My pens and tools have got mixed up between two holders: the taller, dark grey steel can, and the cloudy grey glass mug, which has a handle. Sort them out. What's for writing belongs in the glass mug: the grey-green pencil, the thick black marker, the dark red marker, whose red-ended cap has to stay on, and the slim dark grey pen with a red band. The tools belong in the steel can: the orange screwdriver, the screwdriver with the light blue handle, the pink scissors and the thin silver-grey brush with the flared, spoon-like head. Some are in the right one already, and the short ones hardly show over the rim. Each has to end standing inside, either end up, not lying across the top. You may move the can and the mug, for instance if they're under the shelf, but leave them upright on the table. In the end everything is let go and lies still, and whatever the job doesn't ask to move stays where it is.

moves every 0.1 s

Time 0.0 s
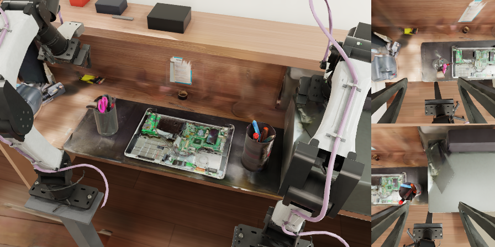C547 R586632391511588546597501475090 L418636440515589543596498472090

L501506497503500499490
L502511494506500498490
L504521487513500496485
L507522485521500493490
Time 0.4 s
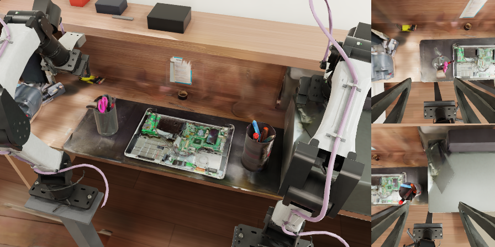C547 R586632391511588546597501475090 L418642437515589543596498472076

L507513490521500493495
L509510496524500492491
L510511500525500491491
L509515498521500491495
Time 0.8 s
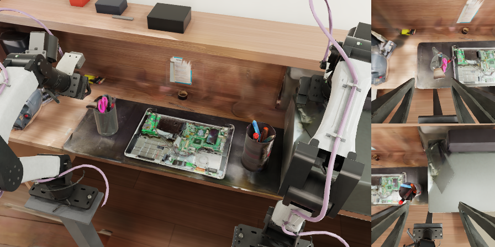C547 R586632391511588546597501475090 L419653430519579559596498472063

L509508498521500492490
L509501502521501492490
L508503501518501493495
L507502500515501494500
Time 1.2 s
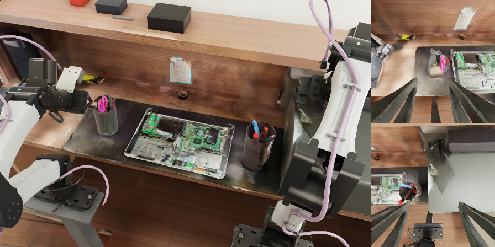C547 R586632391511588546597501475090 L421660426523565572596498472054

L506498501513501494500
L506497502510501495500
L506497501509501496491
L505497501509501496491
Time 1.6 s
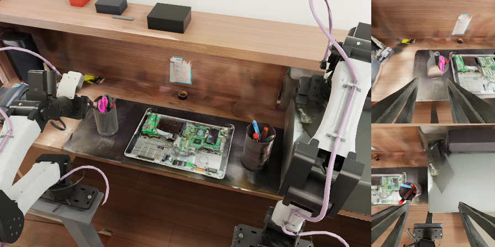C547 R586632391511588546597501475090 L422662425525558577596497471048

L505498500509501496494
L504499499508500496500
L504497500507501496500
L503495501506501497500
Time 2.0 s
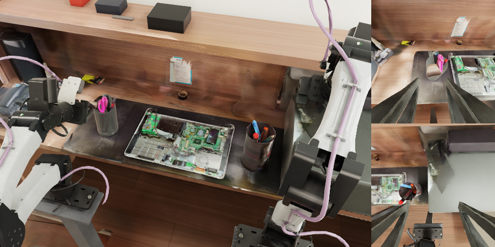C547 R586632391511588546597501475090 L422664424526554580596497471045

L503493502505501498500
L503492502504501498500
L503492502504501498500
L502493502503500498500
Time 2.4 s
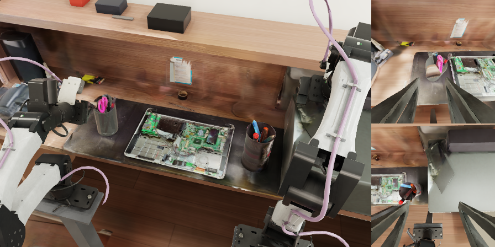C547 R586632391511588546597501475090 L422664425527553581596497471045

L502494501503501498500
L502496501
L501498500
L501500500
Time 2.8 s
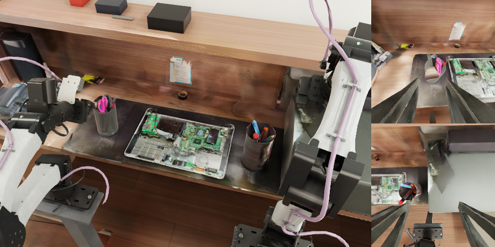C547 R586632391511588546597501475090 L423662425528550582595496469045

hold
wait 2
L500504502
L501508505
L503514509
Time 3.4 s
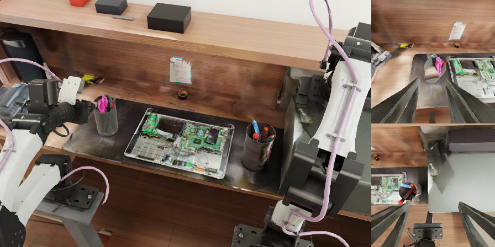C547 R586632391511588546597501475090 L423663425529550582595496469045

L503517513
L503517514
L501514514
L500507513502498501500
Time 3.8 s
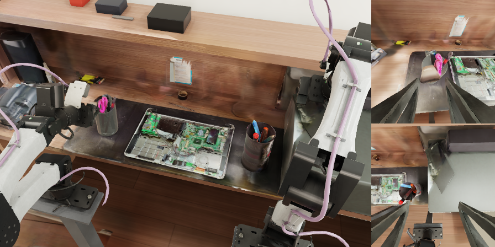C547 R586632391511588546597501475090 L425670428530552580595495469045

L500504511502498501500
L499500508502498501500
L499500505
L498500503
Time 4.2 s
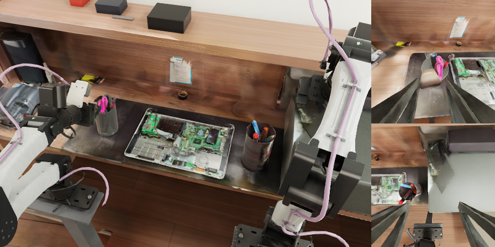C547 R586632391511588546597501475090 L426671430529550581595495469045

L498501502
L498502502500498501495
L498502501500498501495
L498502501499499501494
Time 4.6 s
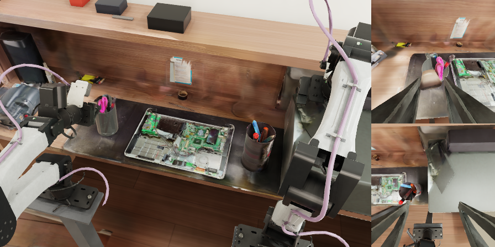C547 R586632391511588546597501475090 L425671430529550582595496470040

L498501501499499501494
L499501500499500500494
L500499500500500500494
L500499500500500500495
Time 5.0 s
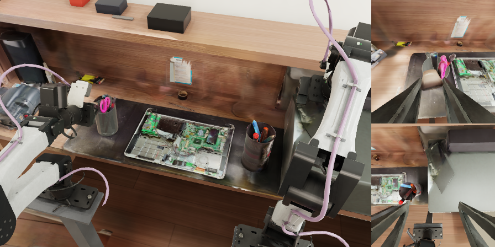C547 R586632391511588546597501475090 L425671430528551582595496470036

L500499500500500500495
L499496499500500500507
L499494497
L498486493
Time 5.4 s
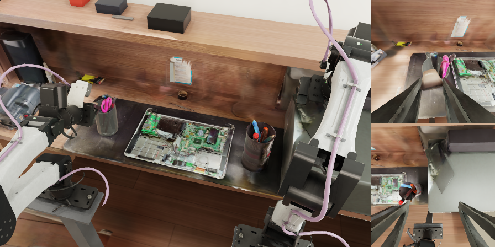C547 R586632391511588546597501475090 L425671430528551582595496470036

L496478489
L493464486497500501500
L492456484495500502500
L493447485490501504500
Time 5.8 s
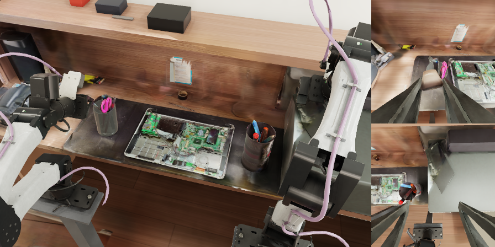C547 R586632391511588546597501475090 L423658428526551582596496472036

L494447485485503505500
L494446486482503506500
L494445485482503505500
L502448481484504504500
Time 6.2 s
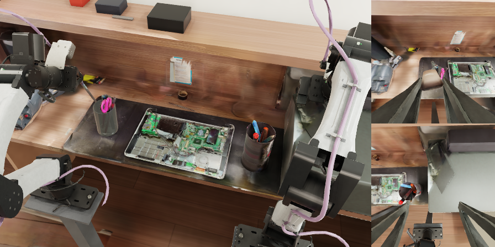C547 R586632391511588546597501475090 L421638428523559577596498473036

L507451478486505503500
L521470476487507503500
L532485476489508502500
L533497478490506502500
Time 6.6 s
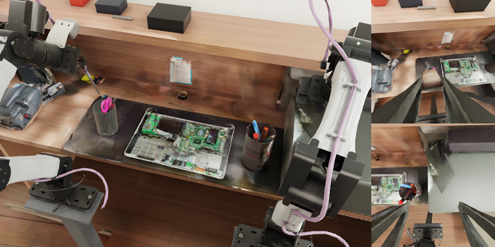C547 R586632391511588546597501475090 L428622424529566570593498463036

L530500484493503501500
L529498490496501500500
L532498493497501500500
L524497496498500499500
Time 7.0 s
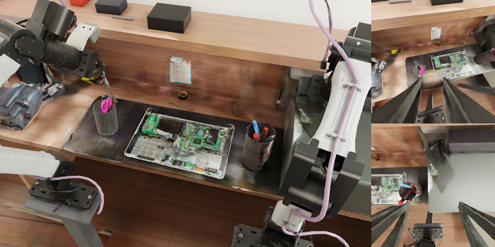C547 R586632391511588546597501475090 L442622418537570561588496452036

L524496498499500499500
L527496499500501499500
L537494497501504498500
L530492499502503497500
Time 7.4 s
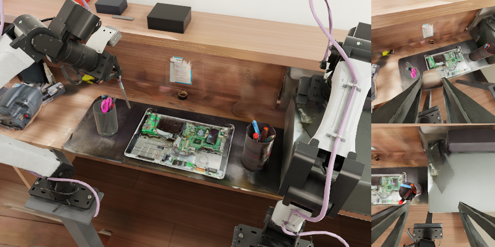C547 R586632391511588546597501475090 L455625416540574555584496445036

L530491500502502496500
L533491500502504496500
L541490499502506496500
L534492499502505497500
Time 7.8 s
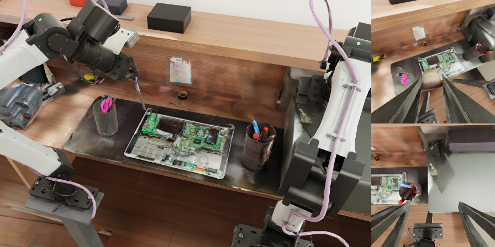C547 R586632391511588546597501475090 L464625415544574552580495440036

L534491499502505497500
L536491499502505496500
L542490498501507496500
L535492499501505496500
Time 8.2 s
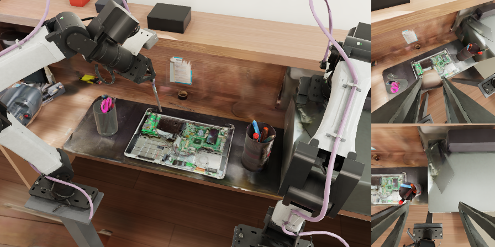C547 R586632391511588546597501475090 L478625414548573548574494434036

L536492498501506496500
L538491496501507496500
L545490495500509496500
L538492496500508496500
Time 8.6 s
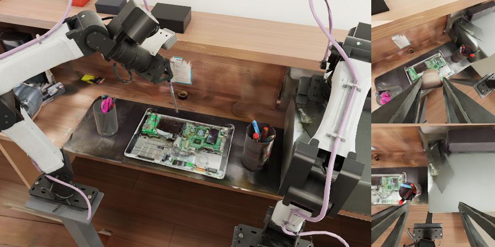C547 R586632391511588546597501475090 L490625413553573544570493429036

L538494495500509497500
L539493494500510497500
L546491493500512496500
L538494494500510497500
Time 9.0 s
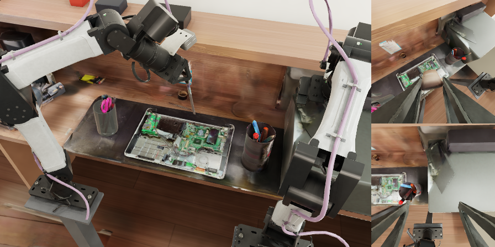C547 R586632391511588546597501475090 L502625412557572538563490423036

L538495493500510498500
L540494492500511498500
L546493491500512497500
L537497492500511498500
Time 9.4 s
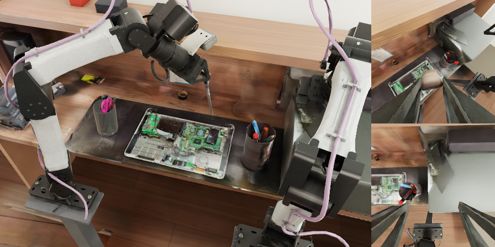C547 R586632391511588546597501475090 L515624411561572533557489418036

L537499492500511499500
L539497491500511499500
L543496491500512498500
L534501490500511500500
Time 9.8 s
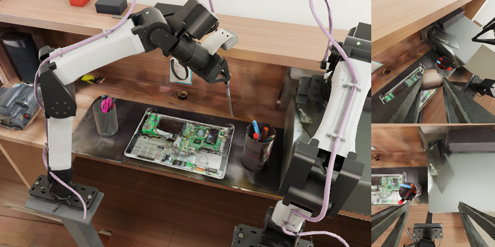C547 R586632391511588546597501475090 L526623410566570528550487414036

L527507491499509502500
L522507491500508502500
L521507492500507501500
L518508492500506501500
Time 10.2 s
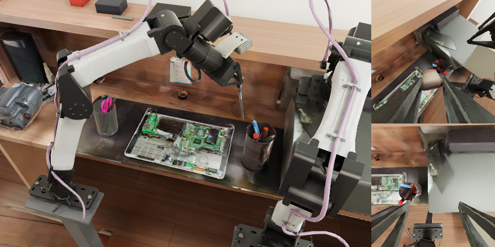C547 R586632391511588546597501475090 L535625408568570523544487411036

L515506493500506501500
L513504494500505501500
L510503494500505501500
L508505495500504501500
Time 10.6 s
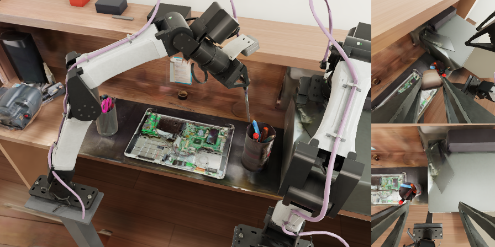C547 R586632391511588546597501475090 L539626408569569522542487410036

L507507494500504502500
L508509495499504502500
L509509495500504501500
L506507495500503501500
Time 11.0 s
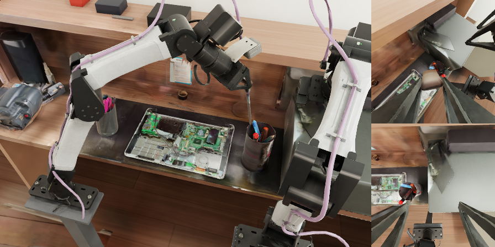C547 R586632391511588546597501475090 L541628407568570521541487410036

L504504495500503501500
L504504496
L503504497
L503504497
L503504497
L503503497
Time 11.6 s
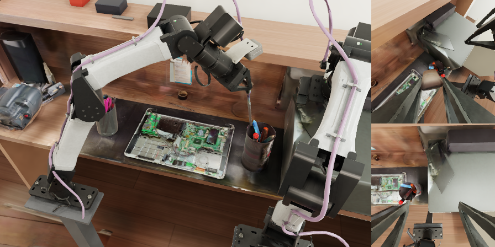C547 R586632391511588546597501475090 L541629407568570520540487409036

L502502498
L501499498
L499498499
hold
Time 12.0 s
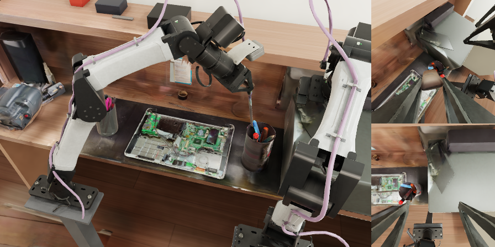C547 R586632391511588546597501475090 L542629406569570519539487409036

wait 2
L498503500
L498505500499500499500
L499512500499500498500
L499512500499500496500
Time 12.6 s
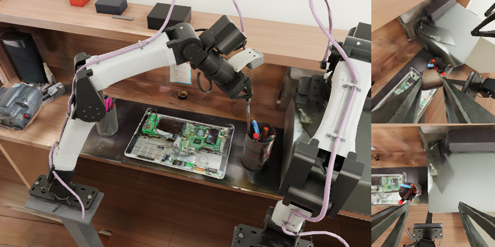C547 R586632391511588546597501475090 L542635406566573517539487409036

L501508499500499493500
L503505500501499491500
L506511500502498492500
L509518501502498493500
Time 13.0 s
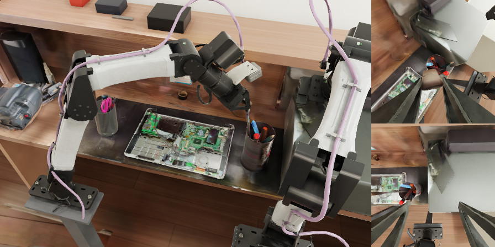C547 R586632391511588546597501475090 L543646405566573515537486408036

L510521500502498493500
L510521501502498493500
L509516503502497493500
L509511504502497493500
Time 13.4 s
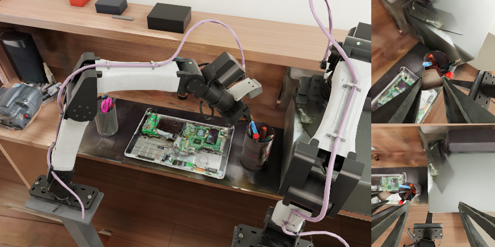C547 R586632391511588546597501475090 L545658404567573515536486408036

L507505504501497493500
L506504504501497494500
L504500503501497495500
L503497503501497496500
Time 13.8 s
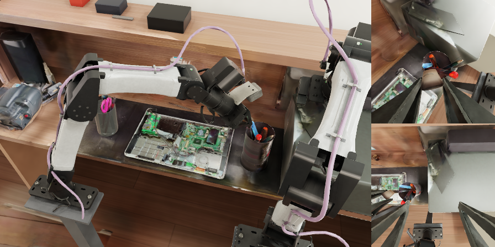C547 R586632391511588546597501475090 L546660404569571516536486408036

L502496503500497497518
L502496503500497497518
L501497503500497497511
L501497503500497498500
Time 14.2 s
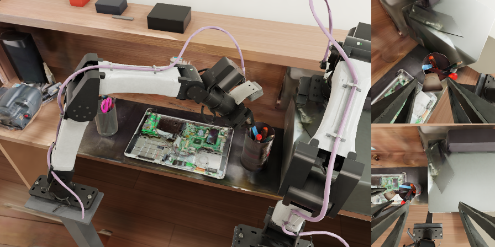C547 R586632391511588546597501475090 L547660404570570516536485408053

L500499502
L498500501
L495497500
L492493498
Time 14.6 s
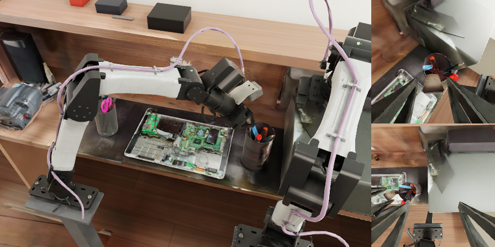C547 R586632391511588546597501475090 L547660405570570517538485409053

L488484495501499500500
L484474493503499500500
L488472486507496503500
L493476482512493506500
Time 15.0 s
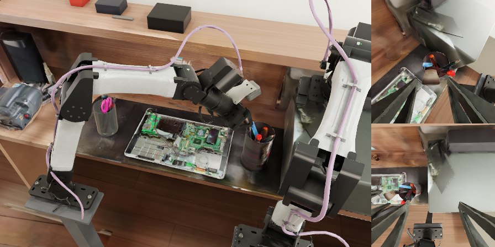C547 R586632391511588546597501475090 L545657402568570521540489409053

L501489478516489510500
L505499480518487511500
L503511493514487511500
L499524501513487513500
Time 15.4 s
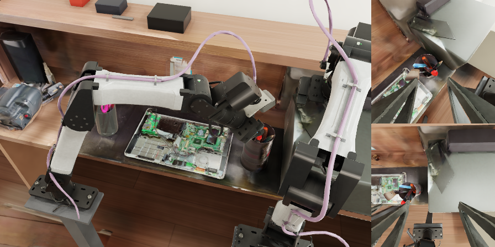C547 R586632391511588546597501475090 L549653391563569536546504411053

L496524505511488513500
L498516505511489510500
L499511502510491508500
L498510498508493507500
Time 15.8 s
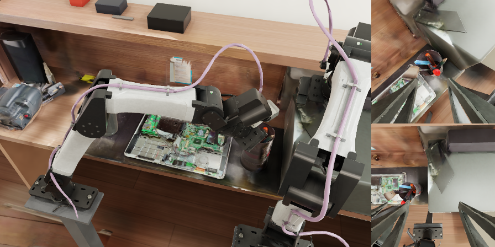C547 R586632391511588546597501475090 L550658391555570547552515416053

L498509501506495506500
L497509503506495506495
L498510503506495506495
L499510501506495506494
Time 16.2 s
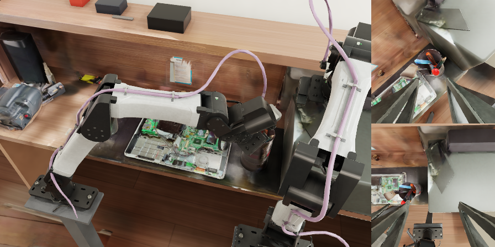C547 R586632391511588546597501475090 L550659390551568552555521419049

L499512499505496506494
L498510500504497506494
L497507503503497505494
L497504505502497504494
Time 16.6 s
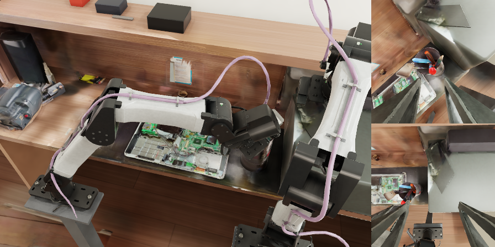C547 R586632391511588546597501475090 L551661389549568555556524421041

L497504505502498503494
L497505505502498504494
L497506504502499504494
L497506503501499503494
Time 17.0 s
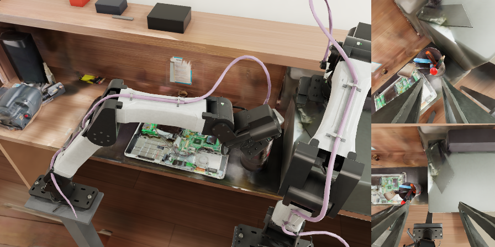C547 R586632391511588546597501475090 L550662389547568556556526422031

L497504502501499502494
L498502501
hold
hold
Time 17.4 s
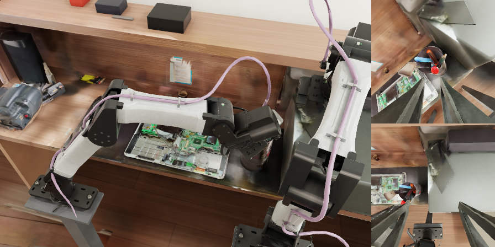C547 R586632391511588546597501475090 L550662390546568557557527422027

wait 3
R503500499 L503504502
R505499499 L506507504
R512498497 L510511507
R516498496 L514511509
R519496496 L515508512
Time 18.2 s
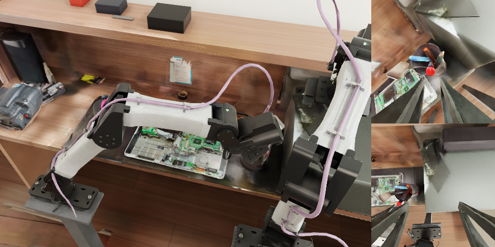C547 R590633390513589545596501472090 L551667390544569557556529422027

R517494496501497500500 L514505515
R509495498501496501500 L511500513
R504496499501495501500 L510499509499502498500
R501497500501495501500 L510498507499503498500
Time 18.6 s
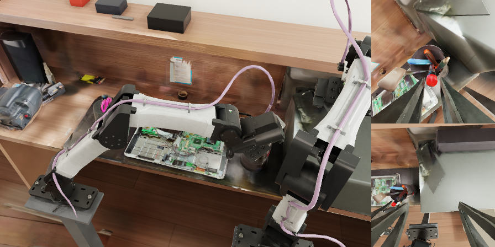C547 R595632389513588545596500472090 L553670393543569558557529423027

R500496500501496501500 L509498505499503498500
R498496501501497501500 L507498504499502498500
R497497501501497501500 L506497503499502498482
R497497501501497501500 L505496503499502498482
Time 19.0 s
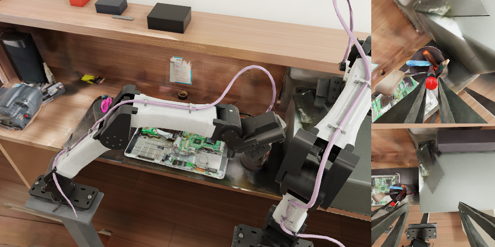C547 R596632389513588545596500473090 L554670394544569558557529423019

R497498501 L505496503499502498490
R497498501 L505496502499502498494
R497498500 L505496502499502498494
R498499500 L504497501499501498494
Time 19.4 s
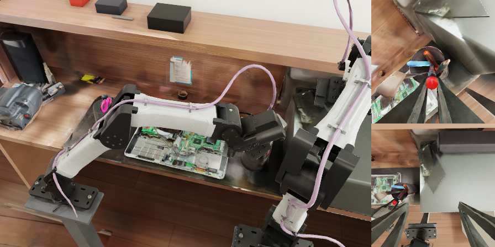C547 R595631389511588546597501475090 L555670395545569558556529422015

L503494498
L501491495
L500491495
L498492495
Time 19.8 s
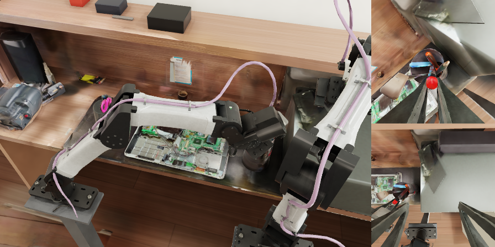C547 R595631389511588546597501475090 L556668394546568557556527422015

L497492493
L496491492
L496491491
L495494492
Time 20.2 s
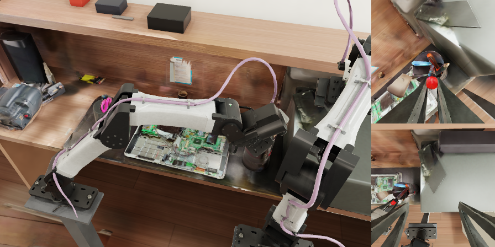C547 R595631389511588546597501475090 L556666394547568556556526422015

L494495493
L495498493
L495499493
L495499493
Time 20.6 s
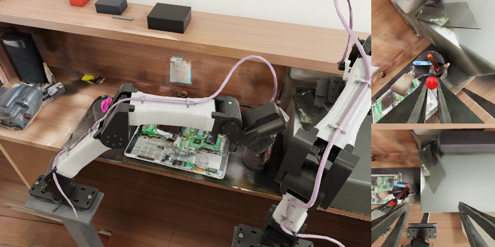C547 R595631389511588546597501475090 L556665394547568556556526422015

L496499493
L496500493
L496499494
L497499498
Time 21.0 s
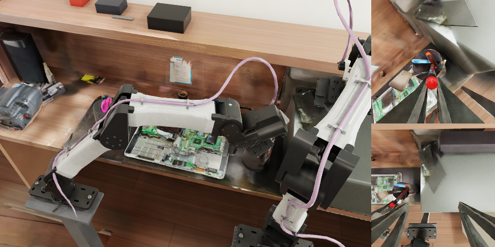C547 R595631389511588546597501475090 L555665392546569556556527422015

L498499501
L499499502
L499498501
L500498501
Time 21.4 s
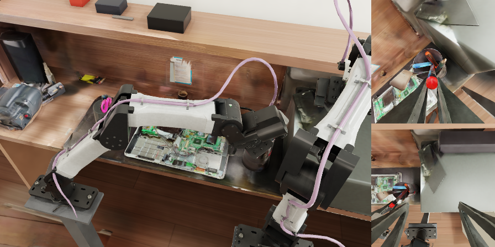C547 R595631389511588546597501475090 L555665392545569557556527422015

hold
hold
hold
hold
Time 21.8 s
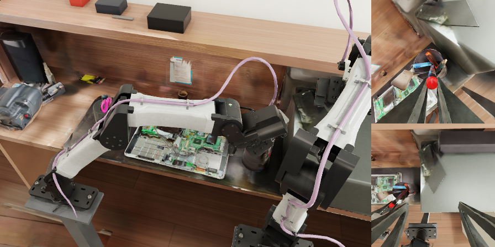C547 R595631389511588546597501475090 L555665393545568557557527422015

hold
L500498499
L499496497
L497487493499500499490
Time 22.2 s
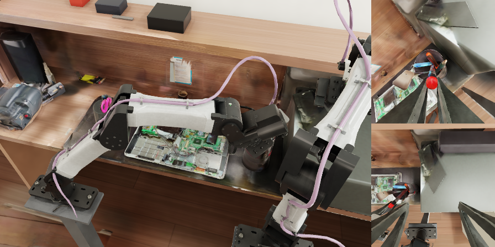C547 R595631389511588546597501475090 L555664392546568557557527422015

L495480488
L490467484498500495504
L485458481497500491500
L475447479495500487490
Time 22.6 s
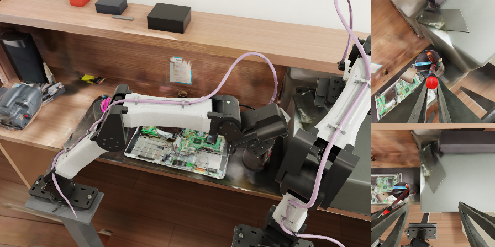C547 R595631389511588546597501475090 L552658388547568557557525422015

L468431478494500482490
L464420477494500479504
L463420475494500480500
L457435484494499485490
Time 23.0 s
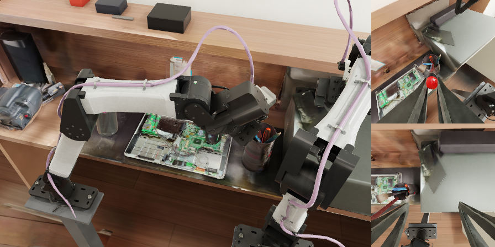C547 R595631389511588546597501475090 L542635380560560553560510420015

L450452495494497491490
L447474509494496498504
L448486517495495501500
L451493521495495502490
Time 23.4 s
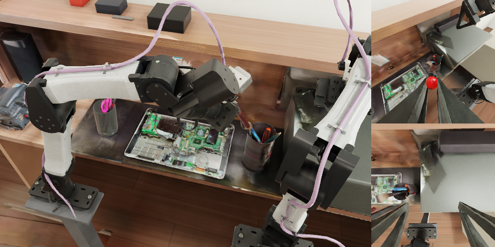C547 R595631389511588546597501475090 L528624380561559552563504422015

L461498519495496502490
L462499518494497501504
L460501517493498501500
L455502519493497501490
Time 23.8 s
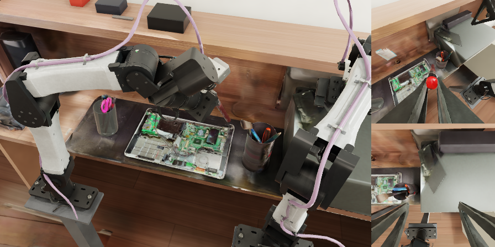C547 R595631389511588546597501475090 L516624386557562553566503425015

L462499516494498500490
L462499515494498500504
L461502515493498501500
L456506517493498502490
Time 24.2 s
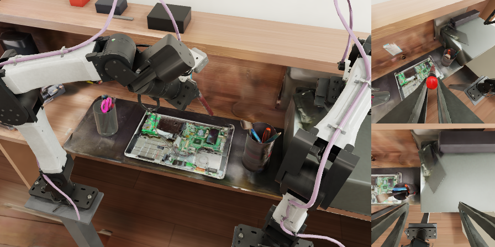C547 R595631389511588546597501475090 L505622393555564553570500428015

L463504513493499501490
L463503512493499501504
L462504513493499501500
L457508516493499502500
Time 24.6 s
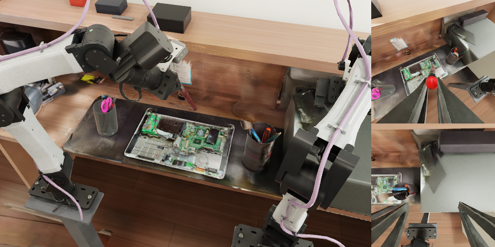C547 R595631389511588546597501475090 L494622399552567553574496432015

L463507511494500502490
L464505510495501502490
L464506510494502503504
L459509514494501504500
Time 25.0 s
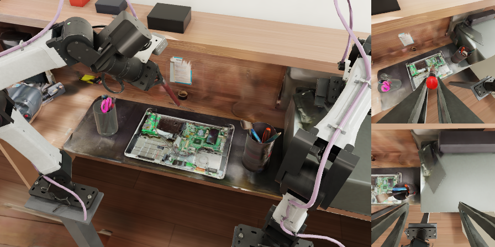C547 R595631389511588546597501475090 L482621405549570552577493437015

L465508509494502503490
L466507506494503502490
L465508507494503502504
L461509510493502503500
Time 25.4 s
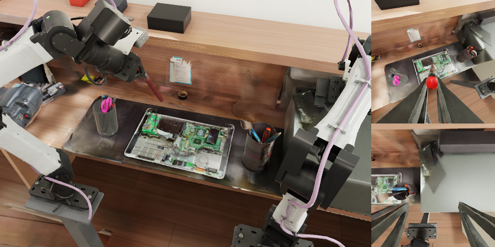C547 R595631389511588546597501475090 L470621411546572552580491441015

L469508506494504502490
L470507504494505502490
L469507505494505501504
L463507508493504501500
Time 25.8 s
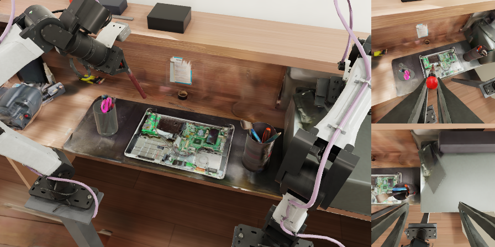C547 R595631389511588546597501475090 L458622418541576550584490446015

L472505503495506500490
L474504501495507500490
L474502503495507499504
L467500508495505498500
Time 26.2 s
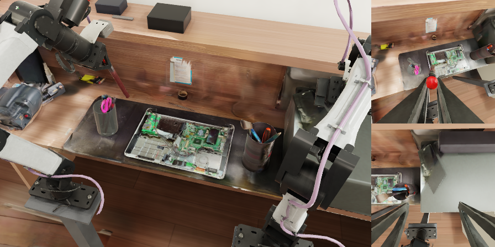C547 R595631389511588546597501475090 L445624423537580548587489451015

L477498504496507498490
L480501502497509498490
L478502503497509497504
L469502506498506497500
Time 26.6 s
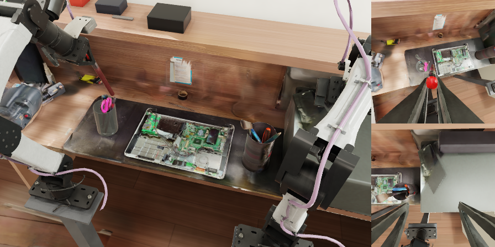C547 R595631389511588546597501475090 L433624427535582545588488455015

L479500504499507497490
L482504501500508496490
L482507500501508496504
L478509501502507495500
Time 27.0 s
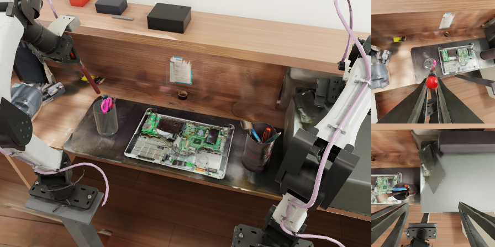C547 R595631389511588546597501475090 L422625430533582546589488457015

L487510500501508495490
L498515501499509495490
L506516502499508495504
L508517503499507496500
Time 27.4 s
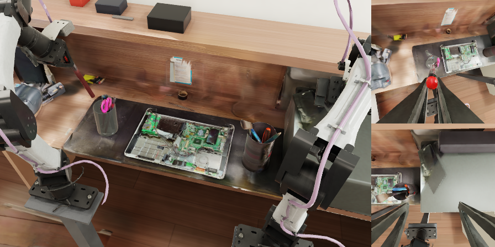C547 R595631389511588546597501475090 L418630430535583543588487454015

L507514505499505496490
L506510506500504496490
L506507505501504496504
L507508504500504496500
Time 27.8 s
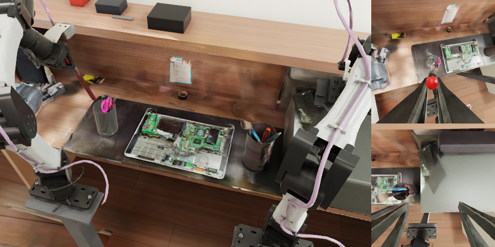C547 R595631389511588546597501475090 L418632432535584541588486454015

L509509503500504496490
L509511504499504496490
L508510503499503497504
L508507502500503497500
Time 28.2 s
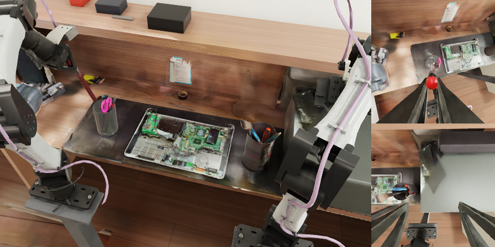C547 R595631389511588546597501475090 L418634433536584540587485453015

L507505501500502497490
L506504500500502496490
L506504499500502496504
L506504499500502496500
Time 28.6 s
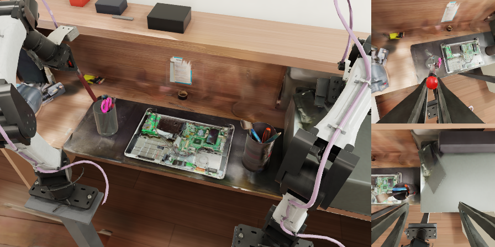C547 R595631389511588546597501475090 L418636433536585540587485453015

L506502499500502496490
L505499499501502497490
L504497499501501498504
L503498499
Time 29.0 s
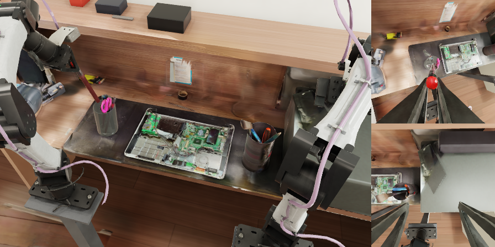C547 R595631389511588546597501475090 L419636433538584539586483452015

L502499499501500499490
hold
L500499499501500500504
hold
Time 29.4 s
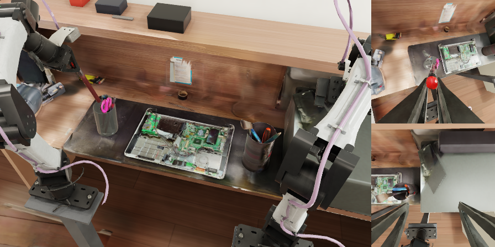C547 R595631389511588546597501475090 L420636433539583539586483452015

L499499500500500500490
hold
L500499500500500500504
L502500502499501503500
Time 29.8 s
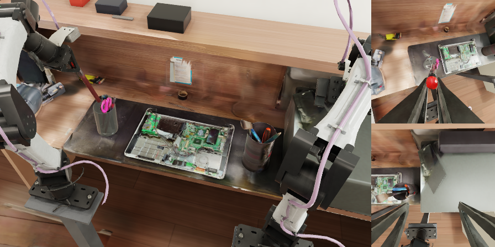C547 R595631389511588546597501475090 L420636433539583540586483452015

L504500504498501505490
L506500509497502510490
L505500514495501513504
L501505513495501513500
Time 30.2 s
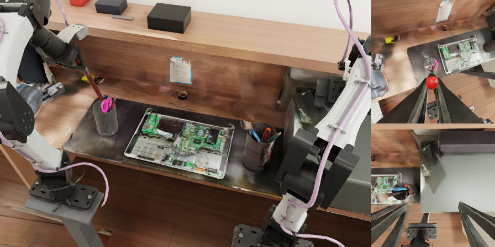C547 R595631389511588546597501475090 L424635435537585537584487447015

L496511509496502511490
L493519504498506509490
L494525503500511507504
L496534504500517506500
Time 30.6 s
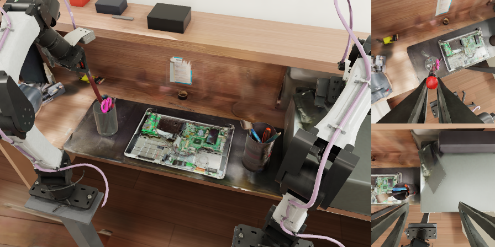C547 R595631389511588546597501475090 L425640436533589531580491440015

L498536505502521505490
L499536508505525504490
L500540509505528503504
L501542509505529502500
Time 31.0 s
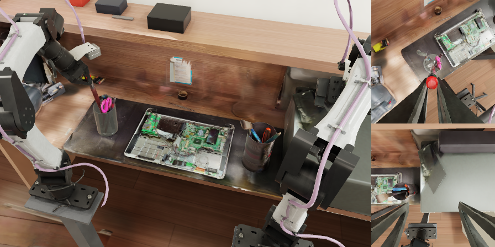C547 R595631389511588546597501475090 L425652436537590525565495424015

L502543510505530502490
L503540509505528502490
L502537507505525502504
L501528506504519501500
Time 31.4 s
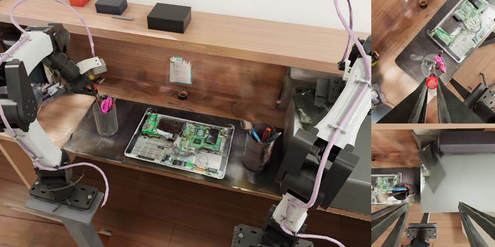C547 R595631389511588546597501475090 L426663437540590518545498411015

L500521504503515501500
L499513503502509500490
L499510501500505500490
L499508499499503499514
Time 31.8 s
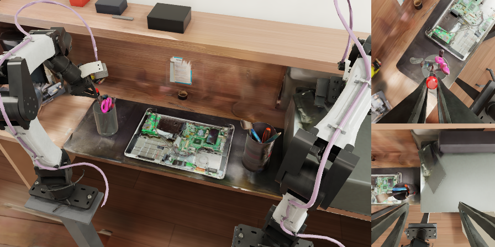C547 R595631389511588546597501475090 L426667439542589518534503406016

L498507498498501499513
L498507498497501499510
L498507497496500500500
L498507497497500500500
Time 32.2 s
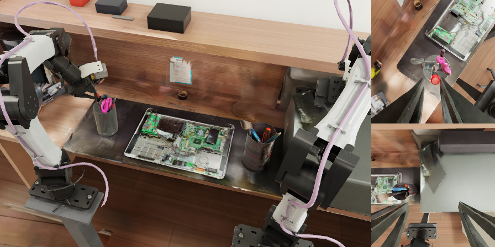C547 R595631389511588546597501475090 L426668439542589518534503406027

L499505497
L498498497
L497493497
L494484496499501500500
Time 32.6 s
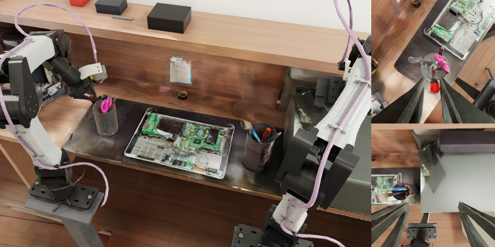C547 R595631389511588546597501475090 L425669438542589516534501406027

L492475497500502500500
L496475498502508501512
L501482496502514502512
L508494493501520503514
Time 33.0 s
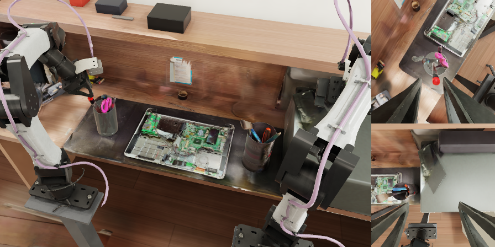C547 R595631389511588546597501475090 L423663438542589514527503404039

L511500494502524503508
L514502495504527504511
L515501497505529504508
L514500498506529504512
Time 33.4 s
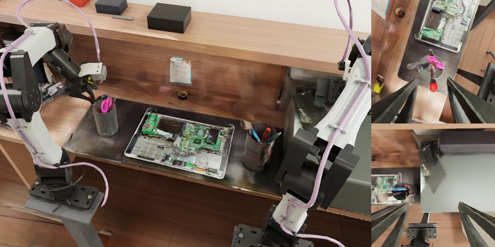C547 R595631389511588546597501475090 L427665436543590505502505400054

L512500499505526504508
L508500498504521504500
L507499498504519505500
L506500497504518505500
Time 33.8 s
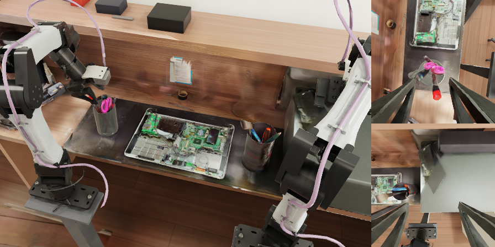C547 R595631389511588546597501475090 L429666436543591500483508402059

L506500498504518505500
L505500498503516505500
L504499499502514505500
L502498499502509504500
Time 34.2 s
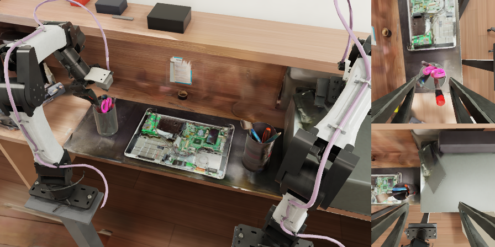C547 R595631389511588546597501475090 L431667436541591497468511406059

L500497498501506504500
L499497498500503503500
L499497498500502503500
L500497498500502503500
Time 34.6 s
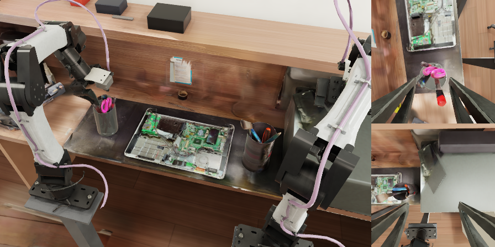C547 R595631389511588546597501475090 L432667436540592496464512407059

L500497498500501503500
L500497499
L499497499
L499498499
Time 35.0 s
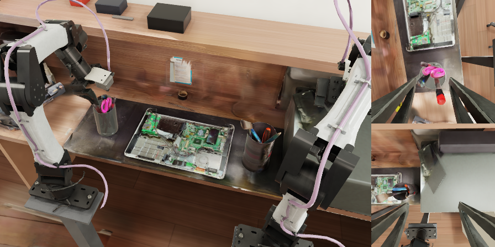C547 R595631389511588546597501475090 L432667436538592496463511408059

hold
hold
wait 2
L501503500499499499507
L501507499498498498506
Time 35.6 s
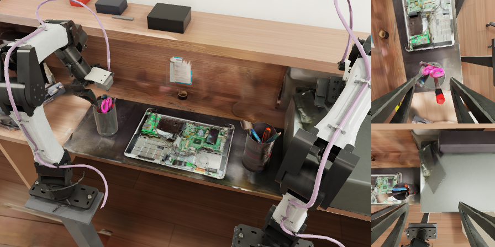C547 R595631389511588546597501475090 L431667435537593496463511408064

L504512499498497498500
L506518498497497498500
L508522498498498498500
L509521500499498498500
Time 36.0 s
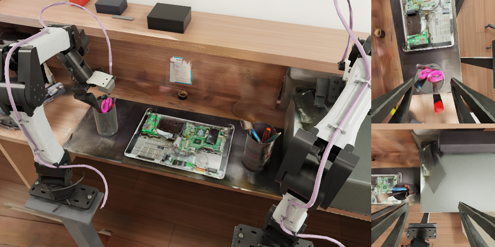C547 R595631389511588546597501475090 L432671434537593494464509407065

L508518501
L507515502
L505511502
L504508502
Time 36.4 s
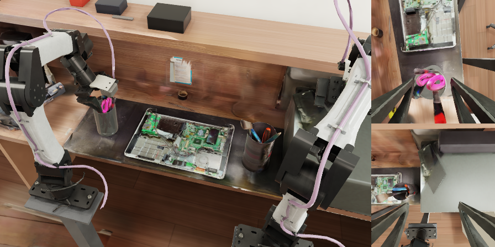C547 R595631389511588546597501475090 L434674435537593495464509407065

L503506501
L503506500
L503506499499499498495
L503506499498499498495
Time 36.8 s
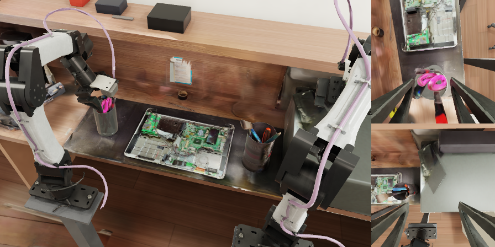C547 R595631389511588546597501475090 L434674435537593496465510407062

L503505498498500498494
L503503499499500498494
L502503499499500499494
L501502500499500499494
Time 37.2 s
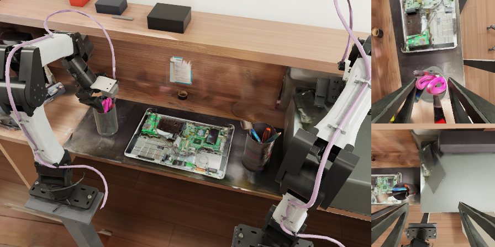C547 R595631389511588546597501475090 L434675435539592495465510407055

L500501500500500500494
L500500500500500500494
L500499500500500500494
L500499500500500500495
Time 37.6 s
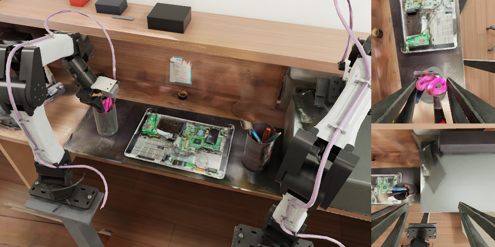C547 R595631389511588546597501475090 L434675435539592495465509407050

L500499500500500500495
L500497499500500500507
L500495499
L501486497
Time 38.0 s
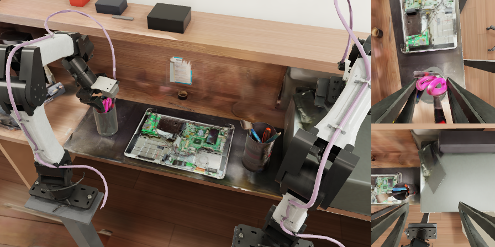C547 R595631389511588546597501475090 L434675435539592495465509407050

L503478495501499500500
L506463492502497498500
L508451491505495497500
L509437488509491494500
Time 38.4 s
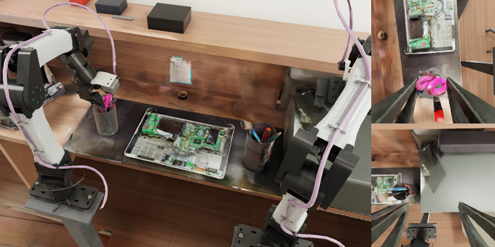C547 R595631389511588546597501475090 L436670434540592495467509406050

L510431484510488491500
L511427478510486490500
L512426476509486490500
L519431475507488491500
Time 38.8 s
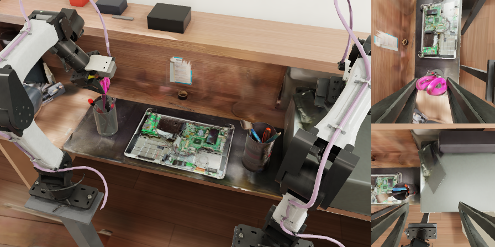C547 R595631389511588546597501475090 L440647428547587513480525405050

L524437474505489491500
L532455478501491492500
L536469483499491493500
L538479489498491494500
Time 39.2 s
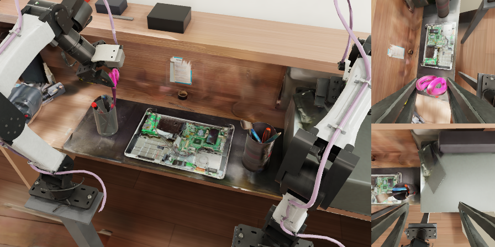C547 R595631389511588546597501475090 L450635420553584514485526405050

L524483498501491496500
L524482504504491495500
L529482506505491495500
L539481504505492494500
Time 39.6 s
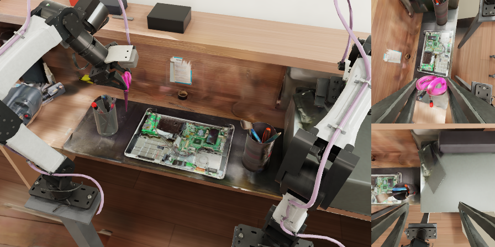C547 R595631389511588546597501475090 L462633415554583511488520403050

L532482507505493494500
L532481510505491493500
L535480510505491492500
L544478507505492491500
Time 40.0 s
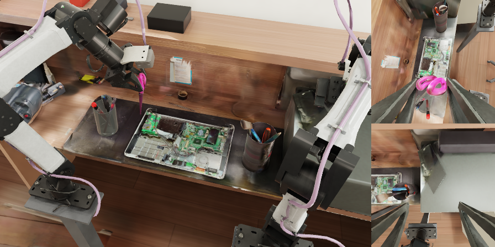C547 R595631389511588546597501475090 L473632412556582510491518402050

L536479508506492492500
L536478510506491491500
L538477509506491490500
L545475508505492489500
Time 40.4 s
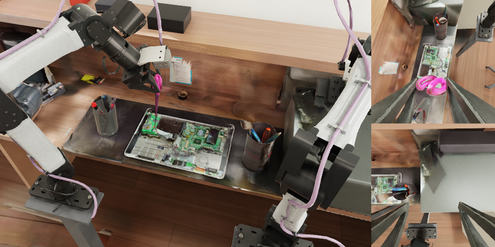C547 R595631389511588546597501475090 L484631410559580510494517402050

L538476509506493490500
L538476510505492490500
L540475508505492489500
L547473506505492488500
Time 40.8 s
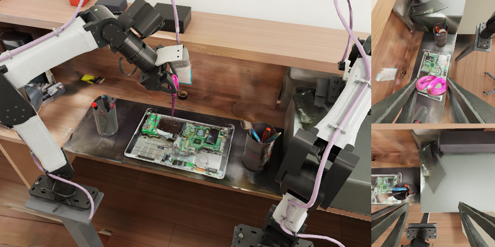C547 R595631389511588546597501475090 L496630408561578510497515401050

L539475506505493489500
L539475508505492489500
L541473508505492488500
L548471506505492487500
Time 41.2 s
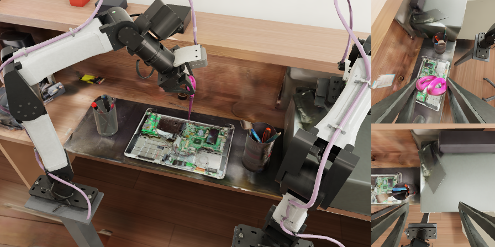C547 R595631389511588546597501475090 L507629405564576511501514401050

L541474506505493488500
L540474506504493488500
L542472507504493487500
L548470505504493486500
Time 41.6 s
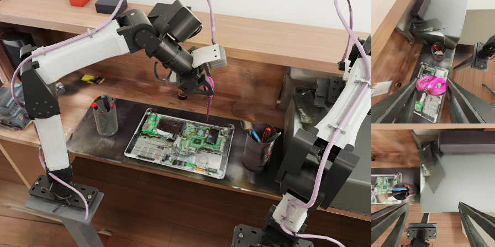C547 R595631389511588546597501475090 L519627403567573511504512401050

L540473506504493487500
L540475504504493488500
L542473504503493487500
L549471503503493486500
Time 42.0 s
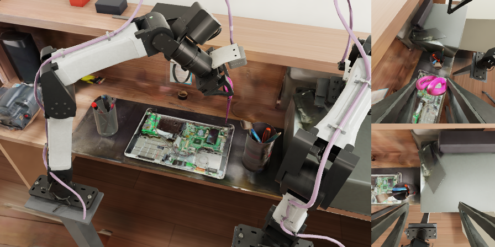C547 R595631389511588546597501475090 L531625401570570512507510401050

L539475504503494488500
L538482503503493489500
L536485503503493489500
L538485503504493488500
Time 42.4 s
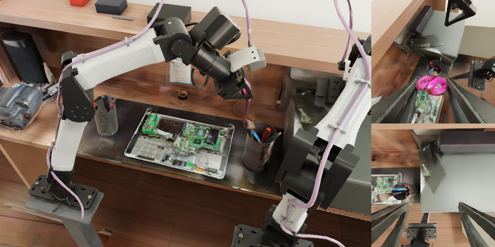C547 R595631389511588546597501475090 L541626398572568512508508401050

L533484503504494489500
L527487506504494489500
L521487510504494489500
L517488511504495490500
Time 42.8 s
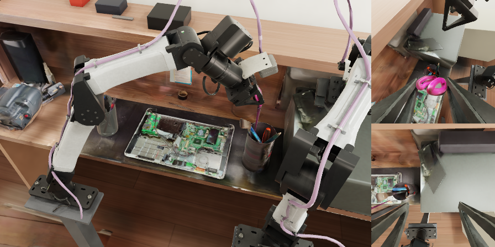C547 R595631389511588546597501475090 L548629396574566512510507401050

L516491511504495491500
L515492510505496491500
L515494509505496492500
L513494509504496493500
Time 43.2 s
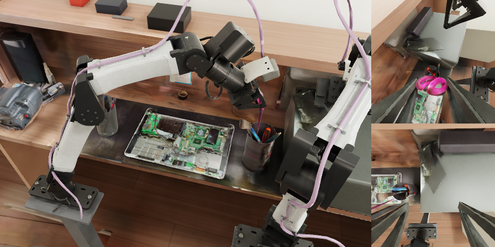C547 R595631389511588546597501475090 L550632396574566513511507401050

L512489509505496492500
L511491510505496492500
L510493510504496493500
L509488510504496492500
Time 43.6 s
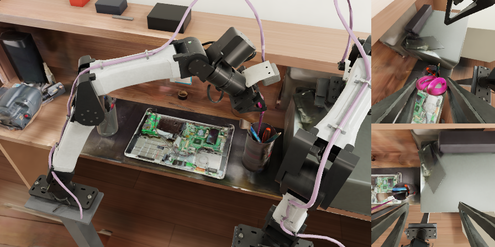C547 R595631389511588546597501475090 L551635397574566513511507401050

L508480509505496491500
L508480509505497491500
L507479509505497492500
L506479509505497492500
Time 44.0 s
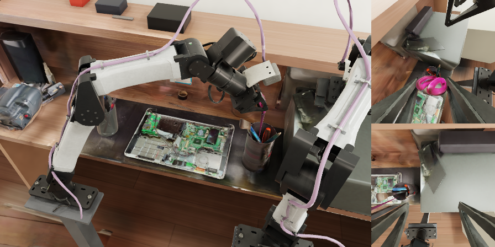C547 R595631389511588546597501475090 L552635397575565514512508401050

L505480508504497493500
L504483506503498494500
L502486504502499495500
L501488502502499497500
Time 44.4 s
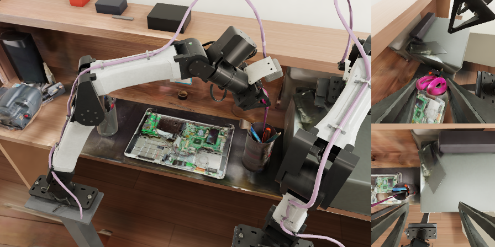C547 R595631389511588546597501475090 L553633399577561517514510401050

L499491500
L498493500
L498494499
L498495499
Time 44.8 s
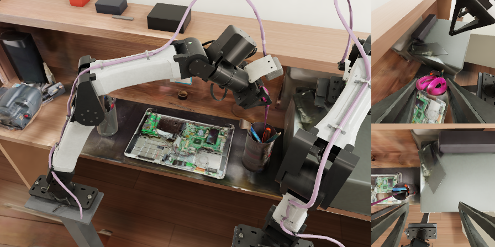C547 R595631389511588546597501475090 L554631399578560519515510402050

L498495499
L498498499
L498498499
L498499499
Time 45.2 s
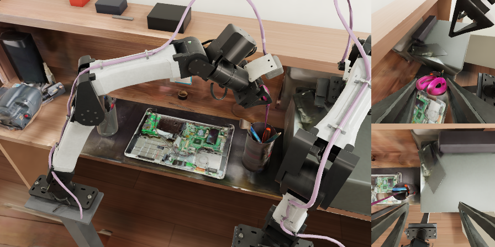C547 R595631389511588546597501475090 L554631399578560519515510402050

L498499499
L498499499
hold
hold
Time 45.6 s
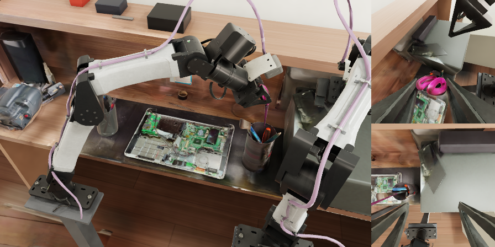C547 R595631389511588546597501475090 L553630399578560519515510402050

hold
L501502499
L501502499
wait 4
L501503503498501500500
L502504506496501500500
L504506513493502500500
L505510519489502501500
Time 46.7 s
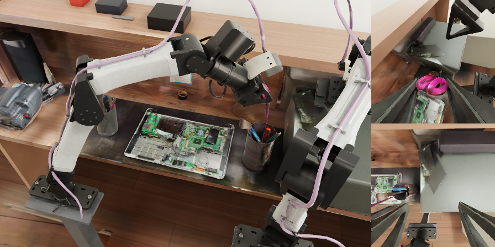C547 R595631389511588546597501475090 L553627399580558515513508401050

L508522523487502502500
L510541521486502505500
L512560510486502507500
L513567503487503507500
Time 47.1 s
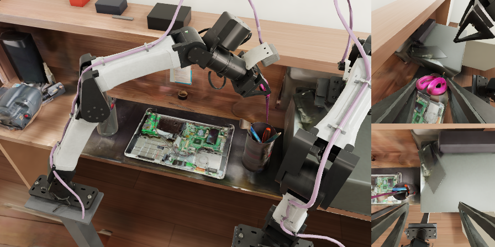C547 R595631389511588546597501475090 L554628405581558511513500401050

L515571500490502506500
L516566502493501503500
L515550505495500500500
L515549505497500499500
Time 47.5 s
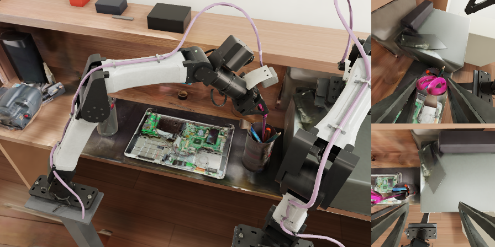C547 R595631389511588546597501475090 L556646403578563505511494401050

L516550505
L513546505
L512546503
L513547503
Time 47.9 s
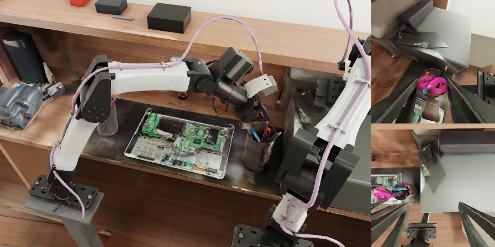C547 R595631389511588546597501475090 L558652404579561505511494401050

L511548503497499502500
L509548502497499503500
L506539502497499503500
L504532502497499503500
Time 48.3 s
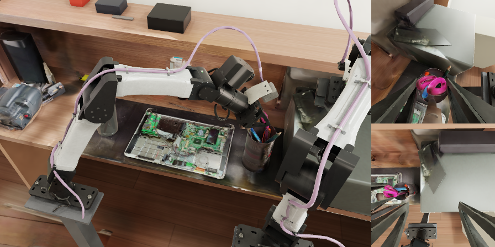C547 R595631389511588546597501475090 L559658404580560505511494401050

L504528503497499503520
L503528502497499503520
L502530502497499504512
L501531501497500505500
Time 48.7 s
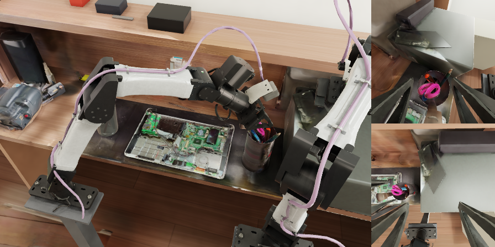C547 R595631389511588546597501475090 L561658405581559505511493401069

L500531500497500505500
L499525499498500505500
L496508499
L494491499
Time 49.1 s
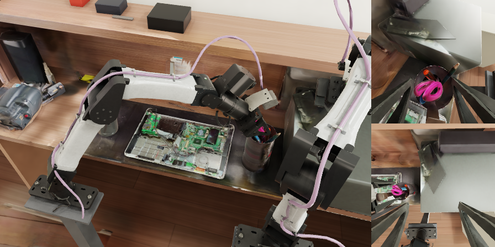C547 R595631389511588546597501475090 L560666405578563504512492401069

L484478498
L474467498
L475466498
L470453500501498497500
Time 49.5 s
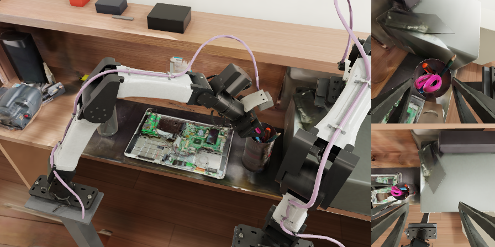C547 R595631389511588546597501475090 L556665403576565503512491401069

L465449502501497496500
L456452503501495498500
L466459505501496498500
L465463506501495498500
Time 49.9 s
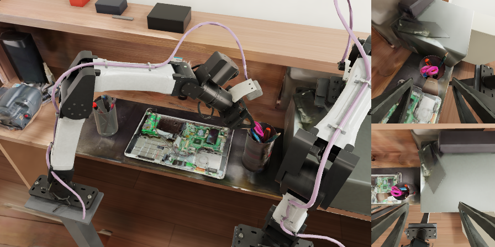C547 R595631389511588546597501475090 L547655402577563505514491401069

L461468506501494499500
L452471506501492501500
L460468506502493500500
L458469508502491499500
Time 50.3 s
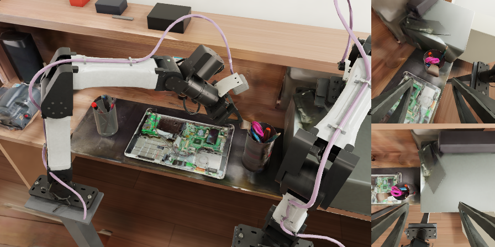C547 R595631389511588546597501475090 L536650402576564508518490402069

L455476509502490500500
L447483510501488501500
L456482510502490500500
L456480511502489500500
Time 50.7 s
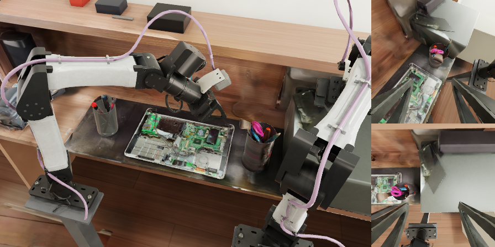C547 R595631389511588546597501475090 L524647403574566514526490404069

L454482511502489500500
L447487511502487501500
L454487509502489501500
L455486509502489501500
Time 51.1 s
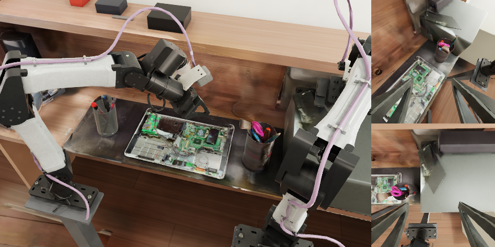C547 R595631389511588546597501475090 L512646405572566521535491407069

L454487510502489501500
L446491510501487502500
L454490508501489502500
R497501500501502501486 L454489508501489502500
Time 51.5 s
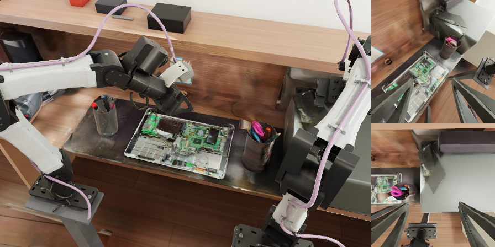C547 R595631389511588546597501475087 L500644407569567527544491410069

R494503501502503501486 L452491508501489502500
R492505500503504502492 L445495508501487503500
R493504500503504501500 L452494506501489503500
R489506502506507501486 L453492505502489502500
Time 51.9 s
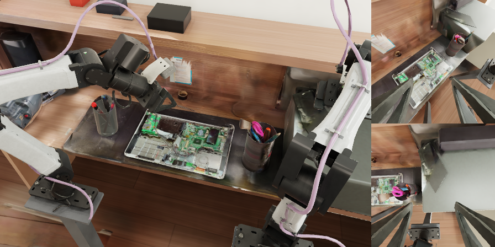C547 R593633388511588547596504471073 L488642409566568534552492415069

R484509503508509502486 L451495506501489503500
R480512503510511503492 L445497507501488504500
R487506504510511501500 L453495505501490503500
R488506506511512501485 L453496503501490504500
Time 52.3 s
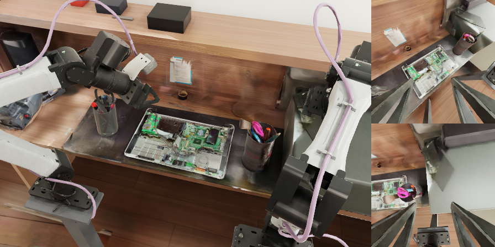C547 R586638387512585552593509465059 L475641412561568541561493421069

R488508507511514502486 L451499503500490504500
R484512507512515503493 L445499504500489505500
R489507506511514502500 L454499501501491504500
R490507507512515502486 L456499498501493504500
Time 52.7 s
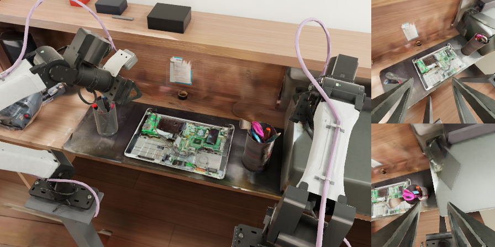C547 R579642387513581557590515459049 L463640415555569548570493429069

R490507507512516502485 L454500497500494505500
R486512507513517503492 L448500500500492505500
R491507506511515502500 L458499496500495504500
R494508506512517502486 L460499494500496504500
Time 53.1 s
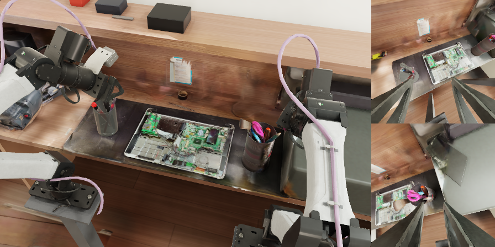C547 R572648388517576562584522451031 L449640417547570554579495438069

R494509506513518502486 L459499493500497504500
R490515505514518503492 L453497495500495504500
R496509505513517502500 L464496492501498503500
R499507506513518502500 L470494490501500503500
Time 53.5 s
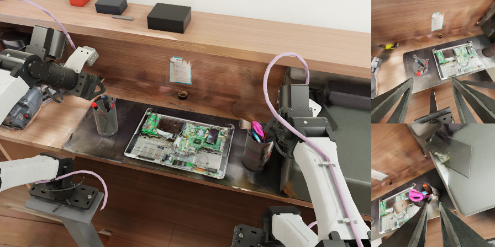C547 R566654388521572567578529444021 L434641419538573557585496448069

R500506506513518502500 L474491490502501502500
R498508505512516502500 L473489492502500502500
R500506503511515501500 L479489491503501502500
R502502504510513501500 L486490490503504502500
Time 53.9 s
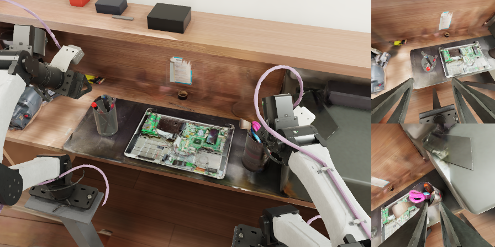C547 R563658388526568569572535439021 L425640419534573560589497454069

R503501504509511500500 L490492491502504502500
R504501503508510500500 L492492492502504501500
R503501503507509499500 L495492493502503501500
R503500502507508499500 L495492493502503501500
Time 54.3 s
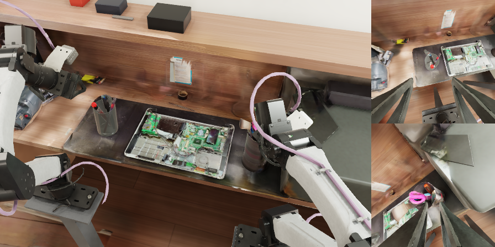C547 R562660389529565570567539437021 L421640419533573560589497455069

R502500502506507499500 L495491493503502501500
R503501502506507499500 L494490493503502501500
R503501502505507499500 L496491493503502501500
R504500501504506499500 L499491493502503501500
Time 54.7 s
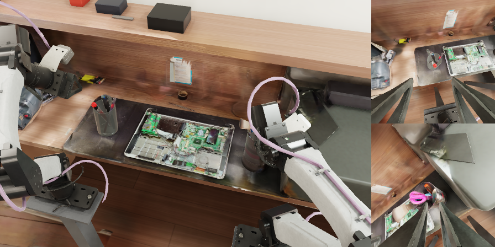C547 R561661389531563571565541436021 L418640419531573560590498456069

R504498501504505499500 L502492493502503501500
R505497501503504498500 L503492493502503501500
R504498501502503498500 L503492493502502501500
R504499501502502497500 L503492493502502501500
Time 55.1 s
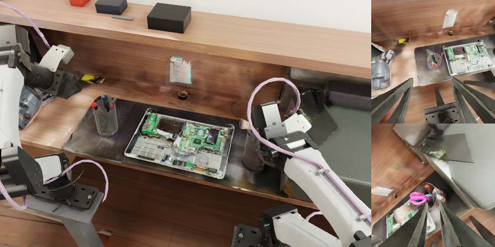C547 R561661389532562572563543435021 L418640419532573560589498455069

R504498501502502498500 L503491493502502501500
R504499501502502498500 L502493494502502501500
R503499501 L502495495
L502498496
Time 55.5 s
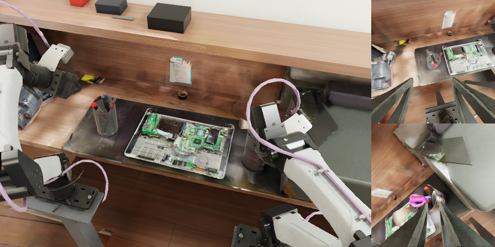C547 R562661389534561572563543435021 L419638418532573560589499454069

L501499498
hold
hold
hold
R500505502
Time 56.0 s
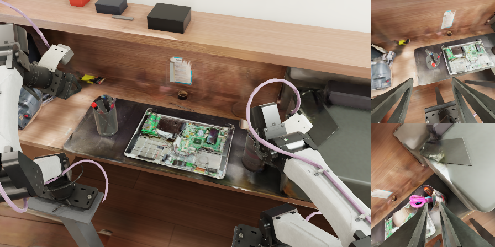C547 R562661389535560572562543435021 L419638417532573560588499453069

R500510505501500500500
R502514510502500499500
R504514514503499499500
R505511518503499500500
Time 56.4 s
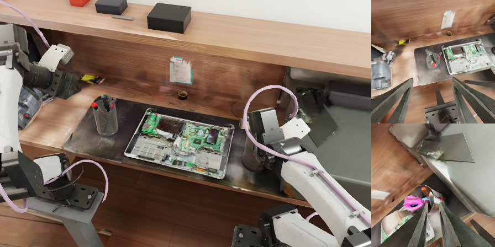C547 R563666391536559572562542434021 L419638417532573560588499453069

R504508520503498500500
R501505519502497501500
R499504516502496501500
R497503510501496502500
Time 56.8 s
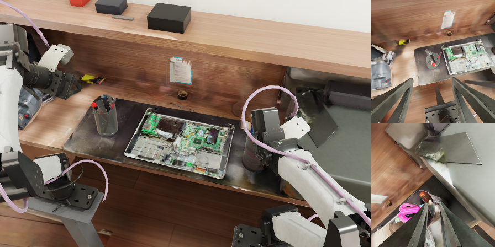C547 R566669395538558572562542434021 L419638417532573560588499453069

R496501507501496502500
R496498505501496502484
R496499504500497501484
R497500502499497501494
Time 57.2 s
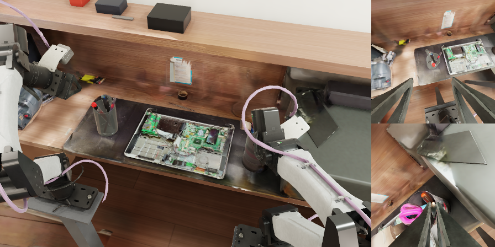C547 R565669396537557573562543435009 L419638417532573560588499453069

R497501502499497501500
R497501501
R497501501
R498498500
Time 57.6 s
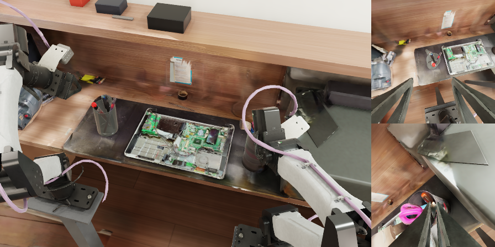C547 R565669397536558573563543435009 L419638417532573561588500453069

R500496499
R504487498
R507478496499499500492
R510465497499497496492
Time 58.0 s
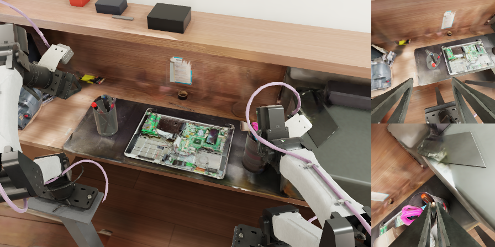C547 R567666396534559573563543436009 L419638418532573561588500453069

R512455497499495491492
R509464497498495491492
R506464499496494488492
R504463500494492484492
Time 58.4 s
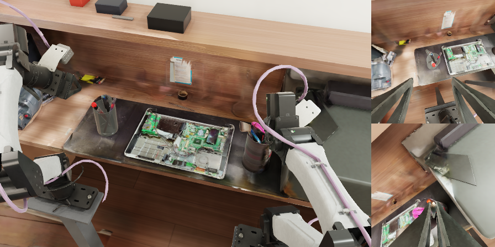C547 R569654396535556575570538439009 L419638418532573561588500453069

R504465501494493485492
R502462503494493483492
R500462503493493482492
R500464503494495482492
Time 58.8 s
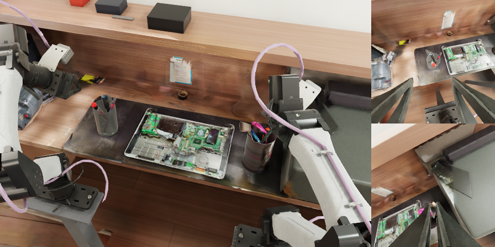C547 R568644398535555576579527444009 L419638418532573561588500453069

R500460501495496484492
R500458500496497485492
R499451500497498485492
R501464499498499488492
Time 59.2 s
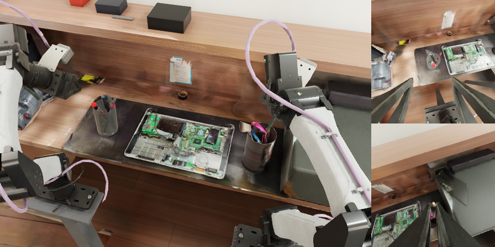C547 R565630401536553577586513451009 L419638418532573561588500453069

R495469499497499489492
R490472499497498490492
R485467502498498490492
R479473502500498493492
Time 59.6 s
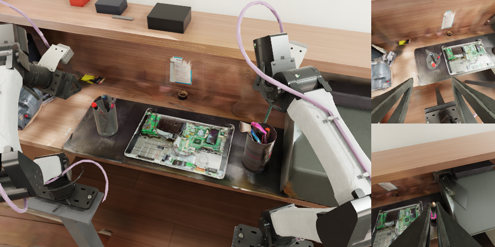C547 R559621403534552578590506457009 L419638418532573561588500453069

R474482502500498494492
R468490503501498496492
R480493502501501497492
R480493504503501499492 L498500500
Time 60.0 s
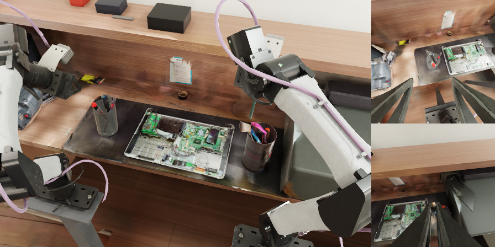C547 R547619405529553580594503465009 L419638418532573561588500453069

R477493505505500500492 L497500499
R467493507506498501492 L496500499
R473493507505499501492 L496500499
R472492509506500502492 L496501497
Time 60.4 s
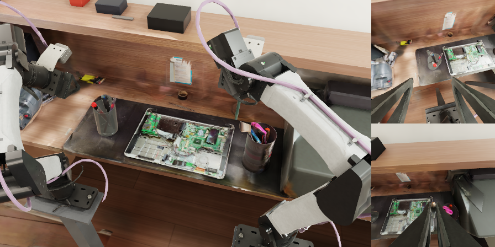C547 R536621407523553581596502472009 L418637418532572562589500454069

R470490510508499502492 L495502496
R463491512508498503492 L493503496
R471491511508499502492 L495503496
R471491512508499503492 L496503496498502499500
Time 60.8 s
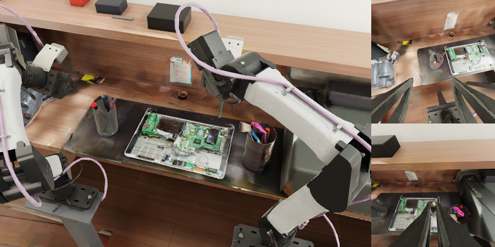C547 R525623409517552583598503478009 L415637417530572563590501455069

R469490511508498503492 L496503495498503499500
R462491513508497503492 L494503495498502499500
R468491511507498503492 L496503495498502499500
R468491512507498503492 L497503495498503499500
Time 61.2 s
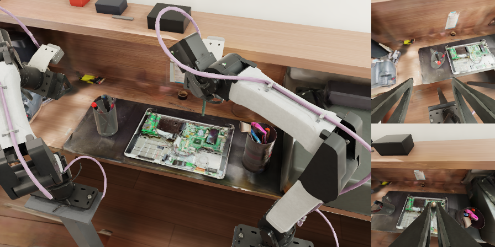C547 R513624412510551586599505486009 L413637417530572563590501456069

R467490512508497503492 L497503495498503498500
R460490513508496504492 L495503495498502498500
R467491511507497503492 L497503495497503498500
R465491511507496503492 L499503495497503498500
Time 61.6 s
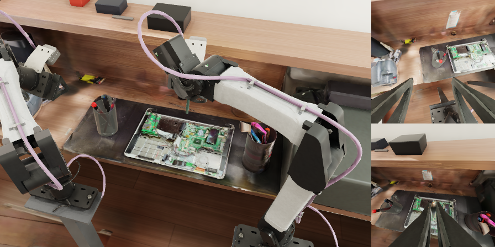C547 R502626415504548587599507492009 L410637416530572563590502455069

R463491512507495503492 L500502495498503498500
R457491513507494503492 L499503495498502498500
R463492511505495503492 L500503495498502498500
R462493510505494503492 L502502496498502498500
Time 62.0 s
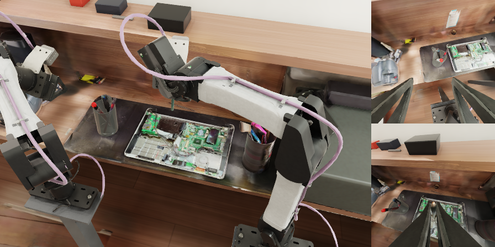C547 R490627418497546589600508499009 L409637416530572563589502455069

R460493510505493504492 L503502497498502498500
R453494511506492504492 L503502497498501497500
R460495509505494503492 L503502498498501497500
R459495509505493503492 L502502498498501497500
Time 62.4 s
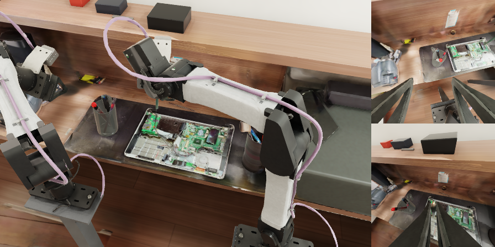C547 R479628421490544589599510506009 L410637415531572562589502454069

R458494510505493504492 L502502498498501498500
R453493511505492504492 L501502498
R460494509504493504492
R459496508504493503492
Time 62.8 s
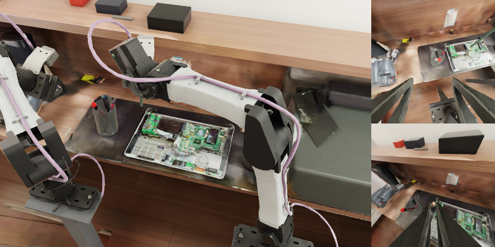C547 R467629424482542589598511514009 L410638415533572561588499453069

R458496508504493503492
R452496510505492504492
R459497507504493503492
R464500506503494503492
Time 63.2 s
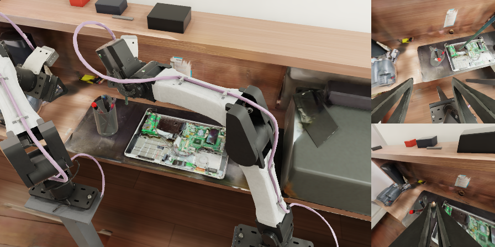C547 R456631427476540588597512521009 L410638415533572561588499453069

R468499506503495503492
R470498506504496503492
R473499504503497503492
R477500503503497502492
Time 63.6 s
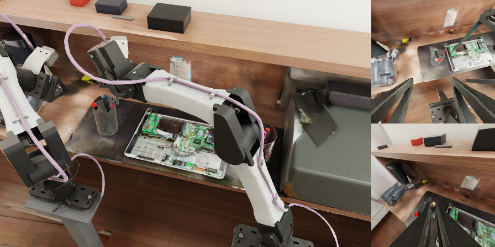C547 R448632429471539588596513526009 L410638415533572561588499453069

R480498502503498502492
R483497502503498502492
R485497502502499503492
R486499501502499503492
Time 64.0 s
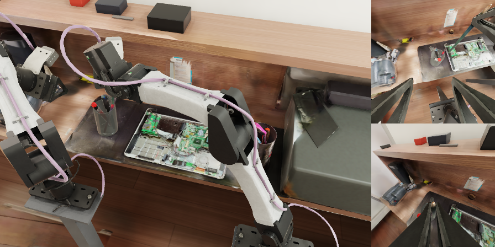C547 R444633430469538587595513528009 L410638415533572561588499453069

R486501501502499502492
R486502501502499502492
R488500501502499502492
R490498500502499502492
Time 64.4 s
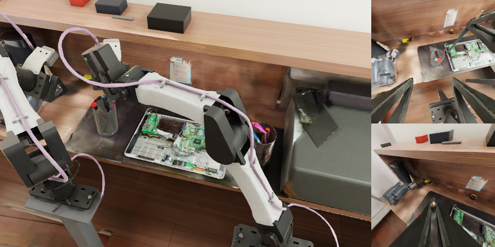C547 R442635431468538587595513529009 L410638415533572561588499453069

R492495500502500503492
R493494500502500503492
R493495500502500503492
R493495500502500502492
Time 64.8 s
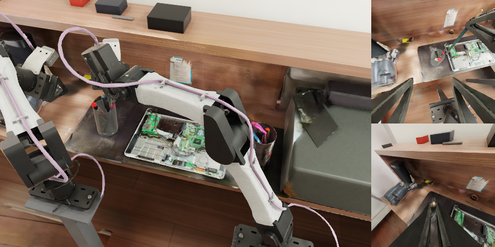C547 R442635431468537587595513529009 L410638415533572561588499453069

R494496499
R497498499
hold
R502500501
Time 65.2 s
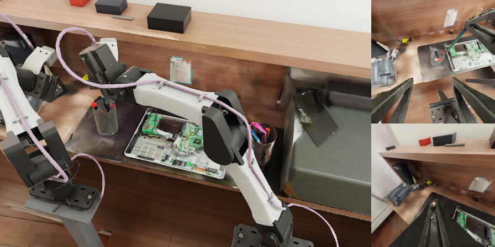C547 R440634430466536587594515530009 L410638415533572561588499453069

R502501502
R502501501
R502501501
R502501501
R502501501
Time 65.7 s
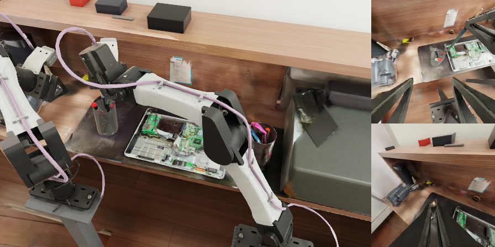C547 R440634430467536587594514530009 L410638415533572561588500453069

hold
hold
R503502499501501502492
R504503497501500503492
R508507493503500507492
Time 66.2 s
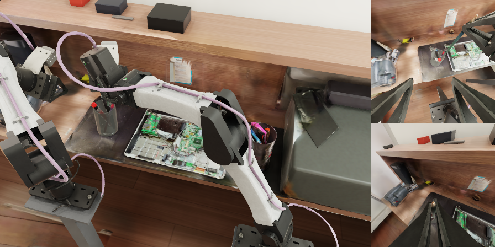C547 R440639430468536587595513529009 L410638415533572561588500453069

R513501488505500511492
R511491488507500514492
R506490490506500514492
R498496495505500512492
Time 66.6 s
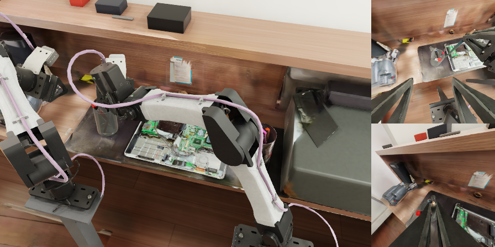C547 R443645428467532589594517529009 L410638415533572561588500453069

R495501497504499510492
R493506500503499508492
R490514502502499507492
R486527504501499506492
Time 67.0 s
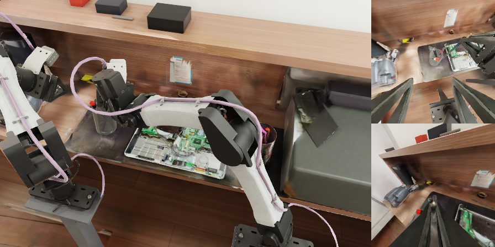C547 R442647429465527590593521530009 L410638415533572561588500453069

R484540504501499504492
R488534502
R490531501
R491521500500499504492
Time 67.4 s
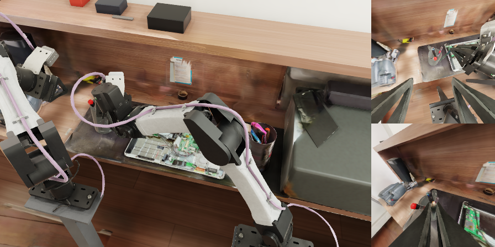C547 R439659430465528590593521530009 L410638415533572561588500453069

R491518500500499504492
R493517500500499503492
R494518500
R494515499500499503492
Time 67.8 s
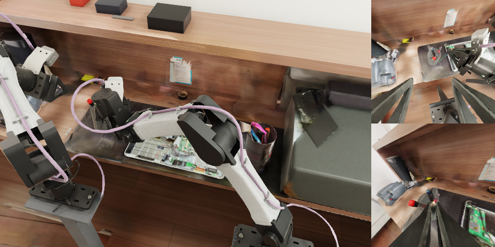C547 R437663431465527590593521530009 L410638415533572561588500453069

R494513499500499503492
R495513499
R495514499
R496511499
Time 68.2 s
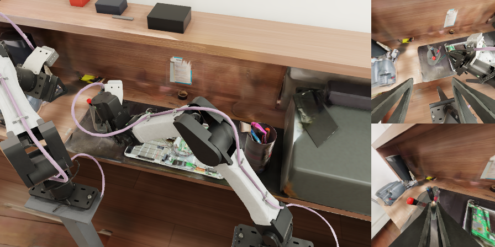C547 R436667432465526590593522530009 L410638415533572561588500453069

R496510499
R496510499
R496509499
R497506499
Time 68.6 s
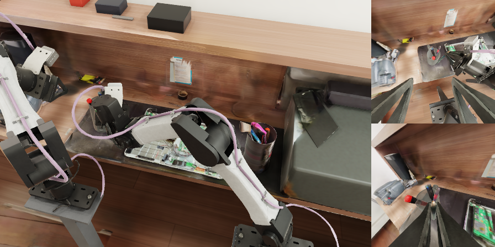C547 R436669432465526590593522530009 L410638415533572561588500453069

R497504498
R497501498
R497501498
R498501498
R498501498
R498501498
R498501498
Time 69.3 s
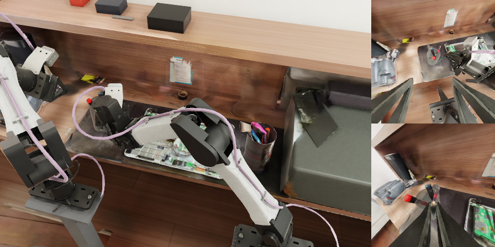C547 R435670432465526590593522530009 L410638415533572561588500453069

R498501498
R498501498
R498501499
R499501499
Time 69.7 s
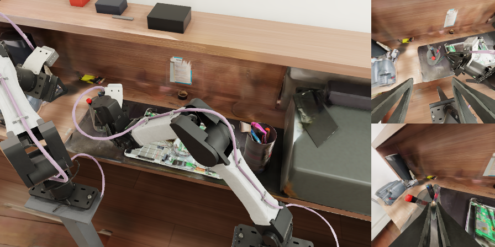C547 R435670432464526590592524530009 L410638415533572561588500453069

hold
hold
R502498499
R503494498
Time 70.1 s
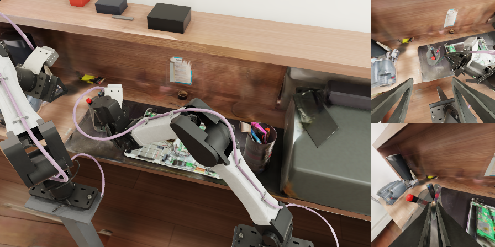C547 R435670431463525589592524531009 L410638415533572561588500453069

R507483496500498498492
R510470495500497497492
R513450494501494496492
R514429496503492496492
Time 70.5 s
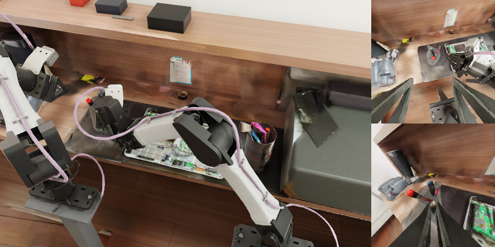C547 R435668429460528587591522535009 L410638415533572561588500453069

R515417497504489496492
R516418498504488494492
R514428502504487492492
R510434503503487491492
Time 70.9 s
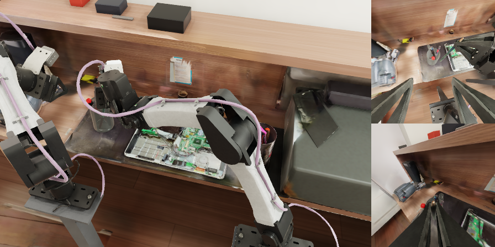C547 R438646429450526583587520546009 L410638415533572561588500453069

R501444508503486490492
R495452511503487490492
R490465516502489491492
R486487519501491491492
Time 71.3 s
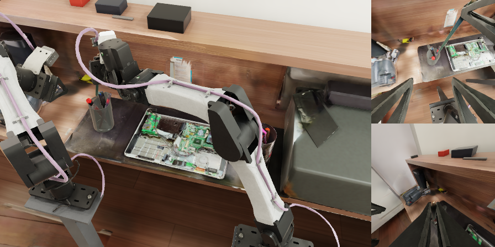C547 R435627433441521578581516556009 L410638415533572561588500453069

R490511515498494489492
R492524513497496489492
R494518512497498491492
R495505513500498494492
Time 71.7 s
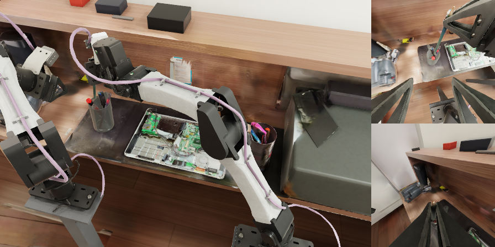C547 R429634437439527575579513560009 L410638415533572561588500453069

R499497511501499496492
R503498510501500496492
R504500509500501497492
R503503509500501497492
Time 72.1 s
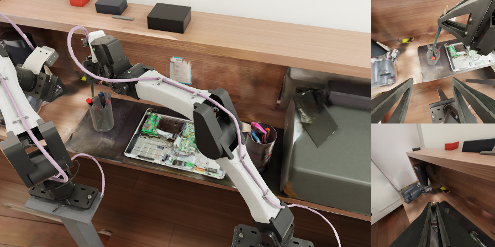C547 R428634439439527574579512561009 L410638415533572561588500453069

R503505510500500497492
R503505509500501497492
R504503509501501497492
R506498507501501497492
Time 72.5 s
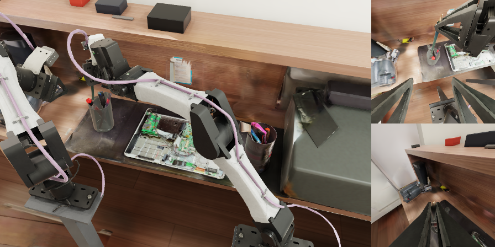C547 R427638440439529574579512561009 L410638415533572561588500453069

R506495506
R507493506
R507494506
R507495506
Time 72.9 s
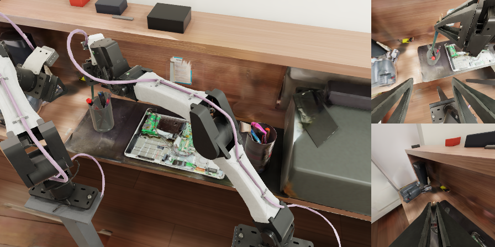C547 R427637440439528574578512561009 L410638415533572561588500453069

R507496506
R506496505
R504499503
hold
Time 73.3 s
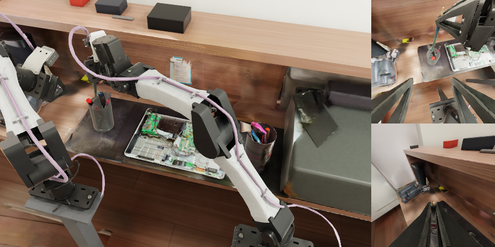C547 R428636442440529574579510560009 L410638415533572561588500453069

hold
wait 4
R499502500
R498505500
R497513500
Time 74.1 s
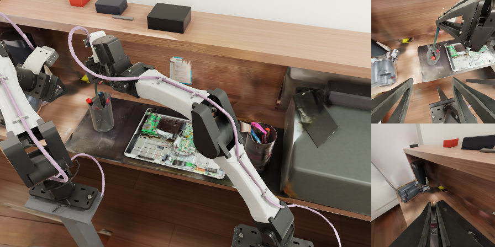C547 R428636442440529574579509560009 L410638415533572561588500453069

R496520501
R496529502
R496533502
R495535503
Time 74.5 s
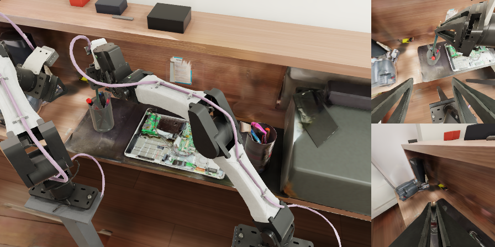C547 R428643442440530574579509560009 L410638415533572561588500453069

R494534503
R494534503
R494534502
R495524501
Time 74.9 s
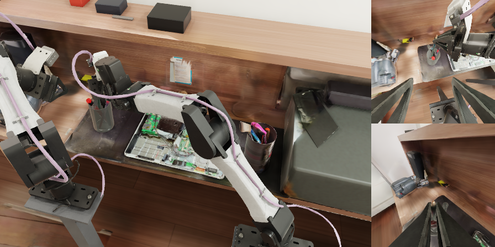C547 R426655443440531574579509560009 L410638415533572561588500453069

R495521501502500503492
R496520500
R496522499
R497518499
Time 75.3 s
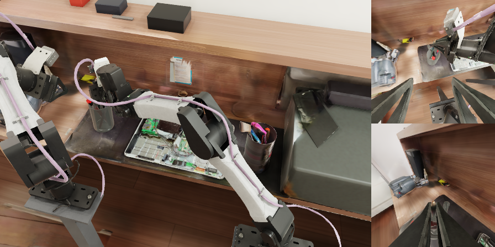C547 R426660444440530574579509560009 L410638415533572561588500453069

R497516498
R497513498
R497513498
R497515498
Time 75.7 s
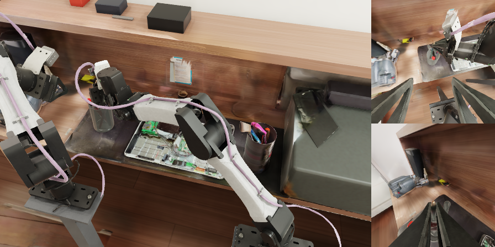C547 R425662444440528575579509560009 L410638415533572561588500453069

R498517497
R498518497
R498517497
R498514497
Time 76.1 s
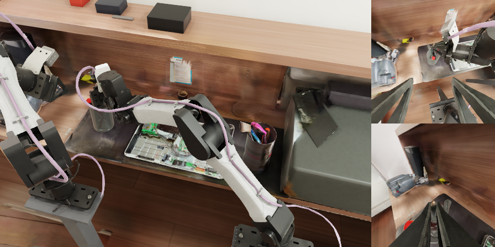C547 R425665445440528575579509560009 L410638415533572561588500453069

R499511496
R499508496
R499507496
R499506496
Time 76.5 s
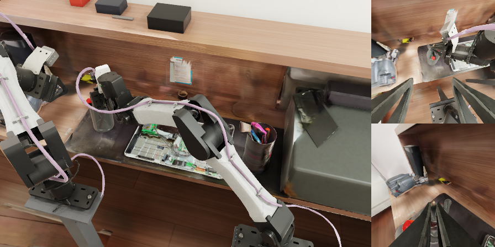C547 R425666445440528575579509560009 L410638415533572561588500453069

R499506496
R499506496
R499503497
hold
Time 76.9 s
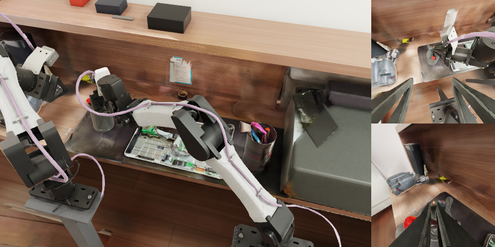C547 R424668443439529574579509561009 L410638415533572561588500453069

hold
R502499502
R502500502
R502500501
R502500501
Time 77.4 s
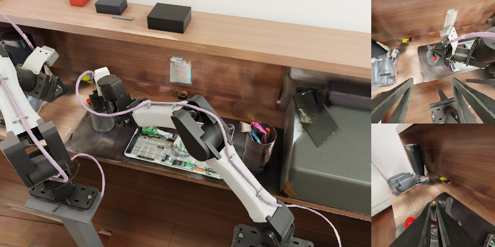C547 R424668443439528574579509561009 L410638415533572561588500453069

hold
hold
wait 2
R501499501500500500514
R500499501500500500514
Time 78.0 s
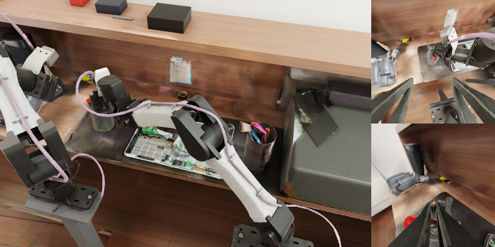C547 R424668443439529574579509561015 L410638415533572561588500453069

R500499500500500500512
hold
hold
hold
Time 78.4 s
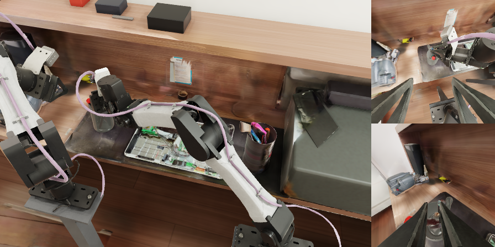C547 R424668443439529574579509561022 L410638415533572561588500453069

R502495498
R504492495
R512483486
R518469479
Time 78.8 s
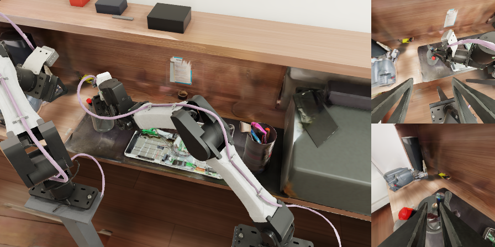C547 R427674441441534573579508560022 L410638415533572561588500453069

R526446470502500503507
R529426464504500506506
R520434472505500507505
R521441470505500506500
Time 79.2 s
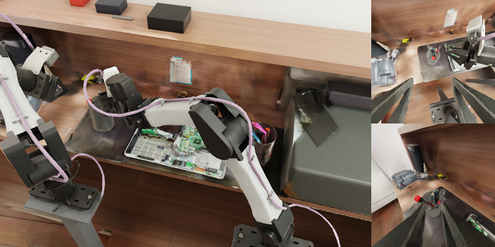C547 R435661433441533574580508560028 L410638415533572561588500453069

R526453467503500504500
R528467467
R522464473
R512469485502500503500
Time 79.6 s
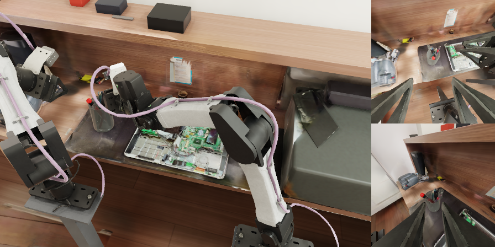C547 R442651424440530574579509560029 L410638415533572561588500453069

R507483491
R503494494
R502497494
R502495495
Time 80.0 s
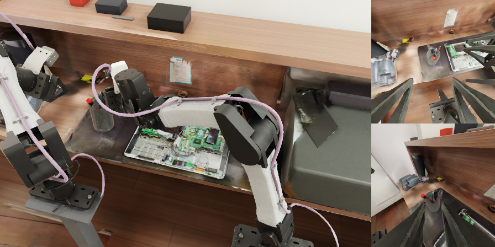C547 R444648423440529575579509560029 L410638415533572561588500453069

R502494495
R501492497
R501492498
R500495499
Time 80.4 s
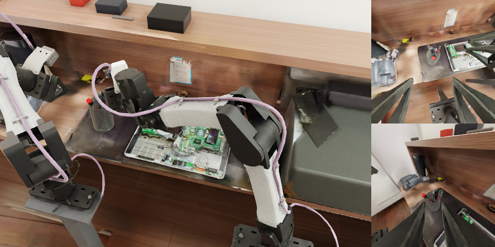C547 R444647422440529574579509560029 L410638415533572561588500453069

hold
hold
hold
hold
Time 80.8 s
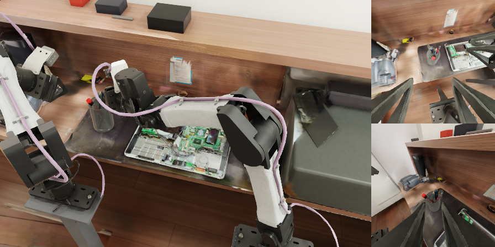C547 R444646422440529574579510560029 L410638415533572561588500453069

hold
hold
hold
hold
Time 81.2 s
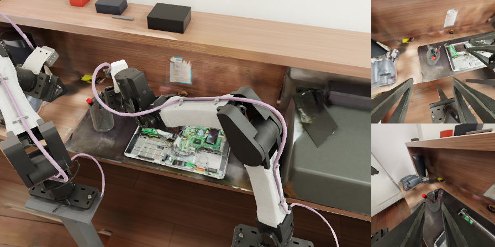C547 R444646422440529574579510560029 L410638415533572561588500453069

hold
hold
hold
hold
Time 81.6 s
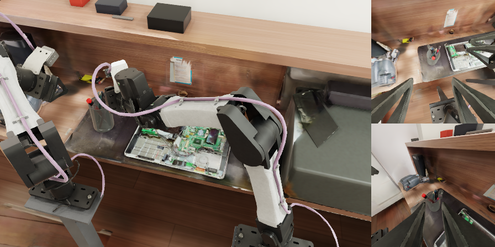C547 R444646422440529574579510560029 L410638415533572561588500453069

done
